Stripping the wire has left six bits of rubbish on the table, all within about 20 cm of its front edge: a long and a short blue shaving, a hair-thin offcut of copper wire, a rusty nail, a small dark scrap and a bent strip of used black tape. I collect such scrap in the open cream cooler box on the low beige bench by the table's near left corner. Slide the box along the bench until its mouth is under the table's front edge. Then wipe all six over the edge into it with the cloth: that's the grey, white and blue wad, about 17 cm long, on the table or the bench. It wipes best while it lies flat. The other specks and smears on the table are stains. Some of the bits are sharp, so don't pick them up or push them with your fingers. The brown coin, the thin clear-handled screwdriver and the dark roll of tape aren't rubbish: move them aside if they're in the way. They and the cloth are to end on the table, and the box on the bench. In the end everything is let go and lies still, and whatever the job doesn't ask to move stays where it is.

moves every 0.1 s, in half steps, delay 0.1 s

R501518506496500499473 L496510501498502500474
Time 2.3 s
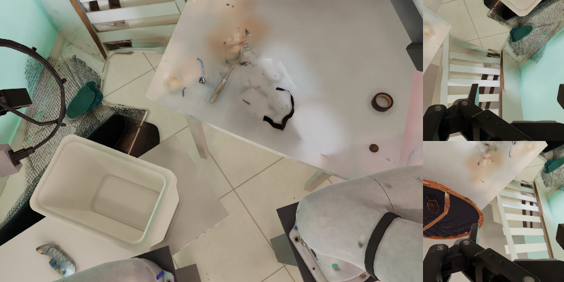C571 R507558344485588545405500469088e559567225 L394625308485587546405500469088e452583168

R501536513493498496473 L491520502498504500474
R505582530481496493474 L483546504494508501474
R505620547472494489488 L472568506492512500491
R508654560464490487500 L461586507489514502500
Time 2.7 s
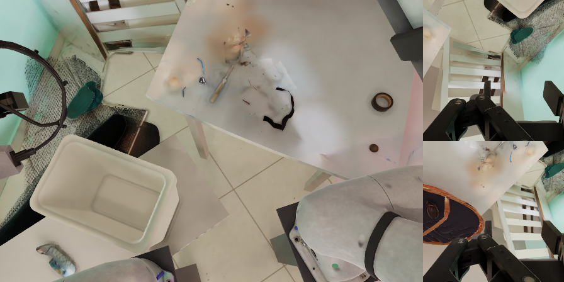C571 R508564346487590541405500469061e559566227 L394628308486588545404500471063e451582169

R508668568462488487500 L453596507487516501500
R504674567460488486500 L451600509487518503500
R501674562460488486500 L451600509485518503500
R491674545461488484500 L453598509485518503500
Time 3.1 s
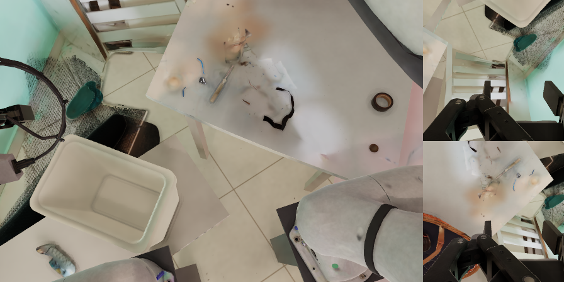C571 R509589355492597521406500465062e557562236 L388641308490591541403499477063e447576174

R482672533461486484500 L454598512485518503500
R472662516472462487500 L454598512487518503500
R462654503486436490500 L456600512487520503500
R454644485495416495500 L456600512485520503500
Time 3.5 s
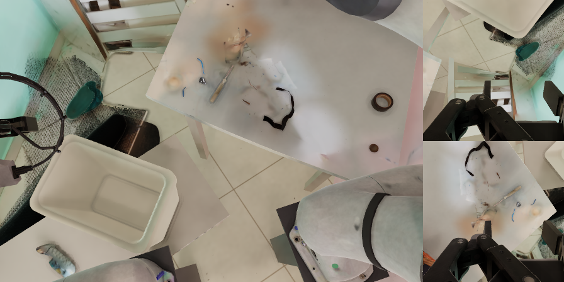C571 R506615360498600501411499455062e554557248 L382655309493593536401498485063e441568184

R450638467501406496500 L456600510485520504500
R446634452502402499500 L454598512485520504500
R441634445504400499500 L452598513485518504500
R436634439504400499500 L449596514485518504500
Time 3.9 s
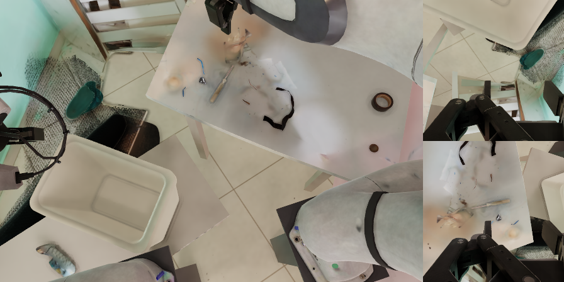C571 R497637356499600498440498420062e555557253 L378670310496595530400498493063e434562196

R435636437504400499500 L447596514485518504500
R432636434502400499500 L447596516485520503500
R432634432502400499500 L447596516485518503500
R429632427502406499500 L446598518485518501500
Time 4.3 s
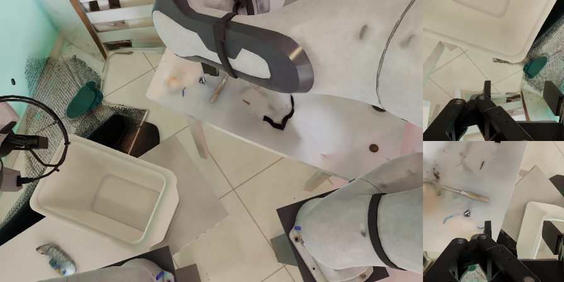C571 R486658346500600499487499401062e555556255 L372684310497597524400497502063e426558213

R428632425502412500500 L446598518485518503500
R426632416500422500500 L447600516485518504500
R423632411500430500500 L445600515484518506500
R422630405500436500500 L443600515482518506500
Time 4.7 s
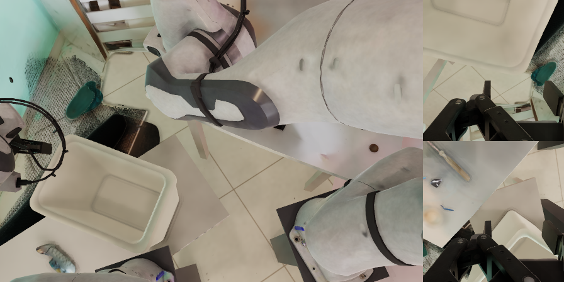C571 R475678334500600500531500405062e550556261 L367698312501598519401499511063e421558233

R421630401500440500500 L439600512482518508500
R422628397500440500500 L439602514482518506500
R422628397500440498500 L443604513483518504500
R422628399500440498500 L446604512483516502500
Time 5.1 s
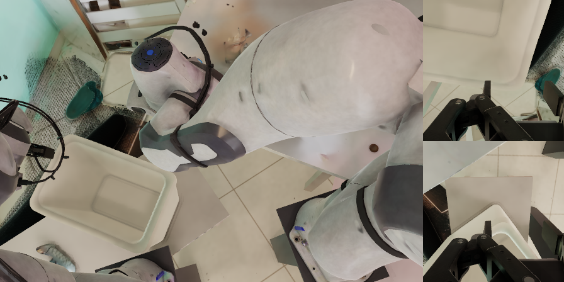C571 R463697318500600500558500419062e540557270 L360712313500599511402497519063e422563258

R420628398498440500500 L446604510485516501500
R416628397498442500500 L450598511488516499500
R411630398498444500500 L454594512488516497500
R409628400498448500500 L463574510492512498500
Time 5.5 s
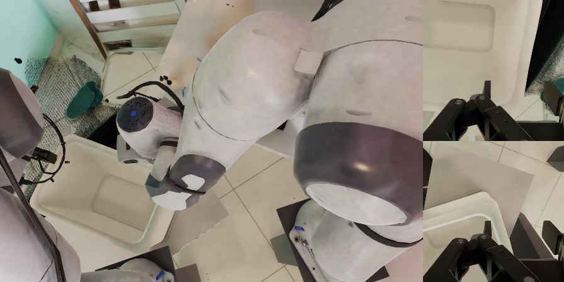C571 R452717299500600501583500445062e522564281 L353728314499600502404498528063e417575276

R410626402498450500500 L471556509495508497500
R425602426498462500500 L482532508499506498500
R440578449500472500500 L490514508
R460544478502486500500 L496502507
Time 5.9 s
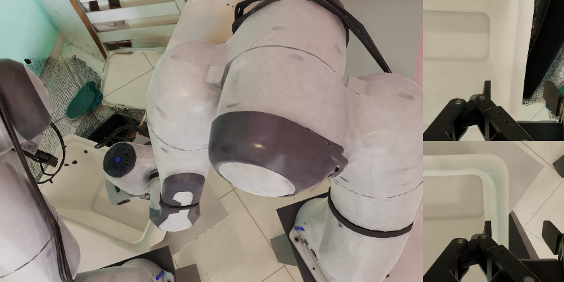C571 R442734285501600499594499465062e507574287 L349736314498600498405499532063e414581282

R476518498502494500500 L501498504
R486502509 L501498502
R491496510
R494496509
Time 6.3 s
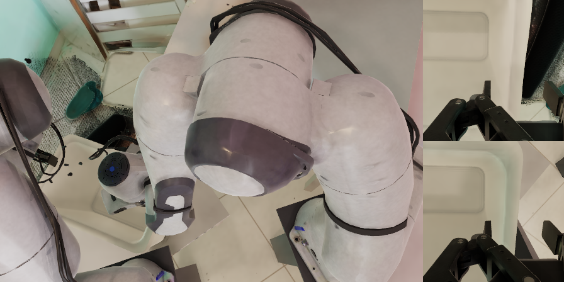C571 R439736284501600498595499467062e502578288 L349736315499600499405499532063e414582283

R496496507
R499496506 L500496502
R499496504 L501496502
L501496502
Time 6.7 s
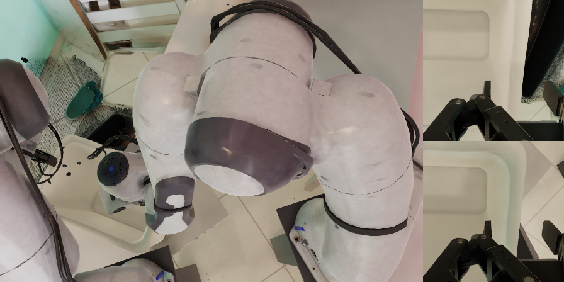C571 R438736284500600499595499468062e502578288 L349736315499600500405500532063e413582282

L502498500
hold
hold
hold
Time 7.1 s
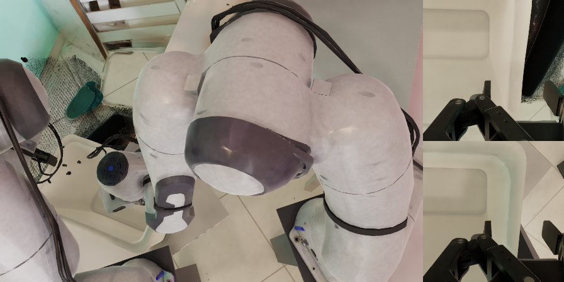C571 R438736285501600500595499468062e502578288 L349736315500600500405500532063e413582282

hold
hold
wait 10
R496510493502502500500 L499508498
R490522483502504500500 L497520497500504500500
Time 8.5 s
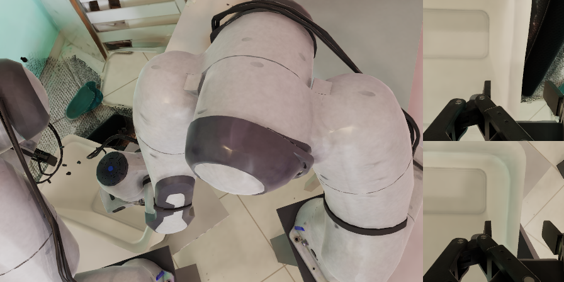C571 R438736285501600499595499468062e502578288 L349736315500600500405500532063e413582282

R488544481 L495544495
R486564482 L493560496
R487568487500502502500 L489562495
R488574491 L484568496
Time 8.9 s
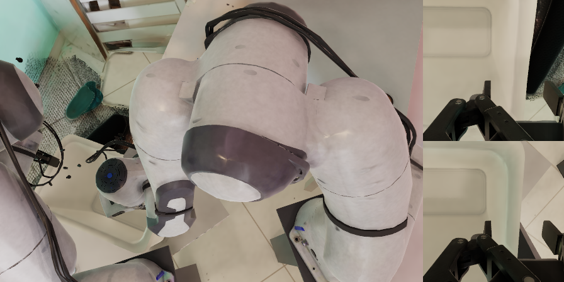C571 R438739282501600501594499466062e499579287 L351739314502600502406501534063e410583282

R489572495 L483566502495502503500
R488568497 L483564504497502503500
R488560499 L482560506497502505500
R488554497 L483556504497502505500
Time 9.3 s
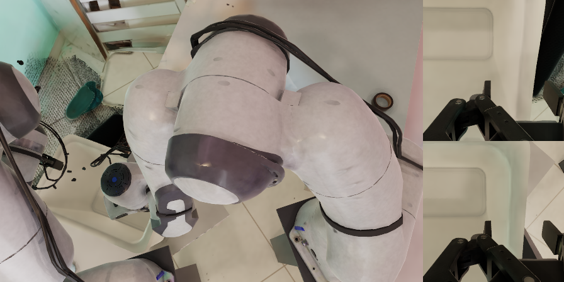C571 R438745282501600501594499465062e495583287 L351744314502600501406502534063e408586284

R490542498 L483546502497502505500
R492538498 L485540503
R492536498 L485538503
R492532498 L485534503
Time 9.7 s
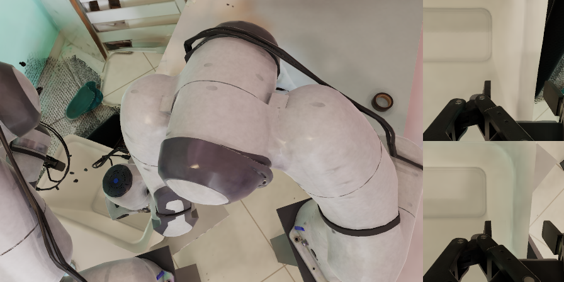C571 R438748282501600500594499465062e493586287 L350747314501600501406501535063e406589285

R492528498 L485530503
R494524499500500502488 L485526503497500503488
R494522499500500502488 L487524501497500503488
R497518497498500501482 L487522501497500503482
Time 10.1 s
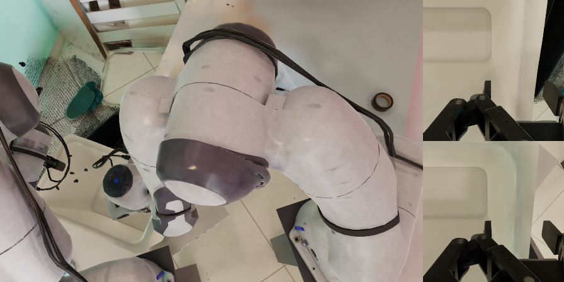C571 R437749282501600500594499465051e492587287 L350748314501600502406501535051e406589286

R497514497498500501492 L488520499495500503493
R497512497500500502488 L488520499495500503488
R497512497500500502494 L488520499495500503494
R497510497500500502489 L488520499495500503489
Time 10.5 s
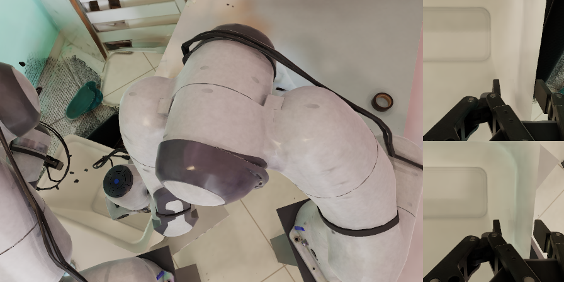C571 R437749282501600500594499465041e492587287 L350747315501600502406500535041e406589286

R497510497500500500495 L492520498495500503495
R499510498500500500480 L495520497496500501480
R498510500500500500484 L497518495496500501484
R498508500500500500466 L497518495496500501466
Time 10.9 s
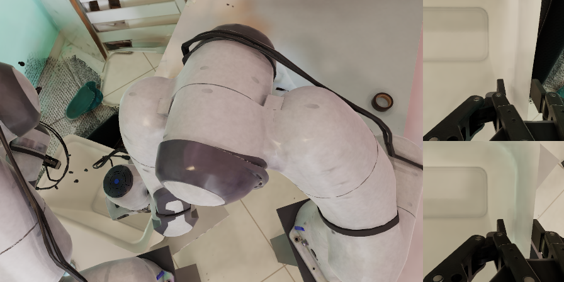C571 R437749282501600500594500465034e492587287 L349747315501600502406500534035e406589286

R498508500500500500466 L497518495496500501466
R498508500500500500466 L497518495496500501466
R498508500 L497518495
R498508500 L497518495
R498508500 L497518495
R498508500 L497518495
R498508500 L497518495
R498508500 L497518495
R498508500 L497518495
R498496500 L497500495
R498486500 L497482495
R498468500 L497466495
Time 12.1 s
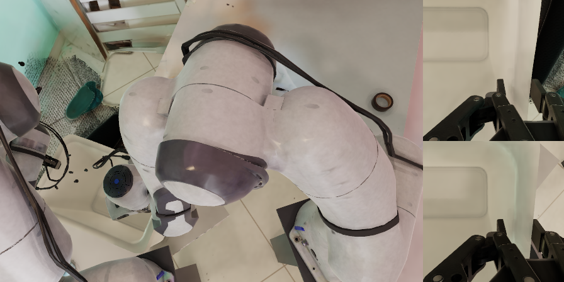C571 R437749282501600500594500465034e492587287 L349747315501600502406500534035e406589286

R498450500 L497448495
R503450505 L503448503
R509452513 L511450513
R526454529 L527452531501502502490
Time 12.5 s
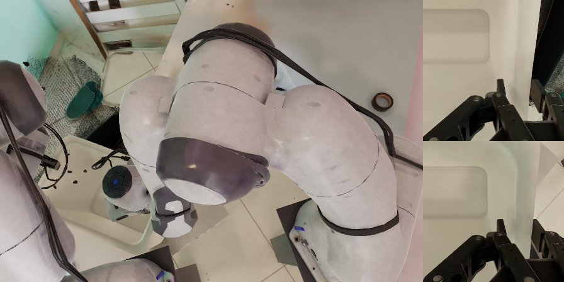C571 R437748281501600499594499465034e493586288 L349747314501600499406501535035e408589287

R540456540500502500490 L543454545
R555456554 L558454559502502500490
R563454563501502502490 L566454567502502500490
R566454565 L571454571504504501490
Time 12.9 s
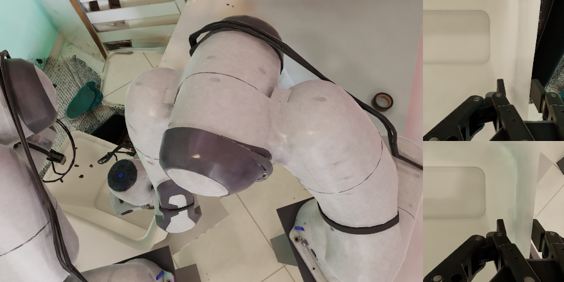C571 R443748286502600499593497463034e495585290 L355746321500600498407501537035e413589289

R568454566503502505490 L571456571
R566454565503502505490 L569456570
R565454565503502505490 L569458570502504499490
R565454565503502505490 L567458570
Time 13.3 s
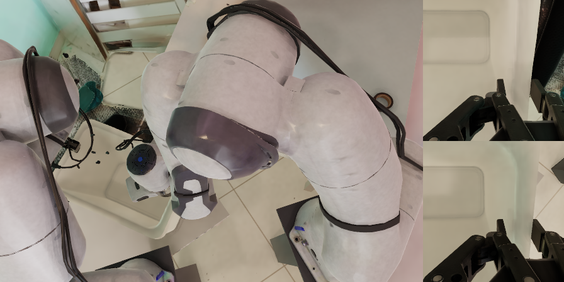C571 R451748293502600499592497461034e498584294 L364746329500600499408500538035e419589290

R565454565503502505490 L567460570502504499490
R565454565503502505490 L569462570
R565456563503502505490 L569464570502504500490
R565456563503502505490 L569466572
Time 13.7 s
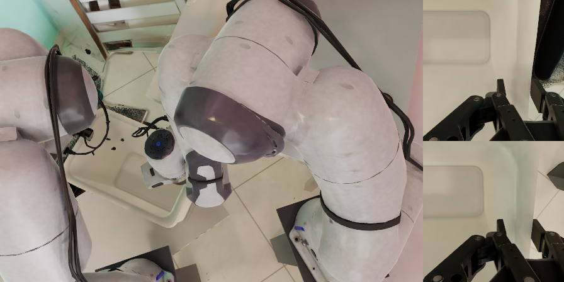C571 R462748302502600498591497459034e502582298 L376745340500600500409500541035e425590292

R565456563503504505490 L569470572500504500490
R563456563503502505490 L569470572
R563456565503502505490 L567470572500504500490
R544456550505502505490 L545470552
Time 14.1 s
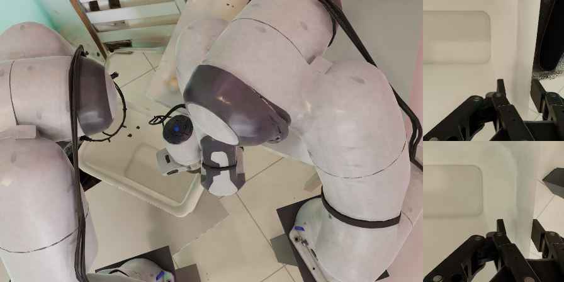C571 R471748310503600498590496457034e506581302 L386745350500600500410500543035e431591293

R539462544505500505490 L540474547
R531466541505500505490 L533478541
R523468532504500507490 L525480533
R520476529504500507490 L521488532500502500490
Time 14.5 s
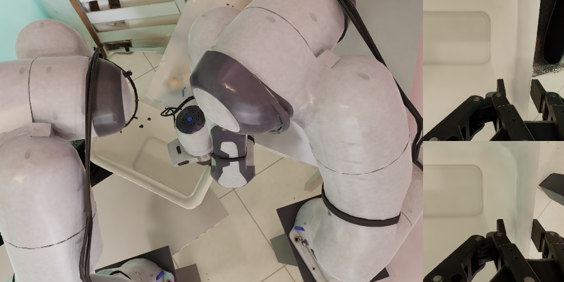C571 R477748315503600498590496456034e508581304 L393745356500600500410500544035e434593295

R516484528502500507490 L518494529
R512486526502500507490 L513494524
R507492520 L508498516
R506498516 L505500512
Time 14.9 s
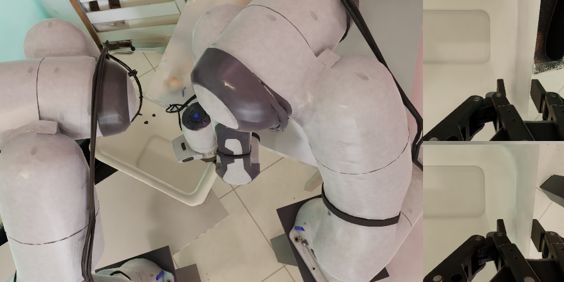C571 R479749317502600499589498455034e508581304 L395747359501600500411501545035e435594296

R505498514 L502500507
R505504512 L503502505
R505508512 L503508505
R505512512 L503512505
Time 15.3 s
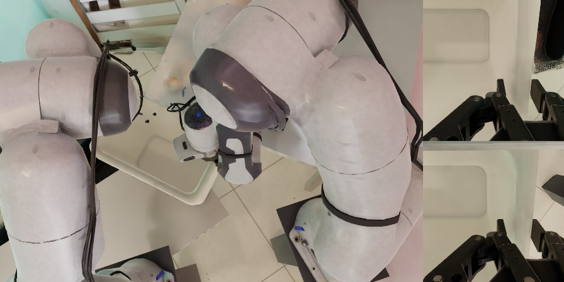C571 R479748317501600499589499455034e508581304 L395747359501600500411501545035e435595296

R505516512 L503516505
R507520512 L505518505
R507522512 L505520505
R508522510 L505520505
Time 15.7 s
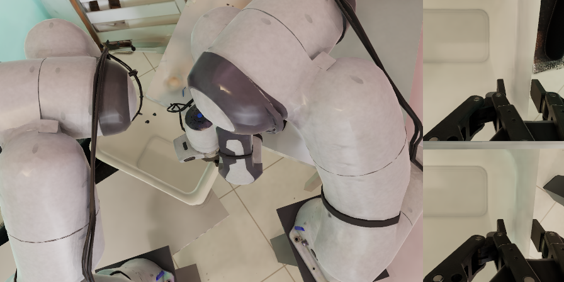C571 R478748317500600500589500455034e507581304 L394747359501600500411501545035e435595296

R508522510 L505520505
R508522510 L505520505
R508522510 L505520505
R508522510 L505520505
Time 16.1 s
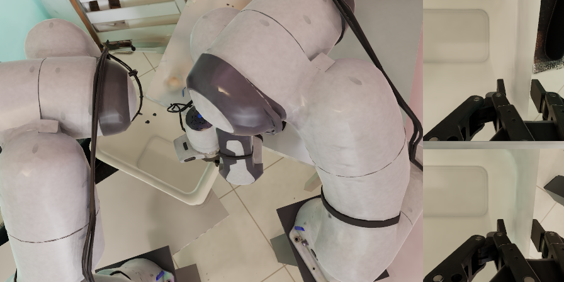C571 R478748317500600500589500455034e507581304 L394747359501600500411501545035e435595296

R508522510 L505520505
R508522510 L505520505
R508522510 L505520505
R508522510500500498516 L505520505500500502516
R508522510500500498516 L505520505500500502516
R508522510500500498516 L505520505500500502516
R508522510500500498512 L505518505500498502510
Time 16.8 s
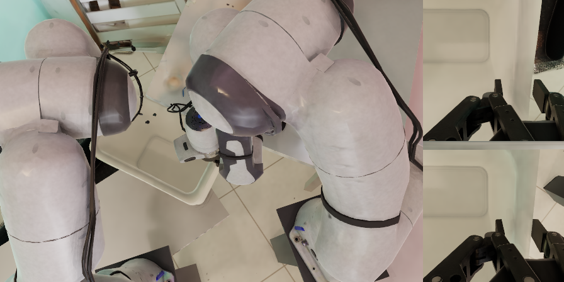C571 R479749317500600500589500455043e506582304 L395748359501600500411501545045e435595296

R502516507 L497510505
R501510502 L492500506
L493492504
L496488501
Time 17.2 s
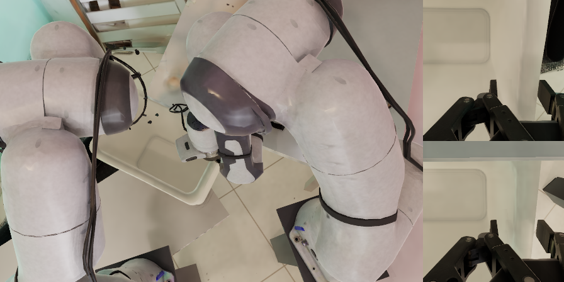C571 R479752318501600500589499455049e504584305 L395751360500600500410500544050e435598298

R500494500 L500490498
R500494502 L503492497
R501494502 L505492495
R500474502500500500509 L505472495500500500509
R500456500500500500509 L505454495500500500509
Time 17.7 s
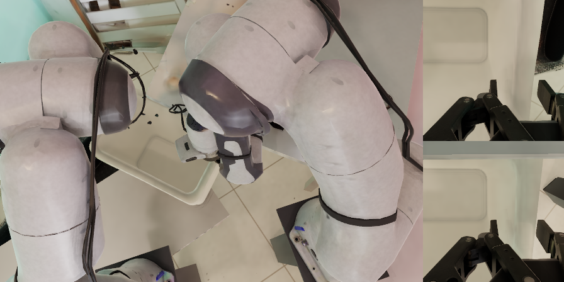C571 R479752318501600500589500455049e505584305 L394750360499600500410500544050e434597297

R500402498500500500509 L505404495500500498508
R503354497 L505360489
R513308499 L493328461497498497530
R525282506 L484314439497494497530
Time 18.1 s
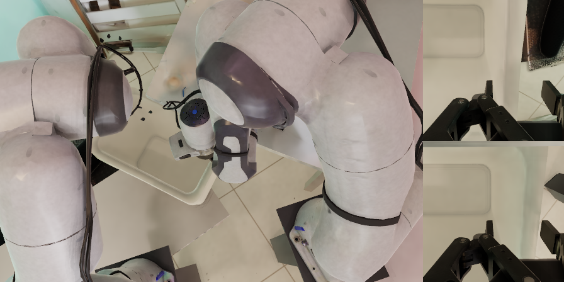C571 R474741317499600498589500454058e516576301 L393737363499600501410498544059e434589292

R545306544505496497486e653376344 L454364384497482497530
R555342577508496494486e608412353 L428422339499472496516
R558390611508496494486 L407478307499466496500
R547430631506498493500 L393510297499466498500
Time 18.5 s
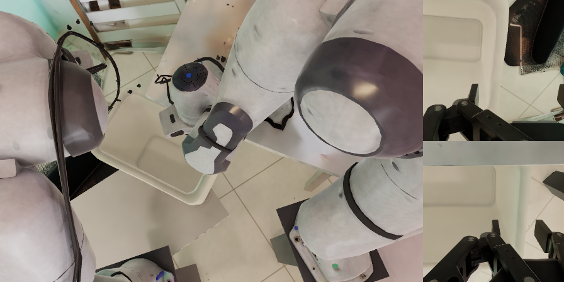C571 R476715327498600499590501455044e534562290 L381720347499600500406499533089e431576280

R531456637 L387518304500466498500
R515468642 L387514314503468497500
R509482640 L388510325505466497500
R508496636 L387506329507466498500
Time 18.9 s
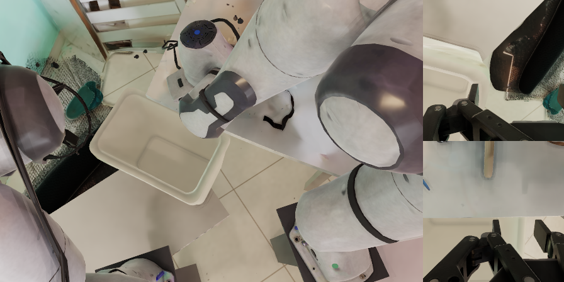C571 R481708346499600501589501455044e538561289 L362725317499600497401499514089e421572274

R511516624 L387506331507466498500
R513528616 L386506333509466498500
R511530591 L384508332509466498500
R507526572 L382512334508466500500
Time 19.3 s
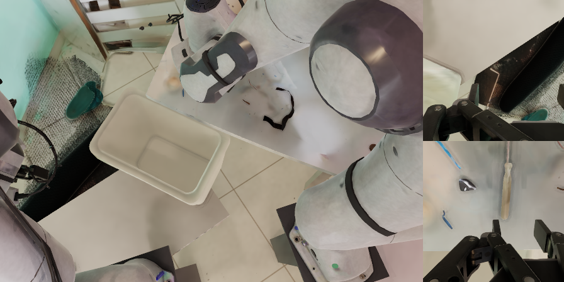C571 R483709362499600500589501454044e539564297 L343727290500600497400500495089e410572268

R505516547 L383530338506464501500
R504508528 L381550344504462501500
R506502518 L385592361501458502500
R509498514501496496500 L390630377500456502500
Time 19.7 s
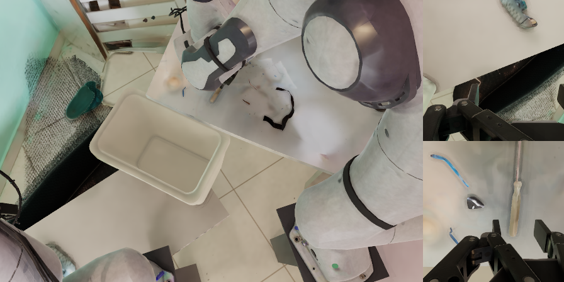C571 R482712366498600499589501454044e539566303 L327730264501600501403501474089e395576263

R509498514 L410672406498454501500
R509498514 L427700429498454501500
R507498512 L448720459498456501500
R502500507 L464728479498458501500
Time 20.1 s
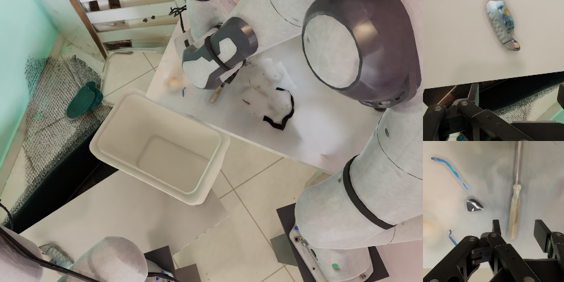C571 R483711368499600500590500456044e539566303 L317748252501600500412501453089e379590262

L475730492500458502500
R496504499 L482726500500458502500
R497504497 L484720500500458502500
L484712498499458504500
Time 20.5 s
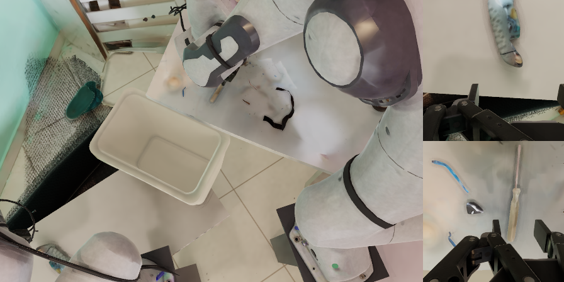C571 R483711368500600500590500456044e539567304 L316783250502600500424502435089e364619263

L484672496499464504500
L486634497499472506500
L488582497501482504500
L490544498501490504500
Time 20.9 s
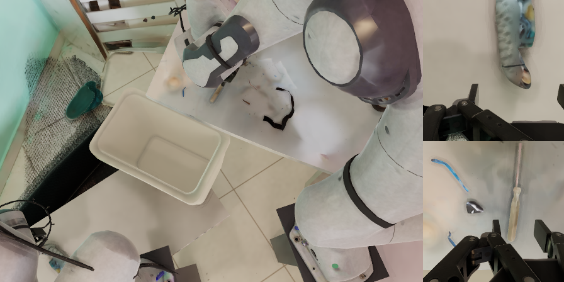C571 R483711368500600499590500456044e539567304 L315803250502600499433501426089e361638263

L492518498501492504500
L497508497501494502500
L501506494
L506508493
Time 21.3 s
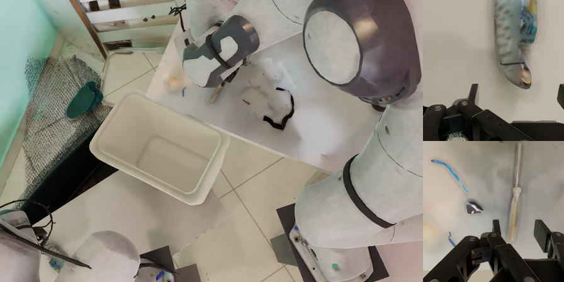C571 R483711368500600499590500456044e539567304 L313806251501600500435500424089e361642262

L508508494
L507508496
L505508497
L502506499
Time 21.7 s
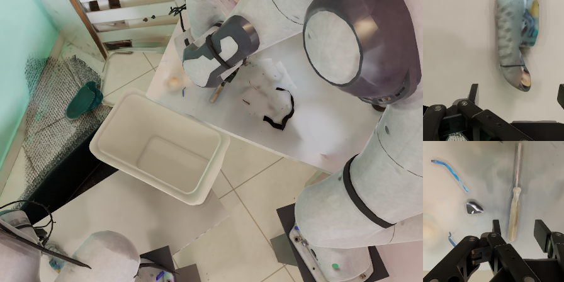C571 R483711368500600499590500456044e539567304 L314806250501600500437500422089e361643262

hold
hold
hold
hold
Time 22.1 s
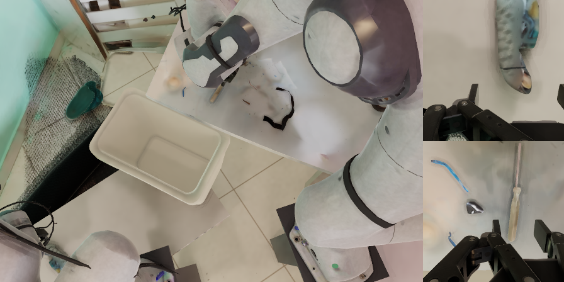C571 R483711368500600499590500456044e539567304 L314807250501600500436500423089e361643262

hold
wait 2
R502506500500502500494 L502508499
R504514501500504500494 L503518497
R508528502500506500494 L508544492500496500500
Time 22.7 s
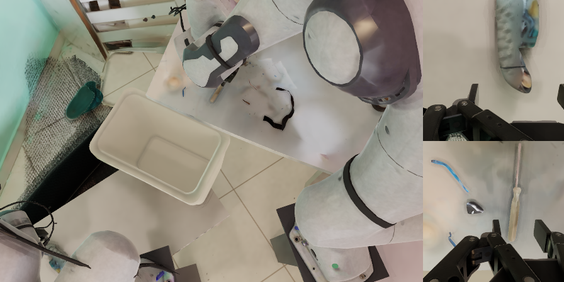C571 R483711368500600500589500455041e539567304 L314807250500600500436500423089e361644262

R512544503500506500500 L511570488500494500500
R512552501 L509576490500494502500
R509556498 L502574490
R503552495 L497566495
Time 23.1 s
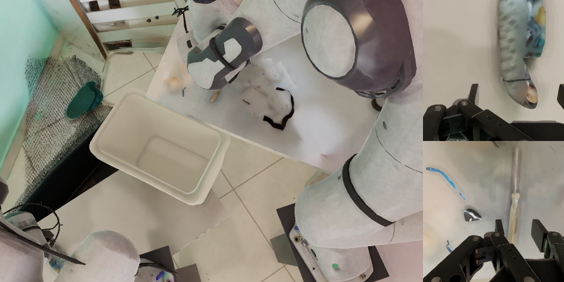C571 R485716369500600500588500453038e539568307 L317816248501600499437500423089e362652261

R499546494 L492558500
R499540496 L489550502
R499536498 L489546502
R500530500 L490538500
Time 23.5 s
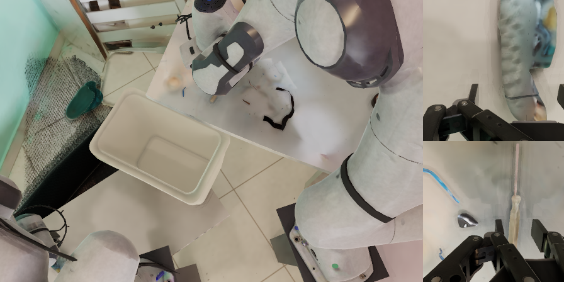C571 R485721368500600500588500453038e538571311 L317824248500600500437500423089e363660260

R500526502 L492528500
R499520504 L492518498
R497514503 L493508496e497508487
R497512503 L493504494e495502488
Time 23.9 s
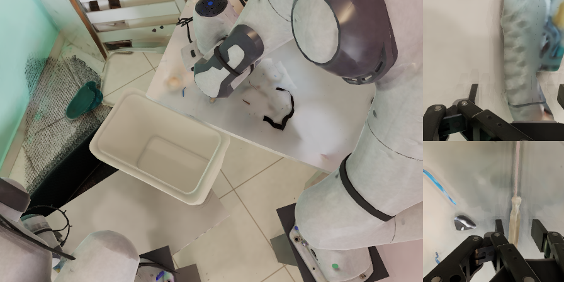C571 R485723368500600500588500453038e538572312 L316827249499600500437500422089e364664259

R497510503 L495500495
R497510503500502498462 L497500495500496498460
R497510503500502500462 L499500498500498498460
R497508503500502500462 L500500500500498498460
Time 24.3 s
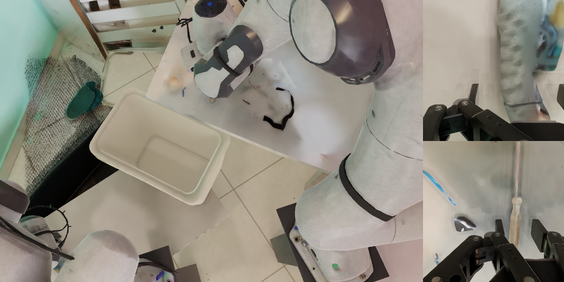C571 R485723368500600500588500452031e537572312 L315827248499600500438499422080e364664259

R500506502500500500477 L501500502500500498460
R502504500500500500487 L501500504500500498460
R502504499498500500487 L506500501500500498460
R502504499498500500487 L506502501500500498460
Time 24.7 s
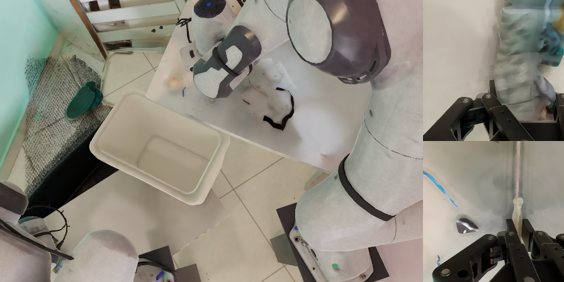C571 R485724369500600500588500452013e537572312 L315827248499600500438500421052e364664258

R502504499 L506502501500500498460
R502504499 L506502501
R502504499 L508502502
R502504499 L508502502
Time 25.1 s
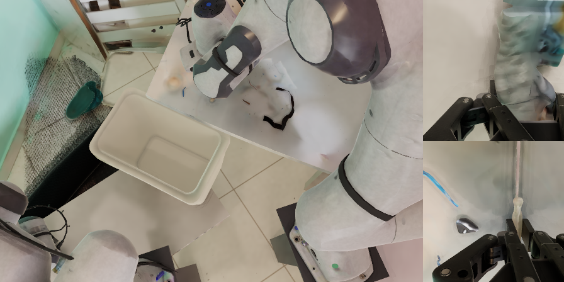C571 R485724369500600500588500452013e537572312 L315827248499600500439500421051e364664258

R502504499 L508502502
R502494499 L508488502
R502486499 L508474502
R502462499 L508438502
R502438499 L508402500
R503416497 L512364501501502496460
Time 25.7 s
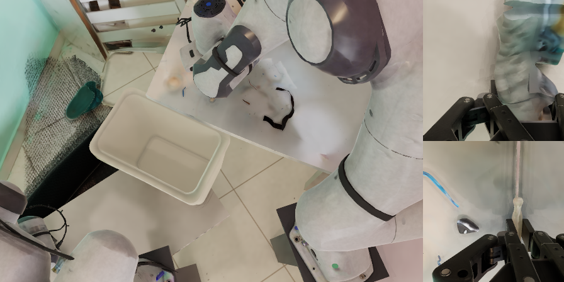C571 R484723369500600500588500452013e537572311 L313824248498600499439498421048e363660258

R506396493 L518338500501502496460
R509400490 L526314504501504494460
R513412487 L534300506501502494460
R514436483 L543294510501502494490e512284511
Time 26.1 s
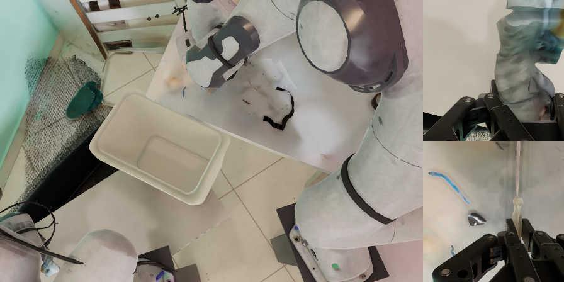C571 R483713371500600500587500451013e539569308 L311805249497600499439498421048e360642259

R515458479 L548290514501502494490e533286516
R514472477 L552324515499504494490
R514476477 L551360510500504492490
R514476477 L549410504498504491490
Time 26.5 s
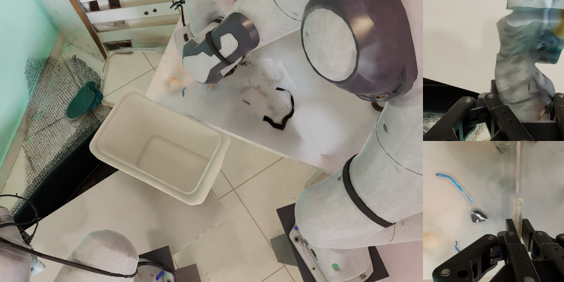C571 R483711371501600501587500451013e539567305 L312781252497600501439499421048e362621260

R513476479 L540448495498502493490
R512476482 L531472491497502495490
R511476488 L525482492
R508482494 L518482494
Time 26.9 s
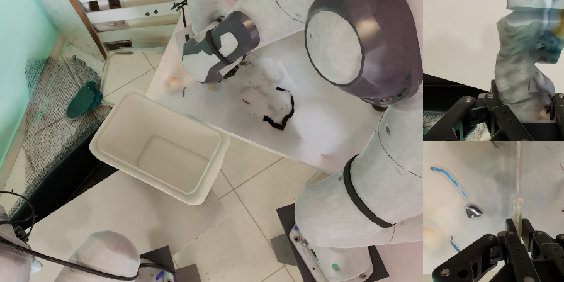C571 R485709369500600499588499452013e540566303 L315777252499600501439500421048e364614261

R503490497 L515480496
L513480497
R498504501 L510482500
R495506503 L505486503
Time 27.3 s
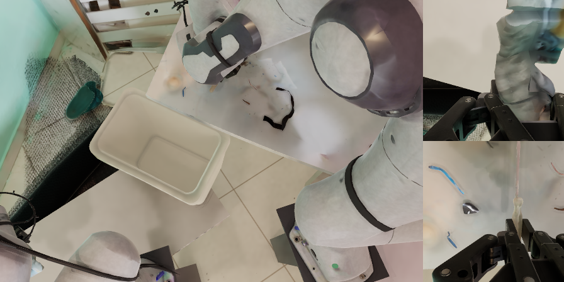C571 R486707368501600500588499452013e540564300 L316776251500600500438499421048e365613262

R495506505 L503490503
R495506505
R495506505
R495506505 L499506498
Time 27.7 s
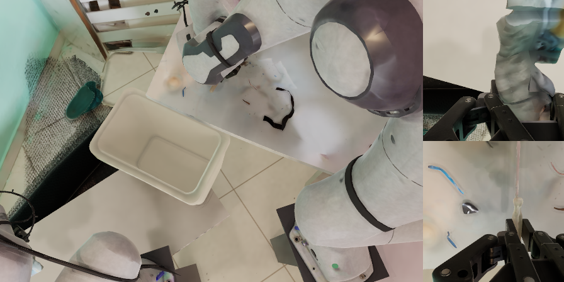C571 R486707368501600500588499452013e540564300 L317774251500600500438500422048e366611262

R495506505 L498506500
R495506505 L496506499
R495506505 L496506499
R495504505 L496506499
R495504505 L496506499
R497502505 L496506499
R497502505 L496506499
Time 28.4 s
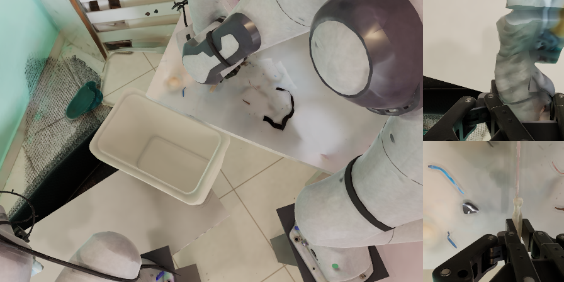C571 R485708368500600499588499452013e540565301 L317774251500600500438500422048e366611262

L496506499
L496506499
L496506499
L496506499
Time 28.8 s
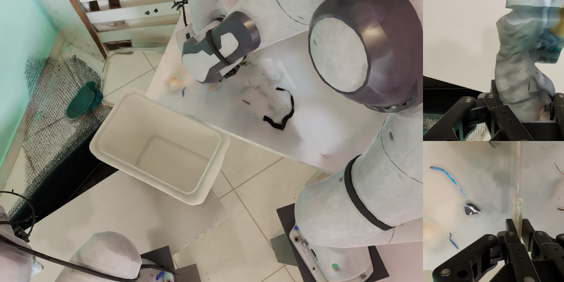C571 R485708369500600499588499452013e540565301 L317774251500600500438500421048e366611262

L496506501
L496504501
L498504501
hold
hold
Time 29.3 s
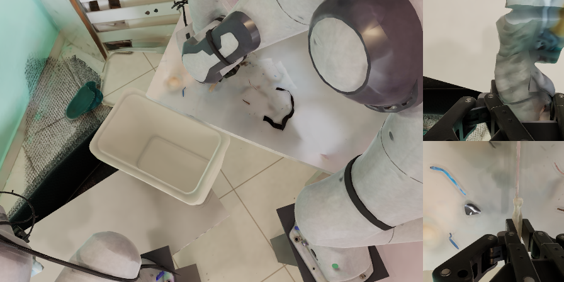C571 R485708369500600499588499452013e540565301 L317775251500600500438500421048e365612262

hold
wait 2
R515500506502508500490 L507476512500508500490
R530500511502516500490 L515456522500514500490
R569500529500538500490 L533398551500534500490
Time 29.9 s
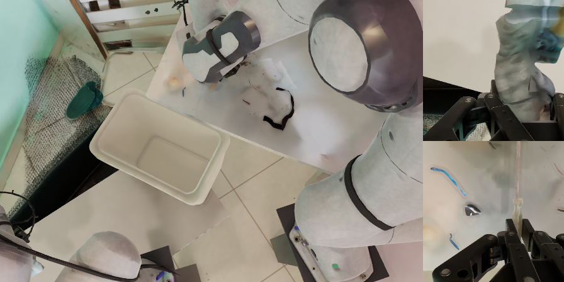C571 R486708370500600500587500451013e541565302 L317775251500600500438500422048e367610263

R599500540500558500490 L552344574500554500490
R629500552500574500490 L575292590500568498490
R643498557500582498490 L596260597500574498490
R649496557500586498490 L609248594501574496490
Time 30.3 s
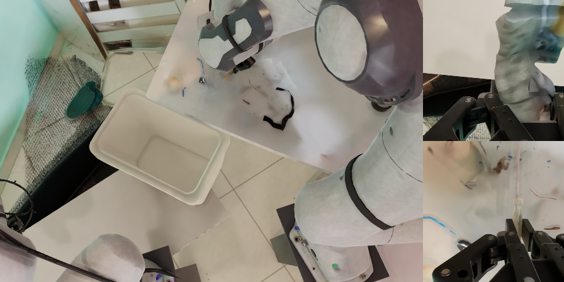C571 R499709377500600499573500431013e543565303 L318760262499600499421499439048e375599266

R645494554500588500490 L618250590501574496490
R641492557502588500490 L624262590501574496490
R638492560502588500490 L630276593503572497490
R635494563500588500490 L643298607505574495490
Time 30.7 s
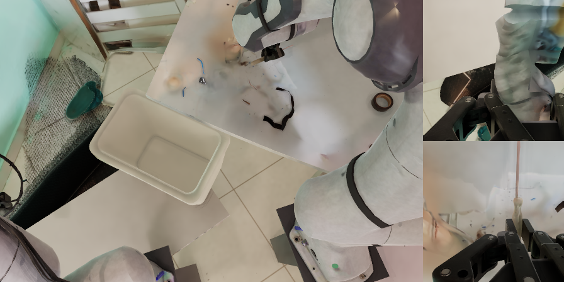C571 R526709388500600500533500406013e549566304 L330721280498600497402497479048e403571260

R632498565500588502490 L653316617508576494490
R632502567498588501490 L666344631508582494490
R634508567496588501490 L673364636509586496490
R626518565496586501490 L682394643509588496490
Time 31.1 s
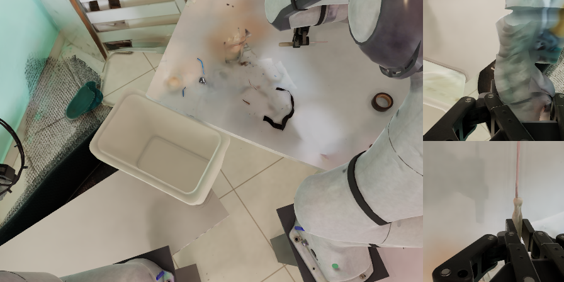C571 R545708396501600502496502400013e553567306 L347700296499600497401500515048e417559243

R618528564495584503490 L687420646507590498490
R577552545495560503490 L689448646504592499490
R542570531495538503490 L687466644502592500490
R511576515495520503490 L683476645500590500490
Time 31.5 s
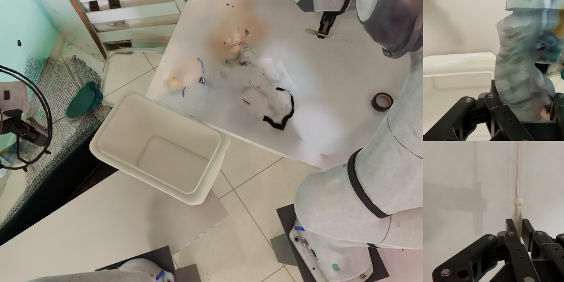C571 R564712404501600501461501408013e557572314 L378688322500600500420500560048e424557235

R495574511498512501490 L680478650500588498490
R492558508500510502490 L676484658500586498490
R494544509500508502490 L672494665499586498490
R494526507500508502490 L669502668499582498490
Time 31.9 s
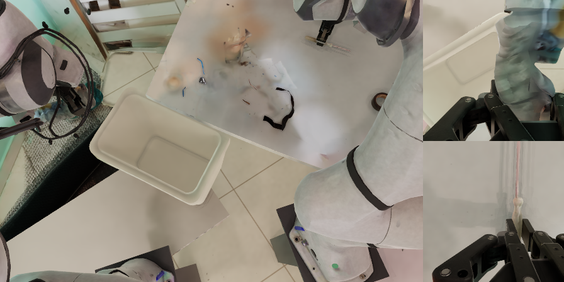C571 R564722405500600500459500409013e559577320 L405684342499600501454498589048e429558243

R494516507500508500490 L669508670497580497490
R494508507500508500490 L668512672497576497490
R495506505500508500490 L668512674497576497490
R495504505500508500527 L667512676497576497490
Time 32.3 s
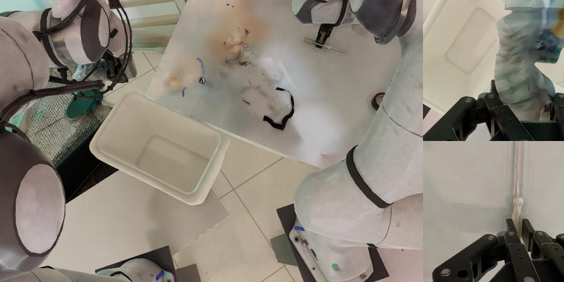C571 R564724405500600500459500409013e559578321 L427684362498600501486499599048e434562257

R495504505500508500527 L669514677497576495490
R495504505500508500527 L671514677497574495490
R495504503500508500518 L675514678497574495490
R495506503500506500506 L674530667499566496490
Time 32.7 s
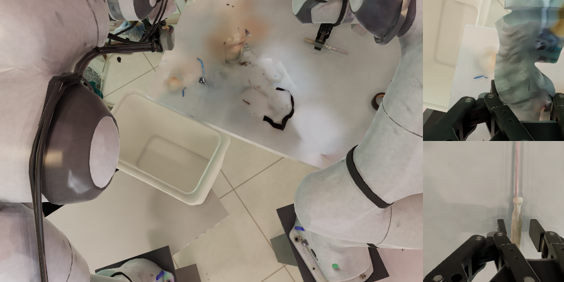C571 R564723405500600500457500410037e559578321 L450685385498600500523500597048e441573275

R498504501 L670544658499556498490
R498490501 L650574621500538498490
R500474502 L633596590500524500490
R500438500 L601606549500514502490
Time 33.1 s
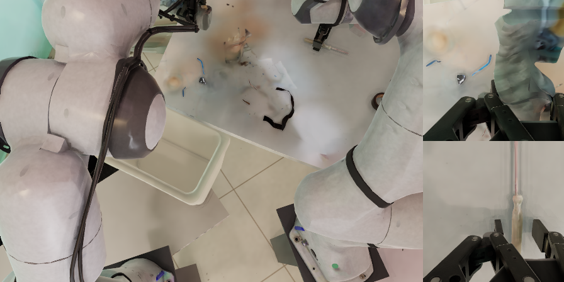C571 R564724406500600500455500411040e558578321 L476693406501600500547500588048e449592292

R499404496 L579604521500510502490
R498372489 L564594501501506502490
R498352483 L559586494
R497368479 L557576487
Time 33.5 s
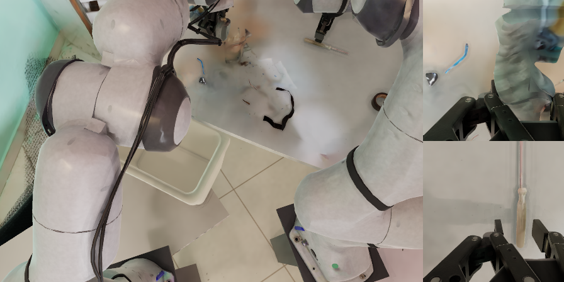C571 R564712409501600501455501411040e558574317 L485710407500600498550502587048e454605298

R496396474 L558570483
R496436472 L556558481
R496468472 L552548480
R496486472 L543534484
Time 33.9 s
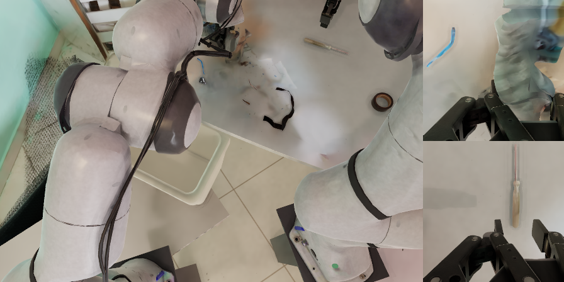C571 R564700409501600501455502411040e557569310 L492721404501600498550501587048e457609299

R496492472 L534522486
R496490472 L523512489
R496490474 L517512490
R497488477 L514512491502502500537
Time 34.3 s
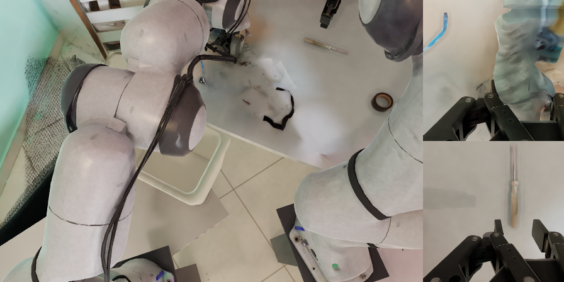C571 R564701408501600501455501411040e557569310 L494722404501600499550501587048e458610299

R498486481 L514512491502502500537
R499488487 L514512491501502502537
R502492492 L514510491502502500529
R502496499 L514506493504500501515
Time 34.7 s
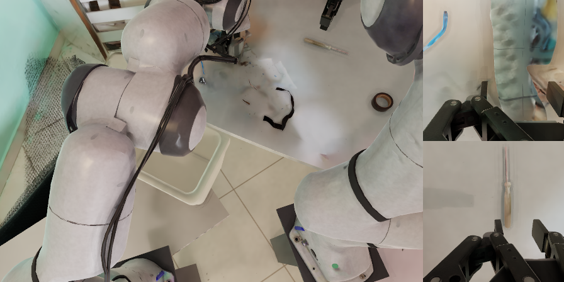C571 R563699405500600500455500411040e557568308 L495723403500600499550501586082e459610299

L509500496
R501504504 L502496499
R499504504 L498492500
R499504504 L494492501
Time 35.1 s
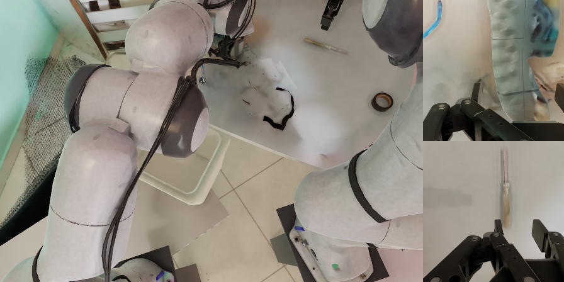C571 R564698405500600500455500411040e557567307 L497724402500600500550500586084e460610299

R499504504 L494492501
R501504504 L494492499
R501504504 L494492499
R501504504 L494494499
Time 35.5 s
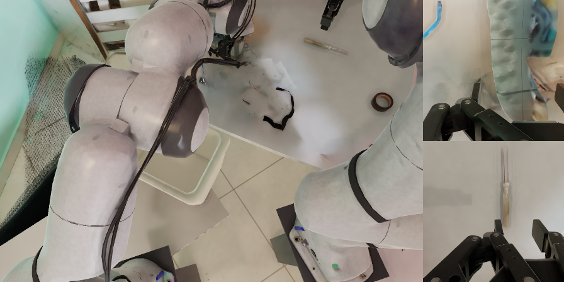C571 R564698405500600500455500411040e557567307 L497724403500600501550499586084e460610299

R501504504 L497498497
R501504504 L497500495
R501504504 L499502496
R501504504
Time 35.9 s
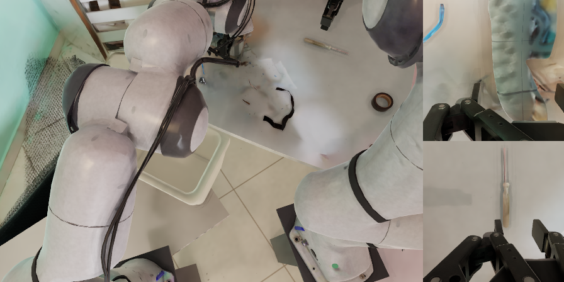C571 R564698405500600500455500410040e557567307 L496723403500600501550499587084e459609299

R501504504
R501504504
R501502504
R501502504
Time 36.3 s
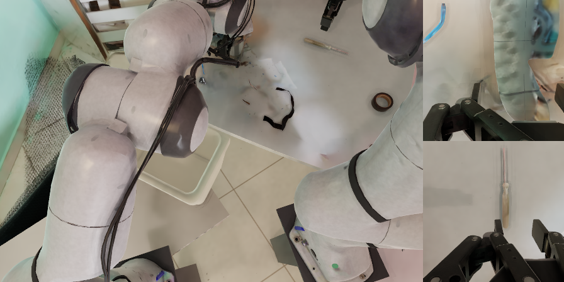C571 R564699405500600500455500411040e557567307 L496723402500600500550500587084e459609299

R501500506
R501500506
R501500504
hold
hold
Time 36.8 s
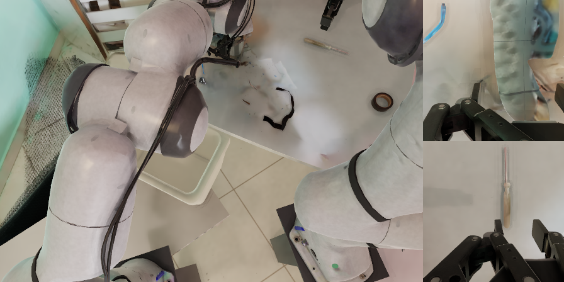C571 R564699406500600500455500411040e557568308 L496723402500600500550500587084e459609298

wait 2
L500484500
L499470498
L495432495
L490400489
R492500500500504500500 L475374486
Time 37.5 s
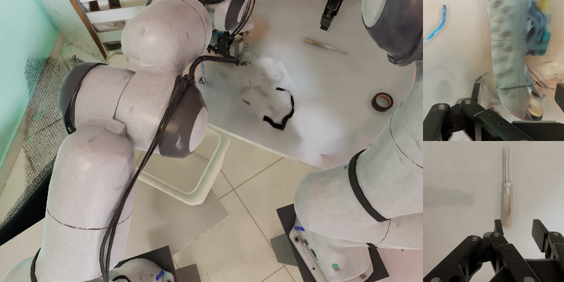C571 R564699406500600500455500411040e557568308 L496717403500600501550499587084e458605297

R485500503500508500500 L460360480
R466500504500518498500 L407378477
R447502506500528498500 L362402477
R420502509501544496500 L324432472
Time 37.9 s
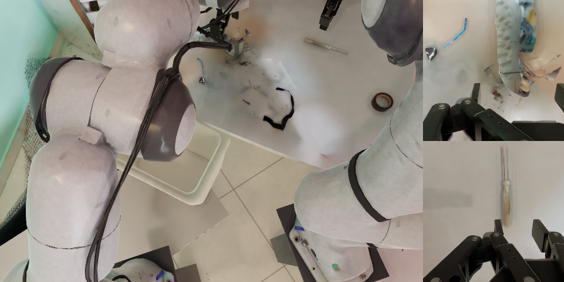C571 R561699406500600500451500413040e556568308 L487697402500600501548499588084e454594292

R401504511501552494500 L307452466496506499500
R388506514501560494500 L316470451496488499505
R385508515502564492500 L331480443499468498505
R389508516500568490500 L351494429501446496505
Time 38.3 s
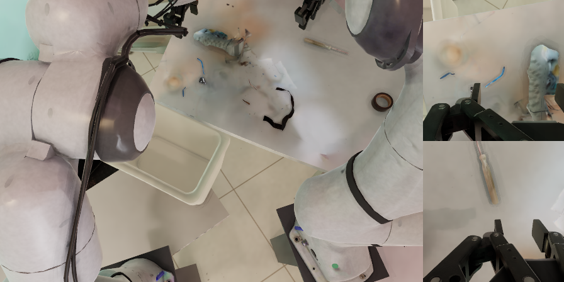C571 R544700407500600500429500430040e551568309 L456690398498600499543502590089e444583286

R393508517501568488500 L365504418503428495500
R397508516501568488500 L374512410503416495500
R399508517499568485500 L375516406504412493500
R402506515499568485500 L375516406506410493500
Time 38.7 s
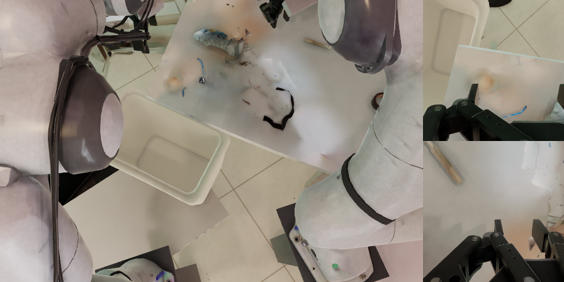C571 R526701409501600500409501458040e544571312 L432692386497600498505502600089e437575279

R401506517499566485500 L372516407506410493500
R401506519499566485500 L372514409506408493500
R401506519501566486500 L371512413508408494500
R400506521502568484500 L372512418507408496500
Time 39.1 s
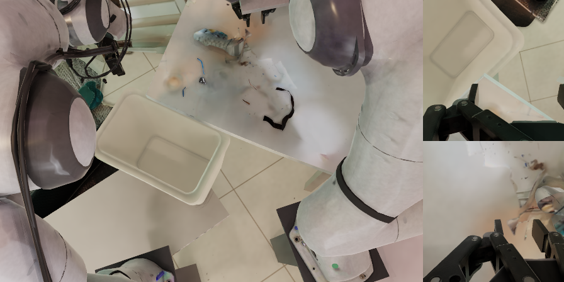C571 R508701410503600498401503490040e537574314 L410696371498600497459502591089e433570272

R398506521502568484500 L371512420507408496500
R400506521502566484500 L374510424507410496500
R402506524501566486500 L377510431509414496500
R410506523501560488500 L405504452509432496500
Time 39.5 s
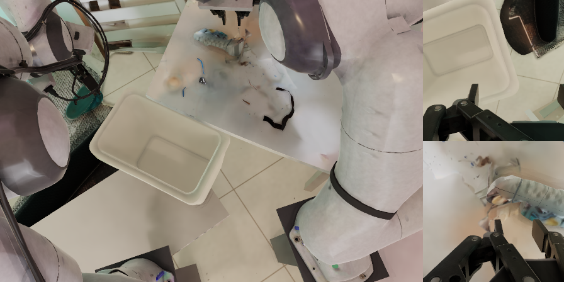C571 R493702411506600496402507519040e530578317 L391699358498600496426501567089e429567268

R419506521501556488500 L431500469509448498500
R436504517500546490500 L468496494507468498500
R451502515500538492500 L491492510507482498500
R472500512501526494500 L504490519509492498500
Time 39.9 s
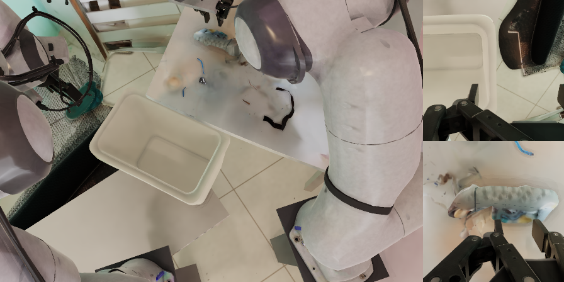C571 R480703414509599494411510544040e523585320 L379700350499600496411501546089e426567266

R488498507501516494500 L505490522509496498500
R499496504501510496500 L505490522509498498500
R502494500499508496500 L505490522507498498500
R500494498499508496500 L506490518507498498500
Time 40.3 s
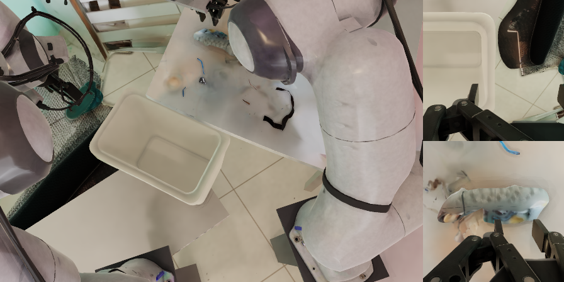C571 R478704415509599494412510547040e521587321 L379700351499600498410500544089e426567266

R500494498499508496500 L505492514
R498496500501506496500 L502494509
L501498504
hold
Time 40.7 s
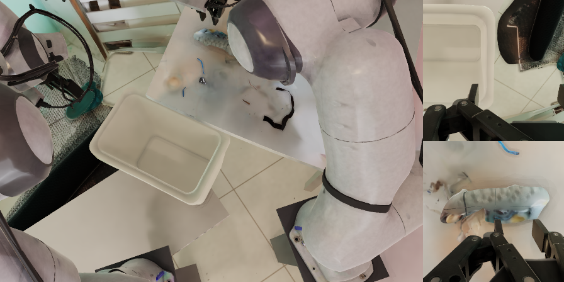C571 R478703415510599494414511550040e521587321 L380699352500600500410500543089e426566266

hold
R504502501
R504500501
hold
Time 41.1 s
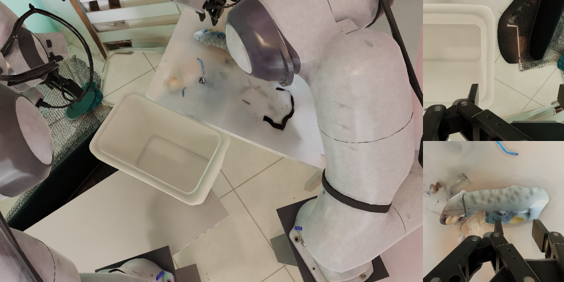C571 R478703414510599494414512550040e520587321 L380699352500600500410500544089e426566266

hold
hold
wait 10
R502502500
R500510502500496500500
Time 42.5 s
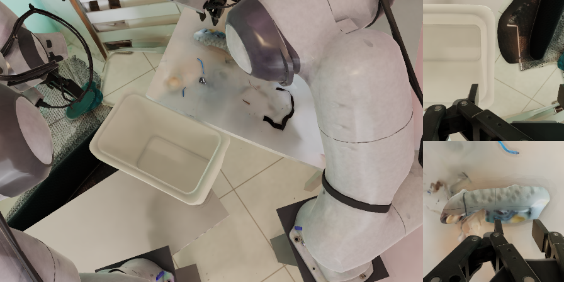C571 R478703415511599494414512550040e520587321 L380699352500600500410500544089e426566266

R500522502
R500536502500492500500
R499552504500492502500
R499564506500490502500
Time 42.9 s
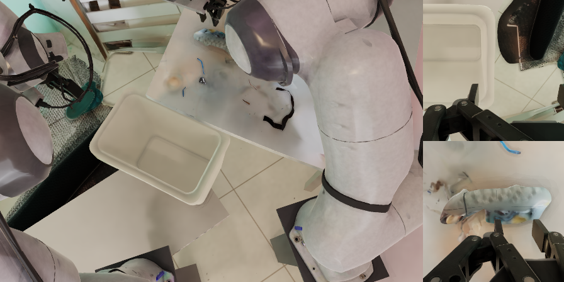C571 R478705414511599494414513549040e520588321 L380699352500600500410500544089e426566266

R499568506500490502500
R501564506500492502500
R499550506500494502500
R498542508500494502500
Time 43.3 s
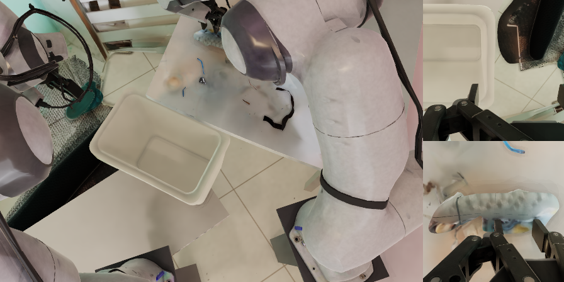C571 R479714414512599494413513547040e518591323 L380699352500600500410500544089e426566266

R498536510500494502500
R498532510501494502500
R498534510501496504500
R498536510
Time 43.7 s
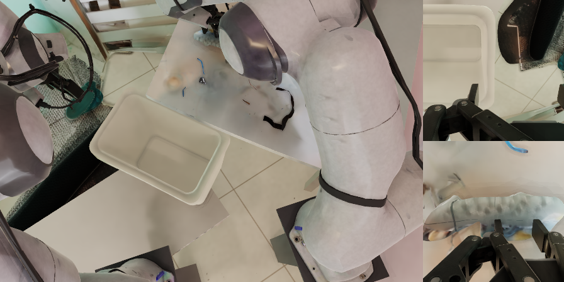C571 R479718414512599494413514547040e518593325 L380699352500600500410500544089e426566266

R498534508
R499534506
R499538506
R499540506
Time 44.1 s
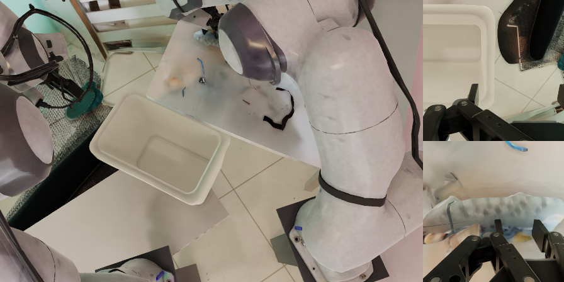C571 R478719415512599494413513547040e517594325 L380699352500600500410500544089e426566266

R499542506
R499540506
R499540506
R499540504
R499538504
R499538504
R499538504
R499538504
R499538504
R499538504
R499538504
R499538504
R499538504
R500500500500500500500
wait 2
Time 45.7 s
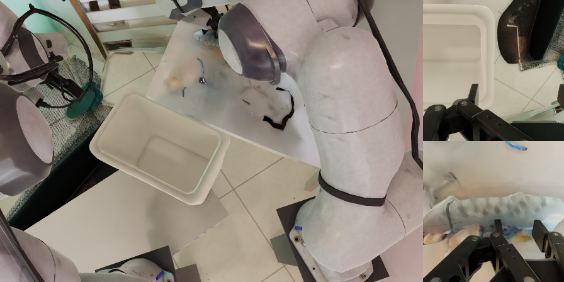C571 R478719415512599495413513547040e517594325 L380699352500600500410500544089e426566266

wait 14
R500514498
R500524498
R493528486
R486530472500500502500
R476530453
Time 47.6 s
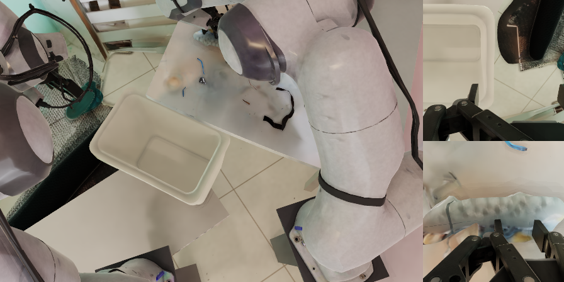C571 R478719414512599494413513547040e517594325 L380699352500600500410500544089e426566266

R468530435500498502500
R462526417
R459522404
R460514394500500502500
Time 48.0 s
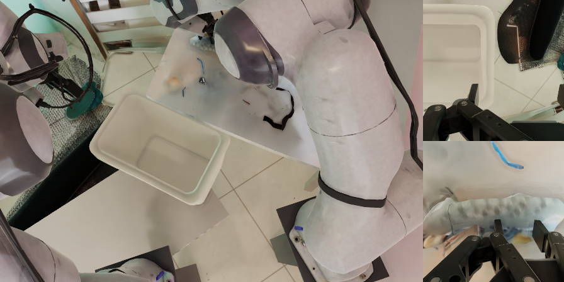C571 R473721408512599495412513545040e515592322 L380699352500600500410500544089e426566266

R460512385
R461510381
R462510378
R462510378
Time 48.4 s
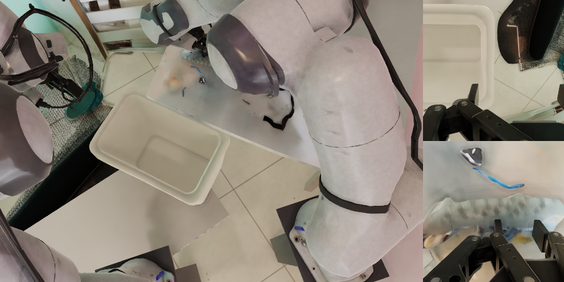C571 R468721397512599495411513544040e513588318 L380699352500600500410500544089e426566266

R462510378
R461510380
R461510380500506502500
R461508381500506502500
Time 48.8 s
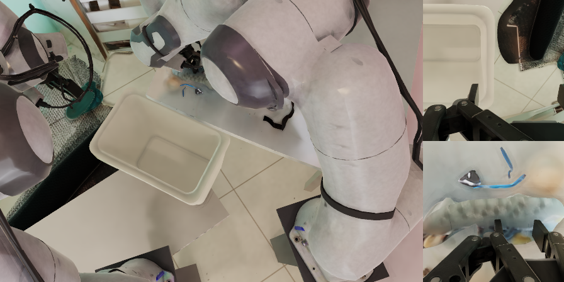C571 R460721381512599494412513545040e511583311 L380699352500600500410500544089e426566266

R462508384501508502500
R462504384501508502500
R462502386501508502500
R469502400500508502500
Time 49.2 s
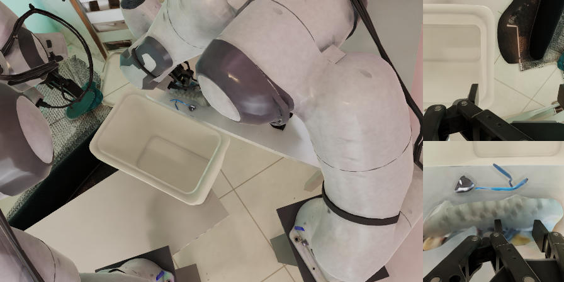C571 R453721366512599494413514547040e510580305 L380699352500600500410500544089e426566266

R475502416501508504500
R486502445501506504500
R496502466501506504500
R501502480
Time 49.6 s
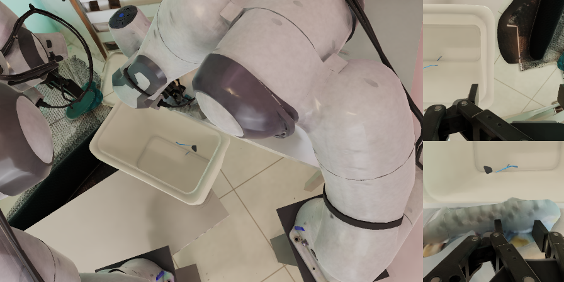C571 R450721357512599494413514548040e509579302 L380699352500600500410500544089e426566266

R502500484
R502500484
R502500484
R502500484
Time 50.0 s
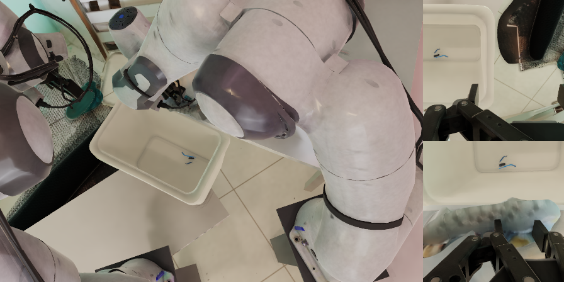C571 R450721357512599494414513549040e509579301 L380699352500600500410500544089e426566266

R502500484
R502500484
R502500484
R502500484
R509506506501502502500
R516512528501500502500
R530512555
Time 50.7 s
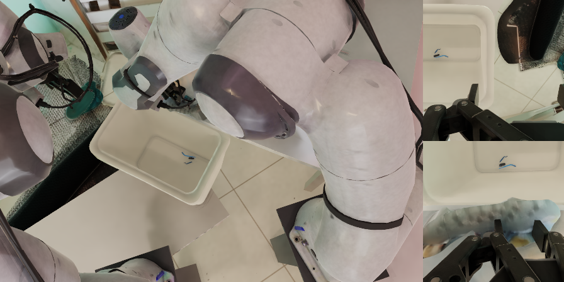C571 R450721358512599494414513549040e509579302 L380699352500600500410500544089e426566266

R543512578
R558512609
R564514629
R565514639
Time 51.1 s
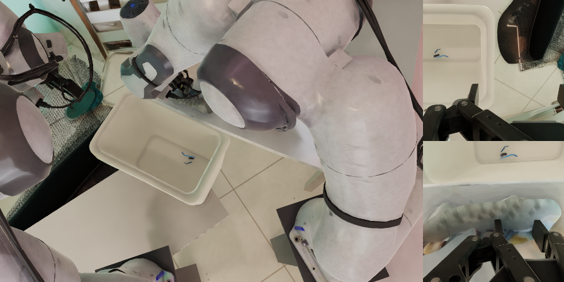C571 R458721368512599495414513550040e511579305 L380699352500600500410500544089e426566266

R563514641
R566514637
R568516634
R577516626500494502500
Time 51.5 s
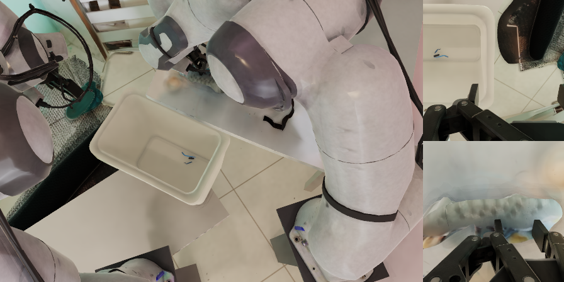C571 R468721385512599495414513550040e514582312 L380699352500600500410500544089e426566266

R584516619500494502500
R600516596
R611516576500498502500
R623516536500502502500
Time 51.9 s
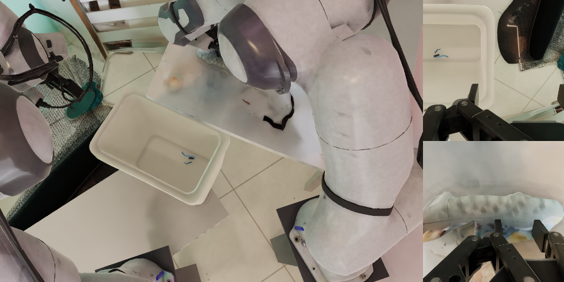C571 R485721402512599496414513549040e519585318 L380699352500600500410500544089e426566266

R629516504499506504500
R631514470499508504500
R638514441499510504500
R643514419499512504500
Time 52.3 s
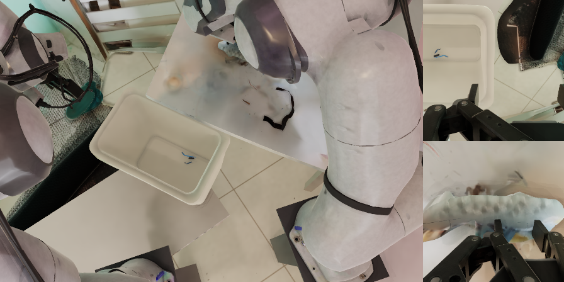C571 R502721404513599496416513553040e525582319 L380699352500600500410500544089e426566266

R645514410497516505500
R645514403497522505500
R643514403497528505500
R638514404499538506500
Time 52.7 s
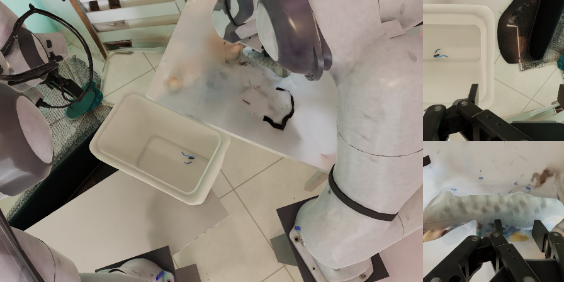C571 R523721396513599494422514561040e532576315 L380699352500600500410500544089e426566266

R636514405499546506500
R631514402499558506500
R629512400501570504500
R616512394501584504500
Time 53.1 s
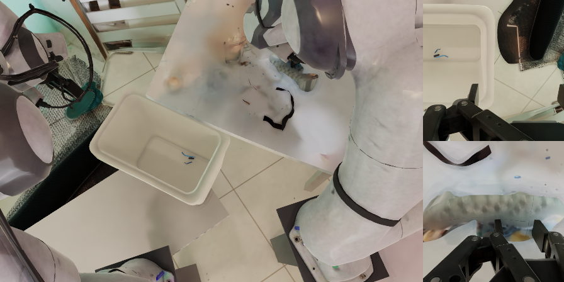C571 R540721387511599492435513575040e538572312 L380699352500600500410500544089e426566266

R605512390501594504500
R579512385501600504500
R559512385501604504500
R529512381501606502500
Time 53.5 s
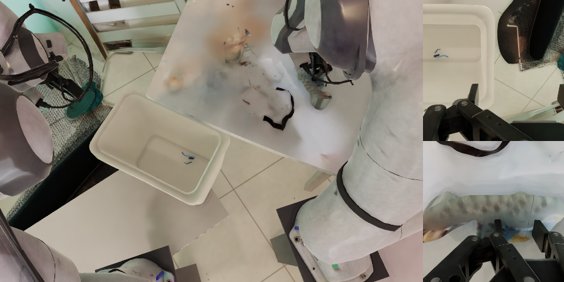C571 R557721374505599489481512598040e543567306 L380699352500600500410500544089e426566266

R507512378500608502500
R490512389500592502500
R479512400499576504500
R480512423500550502500
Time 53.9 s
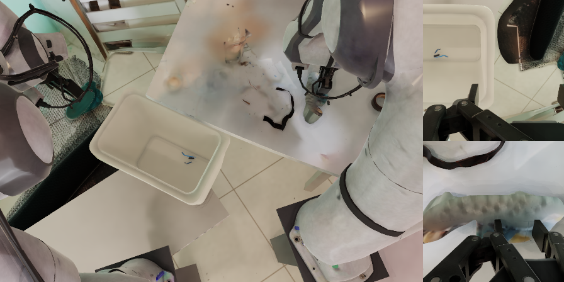C571 R560721364499599488524511596040e546565302 L380699352500600500410500544089e426566266

R483512442500530502500
R486512457500516502500
R488512466500510502500
R489510470498508501500
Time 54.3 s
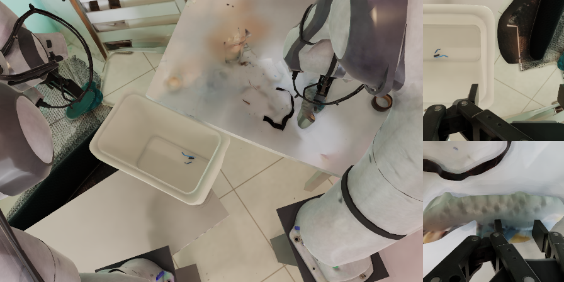C571 R559721359497599489538511592040e547563299 L380699352500600500410500544089e426566266

R491510471498506501500
R491510471498506501500
R491510471498506501500
R491510471498506501500
R491510471498506501500
R487508454499506504500
R483506436499506504500
R470506419499510504500
R460508408499514504500
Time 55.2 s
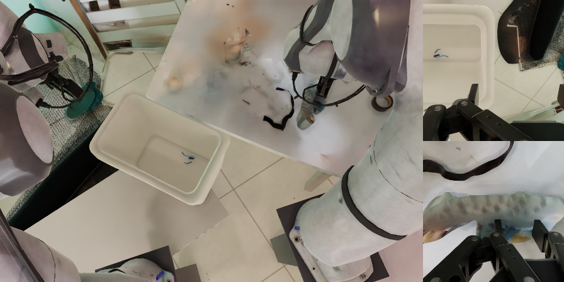C571 R558721357497599489539511592040e547562298 L380699352500600500410500544089e426566266

R456508419499516504500
R454508433500518502500
R452508462500516502500
R448506487500514502500
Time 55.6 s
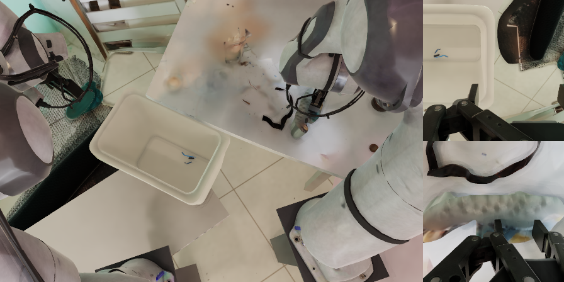C571 R554721351495599489543512589040e548561294 L380699352500600500410500544089e426566266

R438506512500510502500
R428506532500508502500
R420506549500502502500
R419508563500498500500
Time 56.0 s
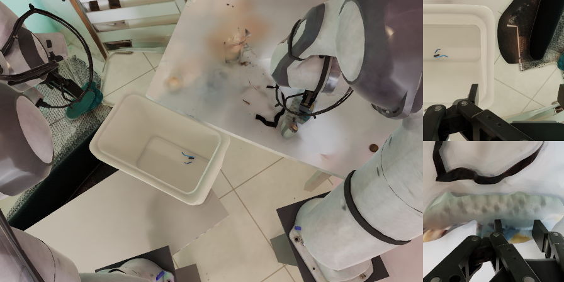C571 R547721351494599489545512588040e546561294 L380699352500600500410500544089e426566266

R420510569500492500500
R417510570500490500500
R414510568500484500500
R410508565500482500500
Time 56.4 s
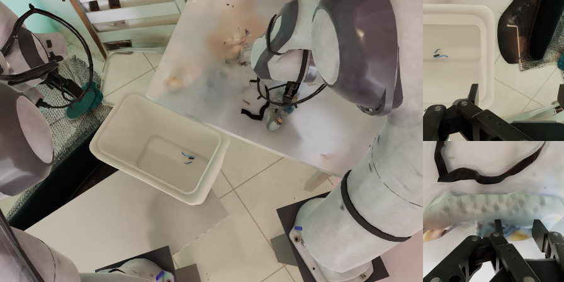C571 R534721360495599488538512592040e540563298 L380699352500600500410500544089e426566266

R407508560500478500500
R406508556500474500500
R405508551502472500500
R408508548502468500500
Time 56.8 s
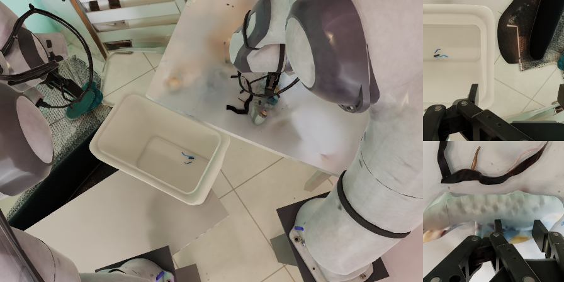C571 R520721366496599488527513596040e535566301 L380699352500600500410500544089e426566266

R409508544500464498500
R408508541500462498500
R407510537500462500500
R403510534500460500500
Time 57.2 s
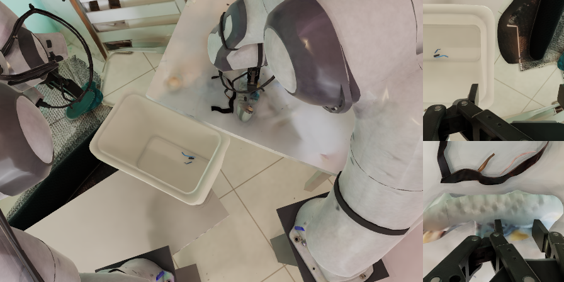C571 R507721369499599488510513599040e529569303 L380699352500600500410500544089e426566266

R404508530500458500500
R403510526500458500500
R400510521502456500500
R401510517502454500500
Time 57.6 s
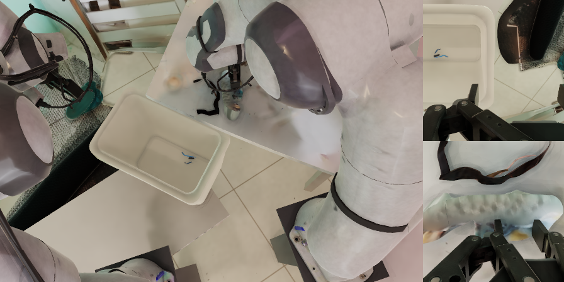C571 R495721371501599487493513599040e525571304 L380699352500600500410500544089e426566266

R401510509502452500500
R400510505500452500500
R400510498500450500500
R401510494500448500500
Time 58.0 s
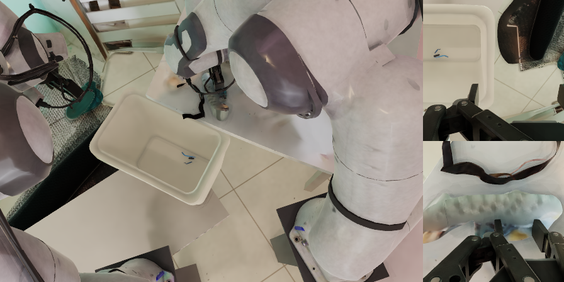C571 R479721370504599488468512594040e520574304 L380699352500600500410500544089e426566266

R402510487500446500500
R404510481500446500500
R405510475500444500500
R407510469500442502500
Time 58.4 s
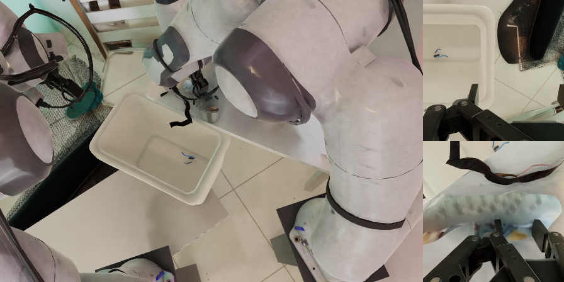C571 R466721365507599490445513582040e515576304 L380699352500600500410500544089e426566266

R410510462500442502500
R416510457500440502500
R429510462500450500500
R442510467500458500500
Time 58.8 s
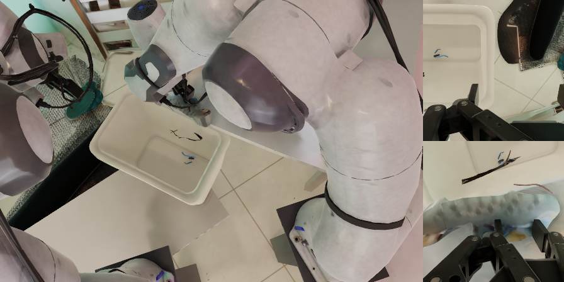C571 R454721358509599492424512564040e512577302 L380699352500600500410500544089e426566266

R461510484500472500500
R476510496500482502500
R485508504498490501500
R489508510500494502500
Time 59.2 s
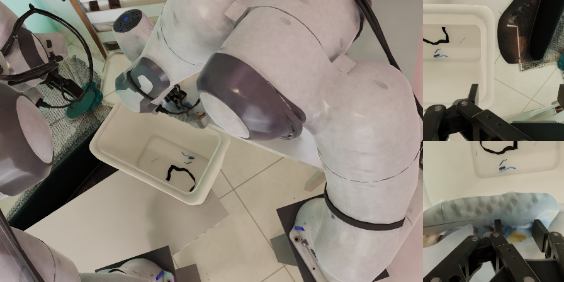C571 R451721355510599493418512556040e510577301 L380699352500600500410500544089e426566266

R489508510
R489508510
R489508510
R491508510
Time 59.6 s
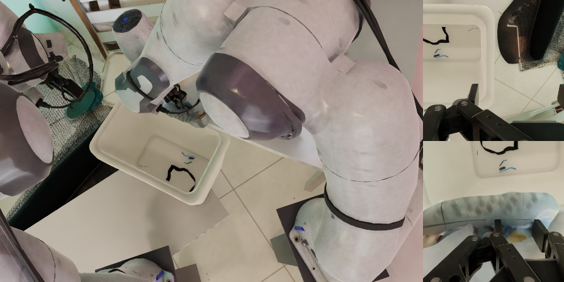C571 R450721355511599493417512554040e510577301 L380699352500600500410500544089e426566266

R492508508
R492506508
R494506509
R494506509
R494506509
R494506509
R497508512
R500508516
R510508527500502500500
R517510539502506500500
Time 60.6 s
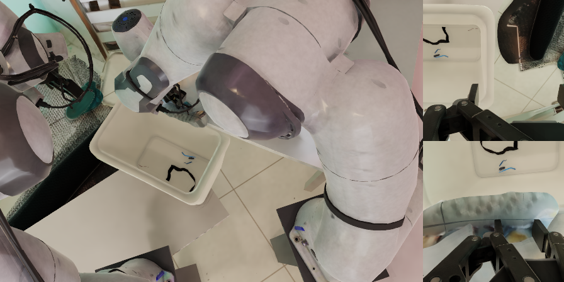C571 R450721355510599493417512554040e510578301 L380699352500600500410500544089e426566266

R529510552502506500500
R537512560502506499500
R539512569
R540512573
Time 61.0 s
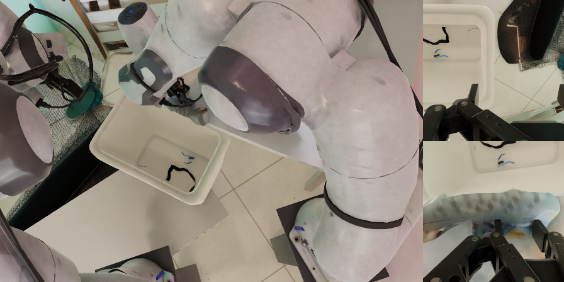C571 R453721361510599494418512557040e511578303 L380699352500600500410500544089e426566266

R532512563
R525510551
R517510533
R509510521
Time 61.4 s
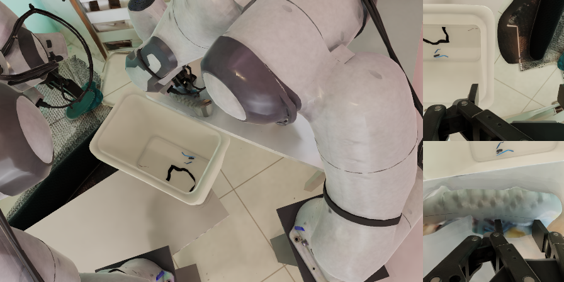C571 R458721369510599494419512557040e512579306 L380699352500600500410500544089e426566266

R507498514
R505484512
R505446512500500500540
R505410512500500500540
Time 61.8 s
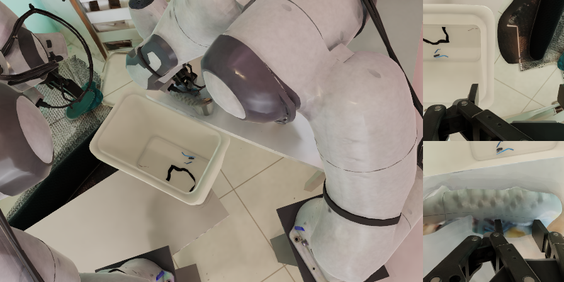C571 R458721369511599493419512557040e512579306 L380699352500600500410500544089e426566266

R506376510502500500540
R505350505502500500537
R508364500502498500525
R509388496502500500513
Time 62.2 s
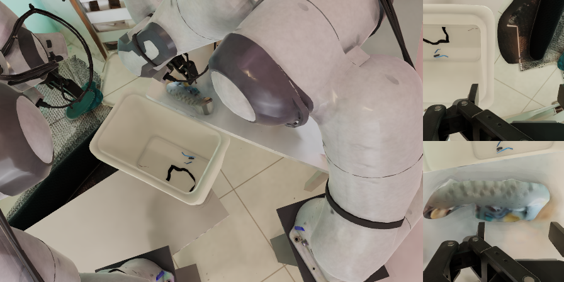C571 R457707371511599493419513557087e515575303 L380699352500600500410500544089e426566266

R512428495
R512458495
R511476497
R511482497
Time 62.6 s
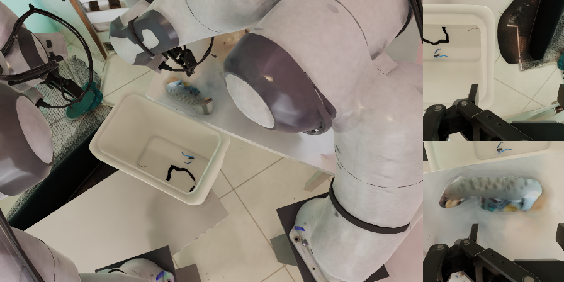C571 R457700371511599493419513557088e519572300 L380699352500600500410500544089e426566266

R509482496
R510482494
R508482494
R506484493
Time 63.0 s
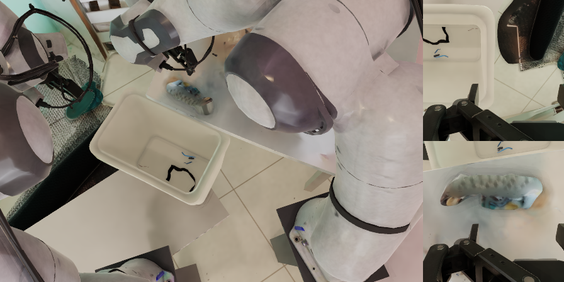C571 R458699371511599493419513557088e519571300 L380699352500600500410500544089e426566266

R504490493
R501496494
hold
R498504500
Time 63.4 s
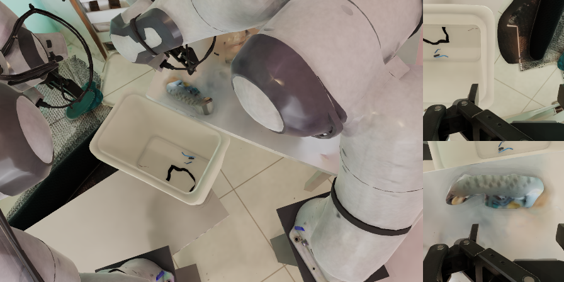C571 R459697370511599494419513557088e520570298 L380699352500600500410500544089e426566266

R497504503
R497504503
R497504505
R497504505
R497504503
R497504503
R497504503
R497504503
R497504503
R497504503
R497504503
R497504503
R497504503
R498504501
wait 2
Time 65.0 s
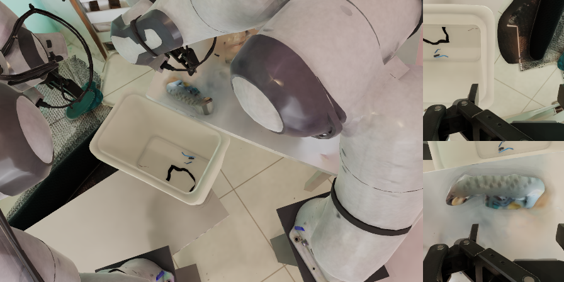C571 R459698370511599494419513557088e520570298 L380699352500600500410500544089e426566266

hold
R498498501
R498498501
hold
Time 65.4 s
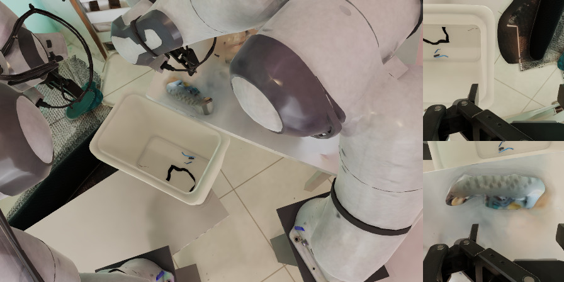C571 R459698370511599494419513557088e520570298 L380699352500600500410500544089e426566266

hold
hold
hold
hold
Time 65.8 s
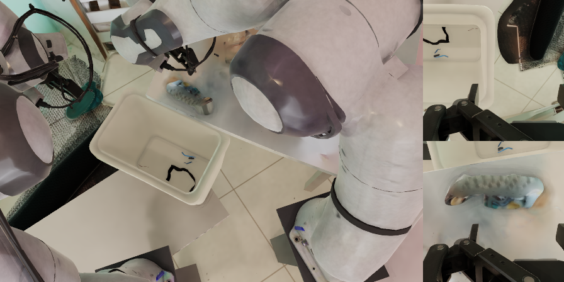C571 R458698371511599494419512557088e520570298 L380699352500600500410500544089e426566266

hold
hold
hold
hold
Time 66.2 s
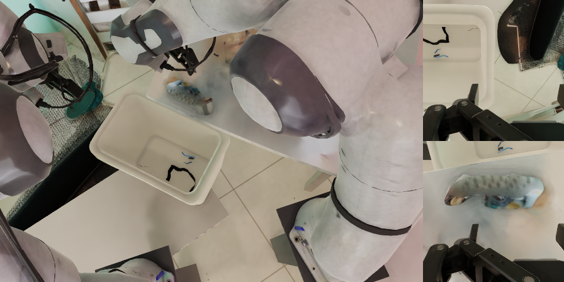C571 R458698371511599494419512558088e520570298 L380699352500600500410500544089e426566266

done
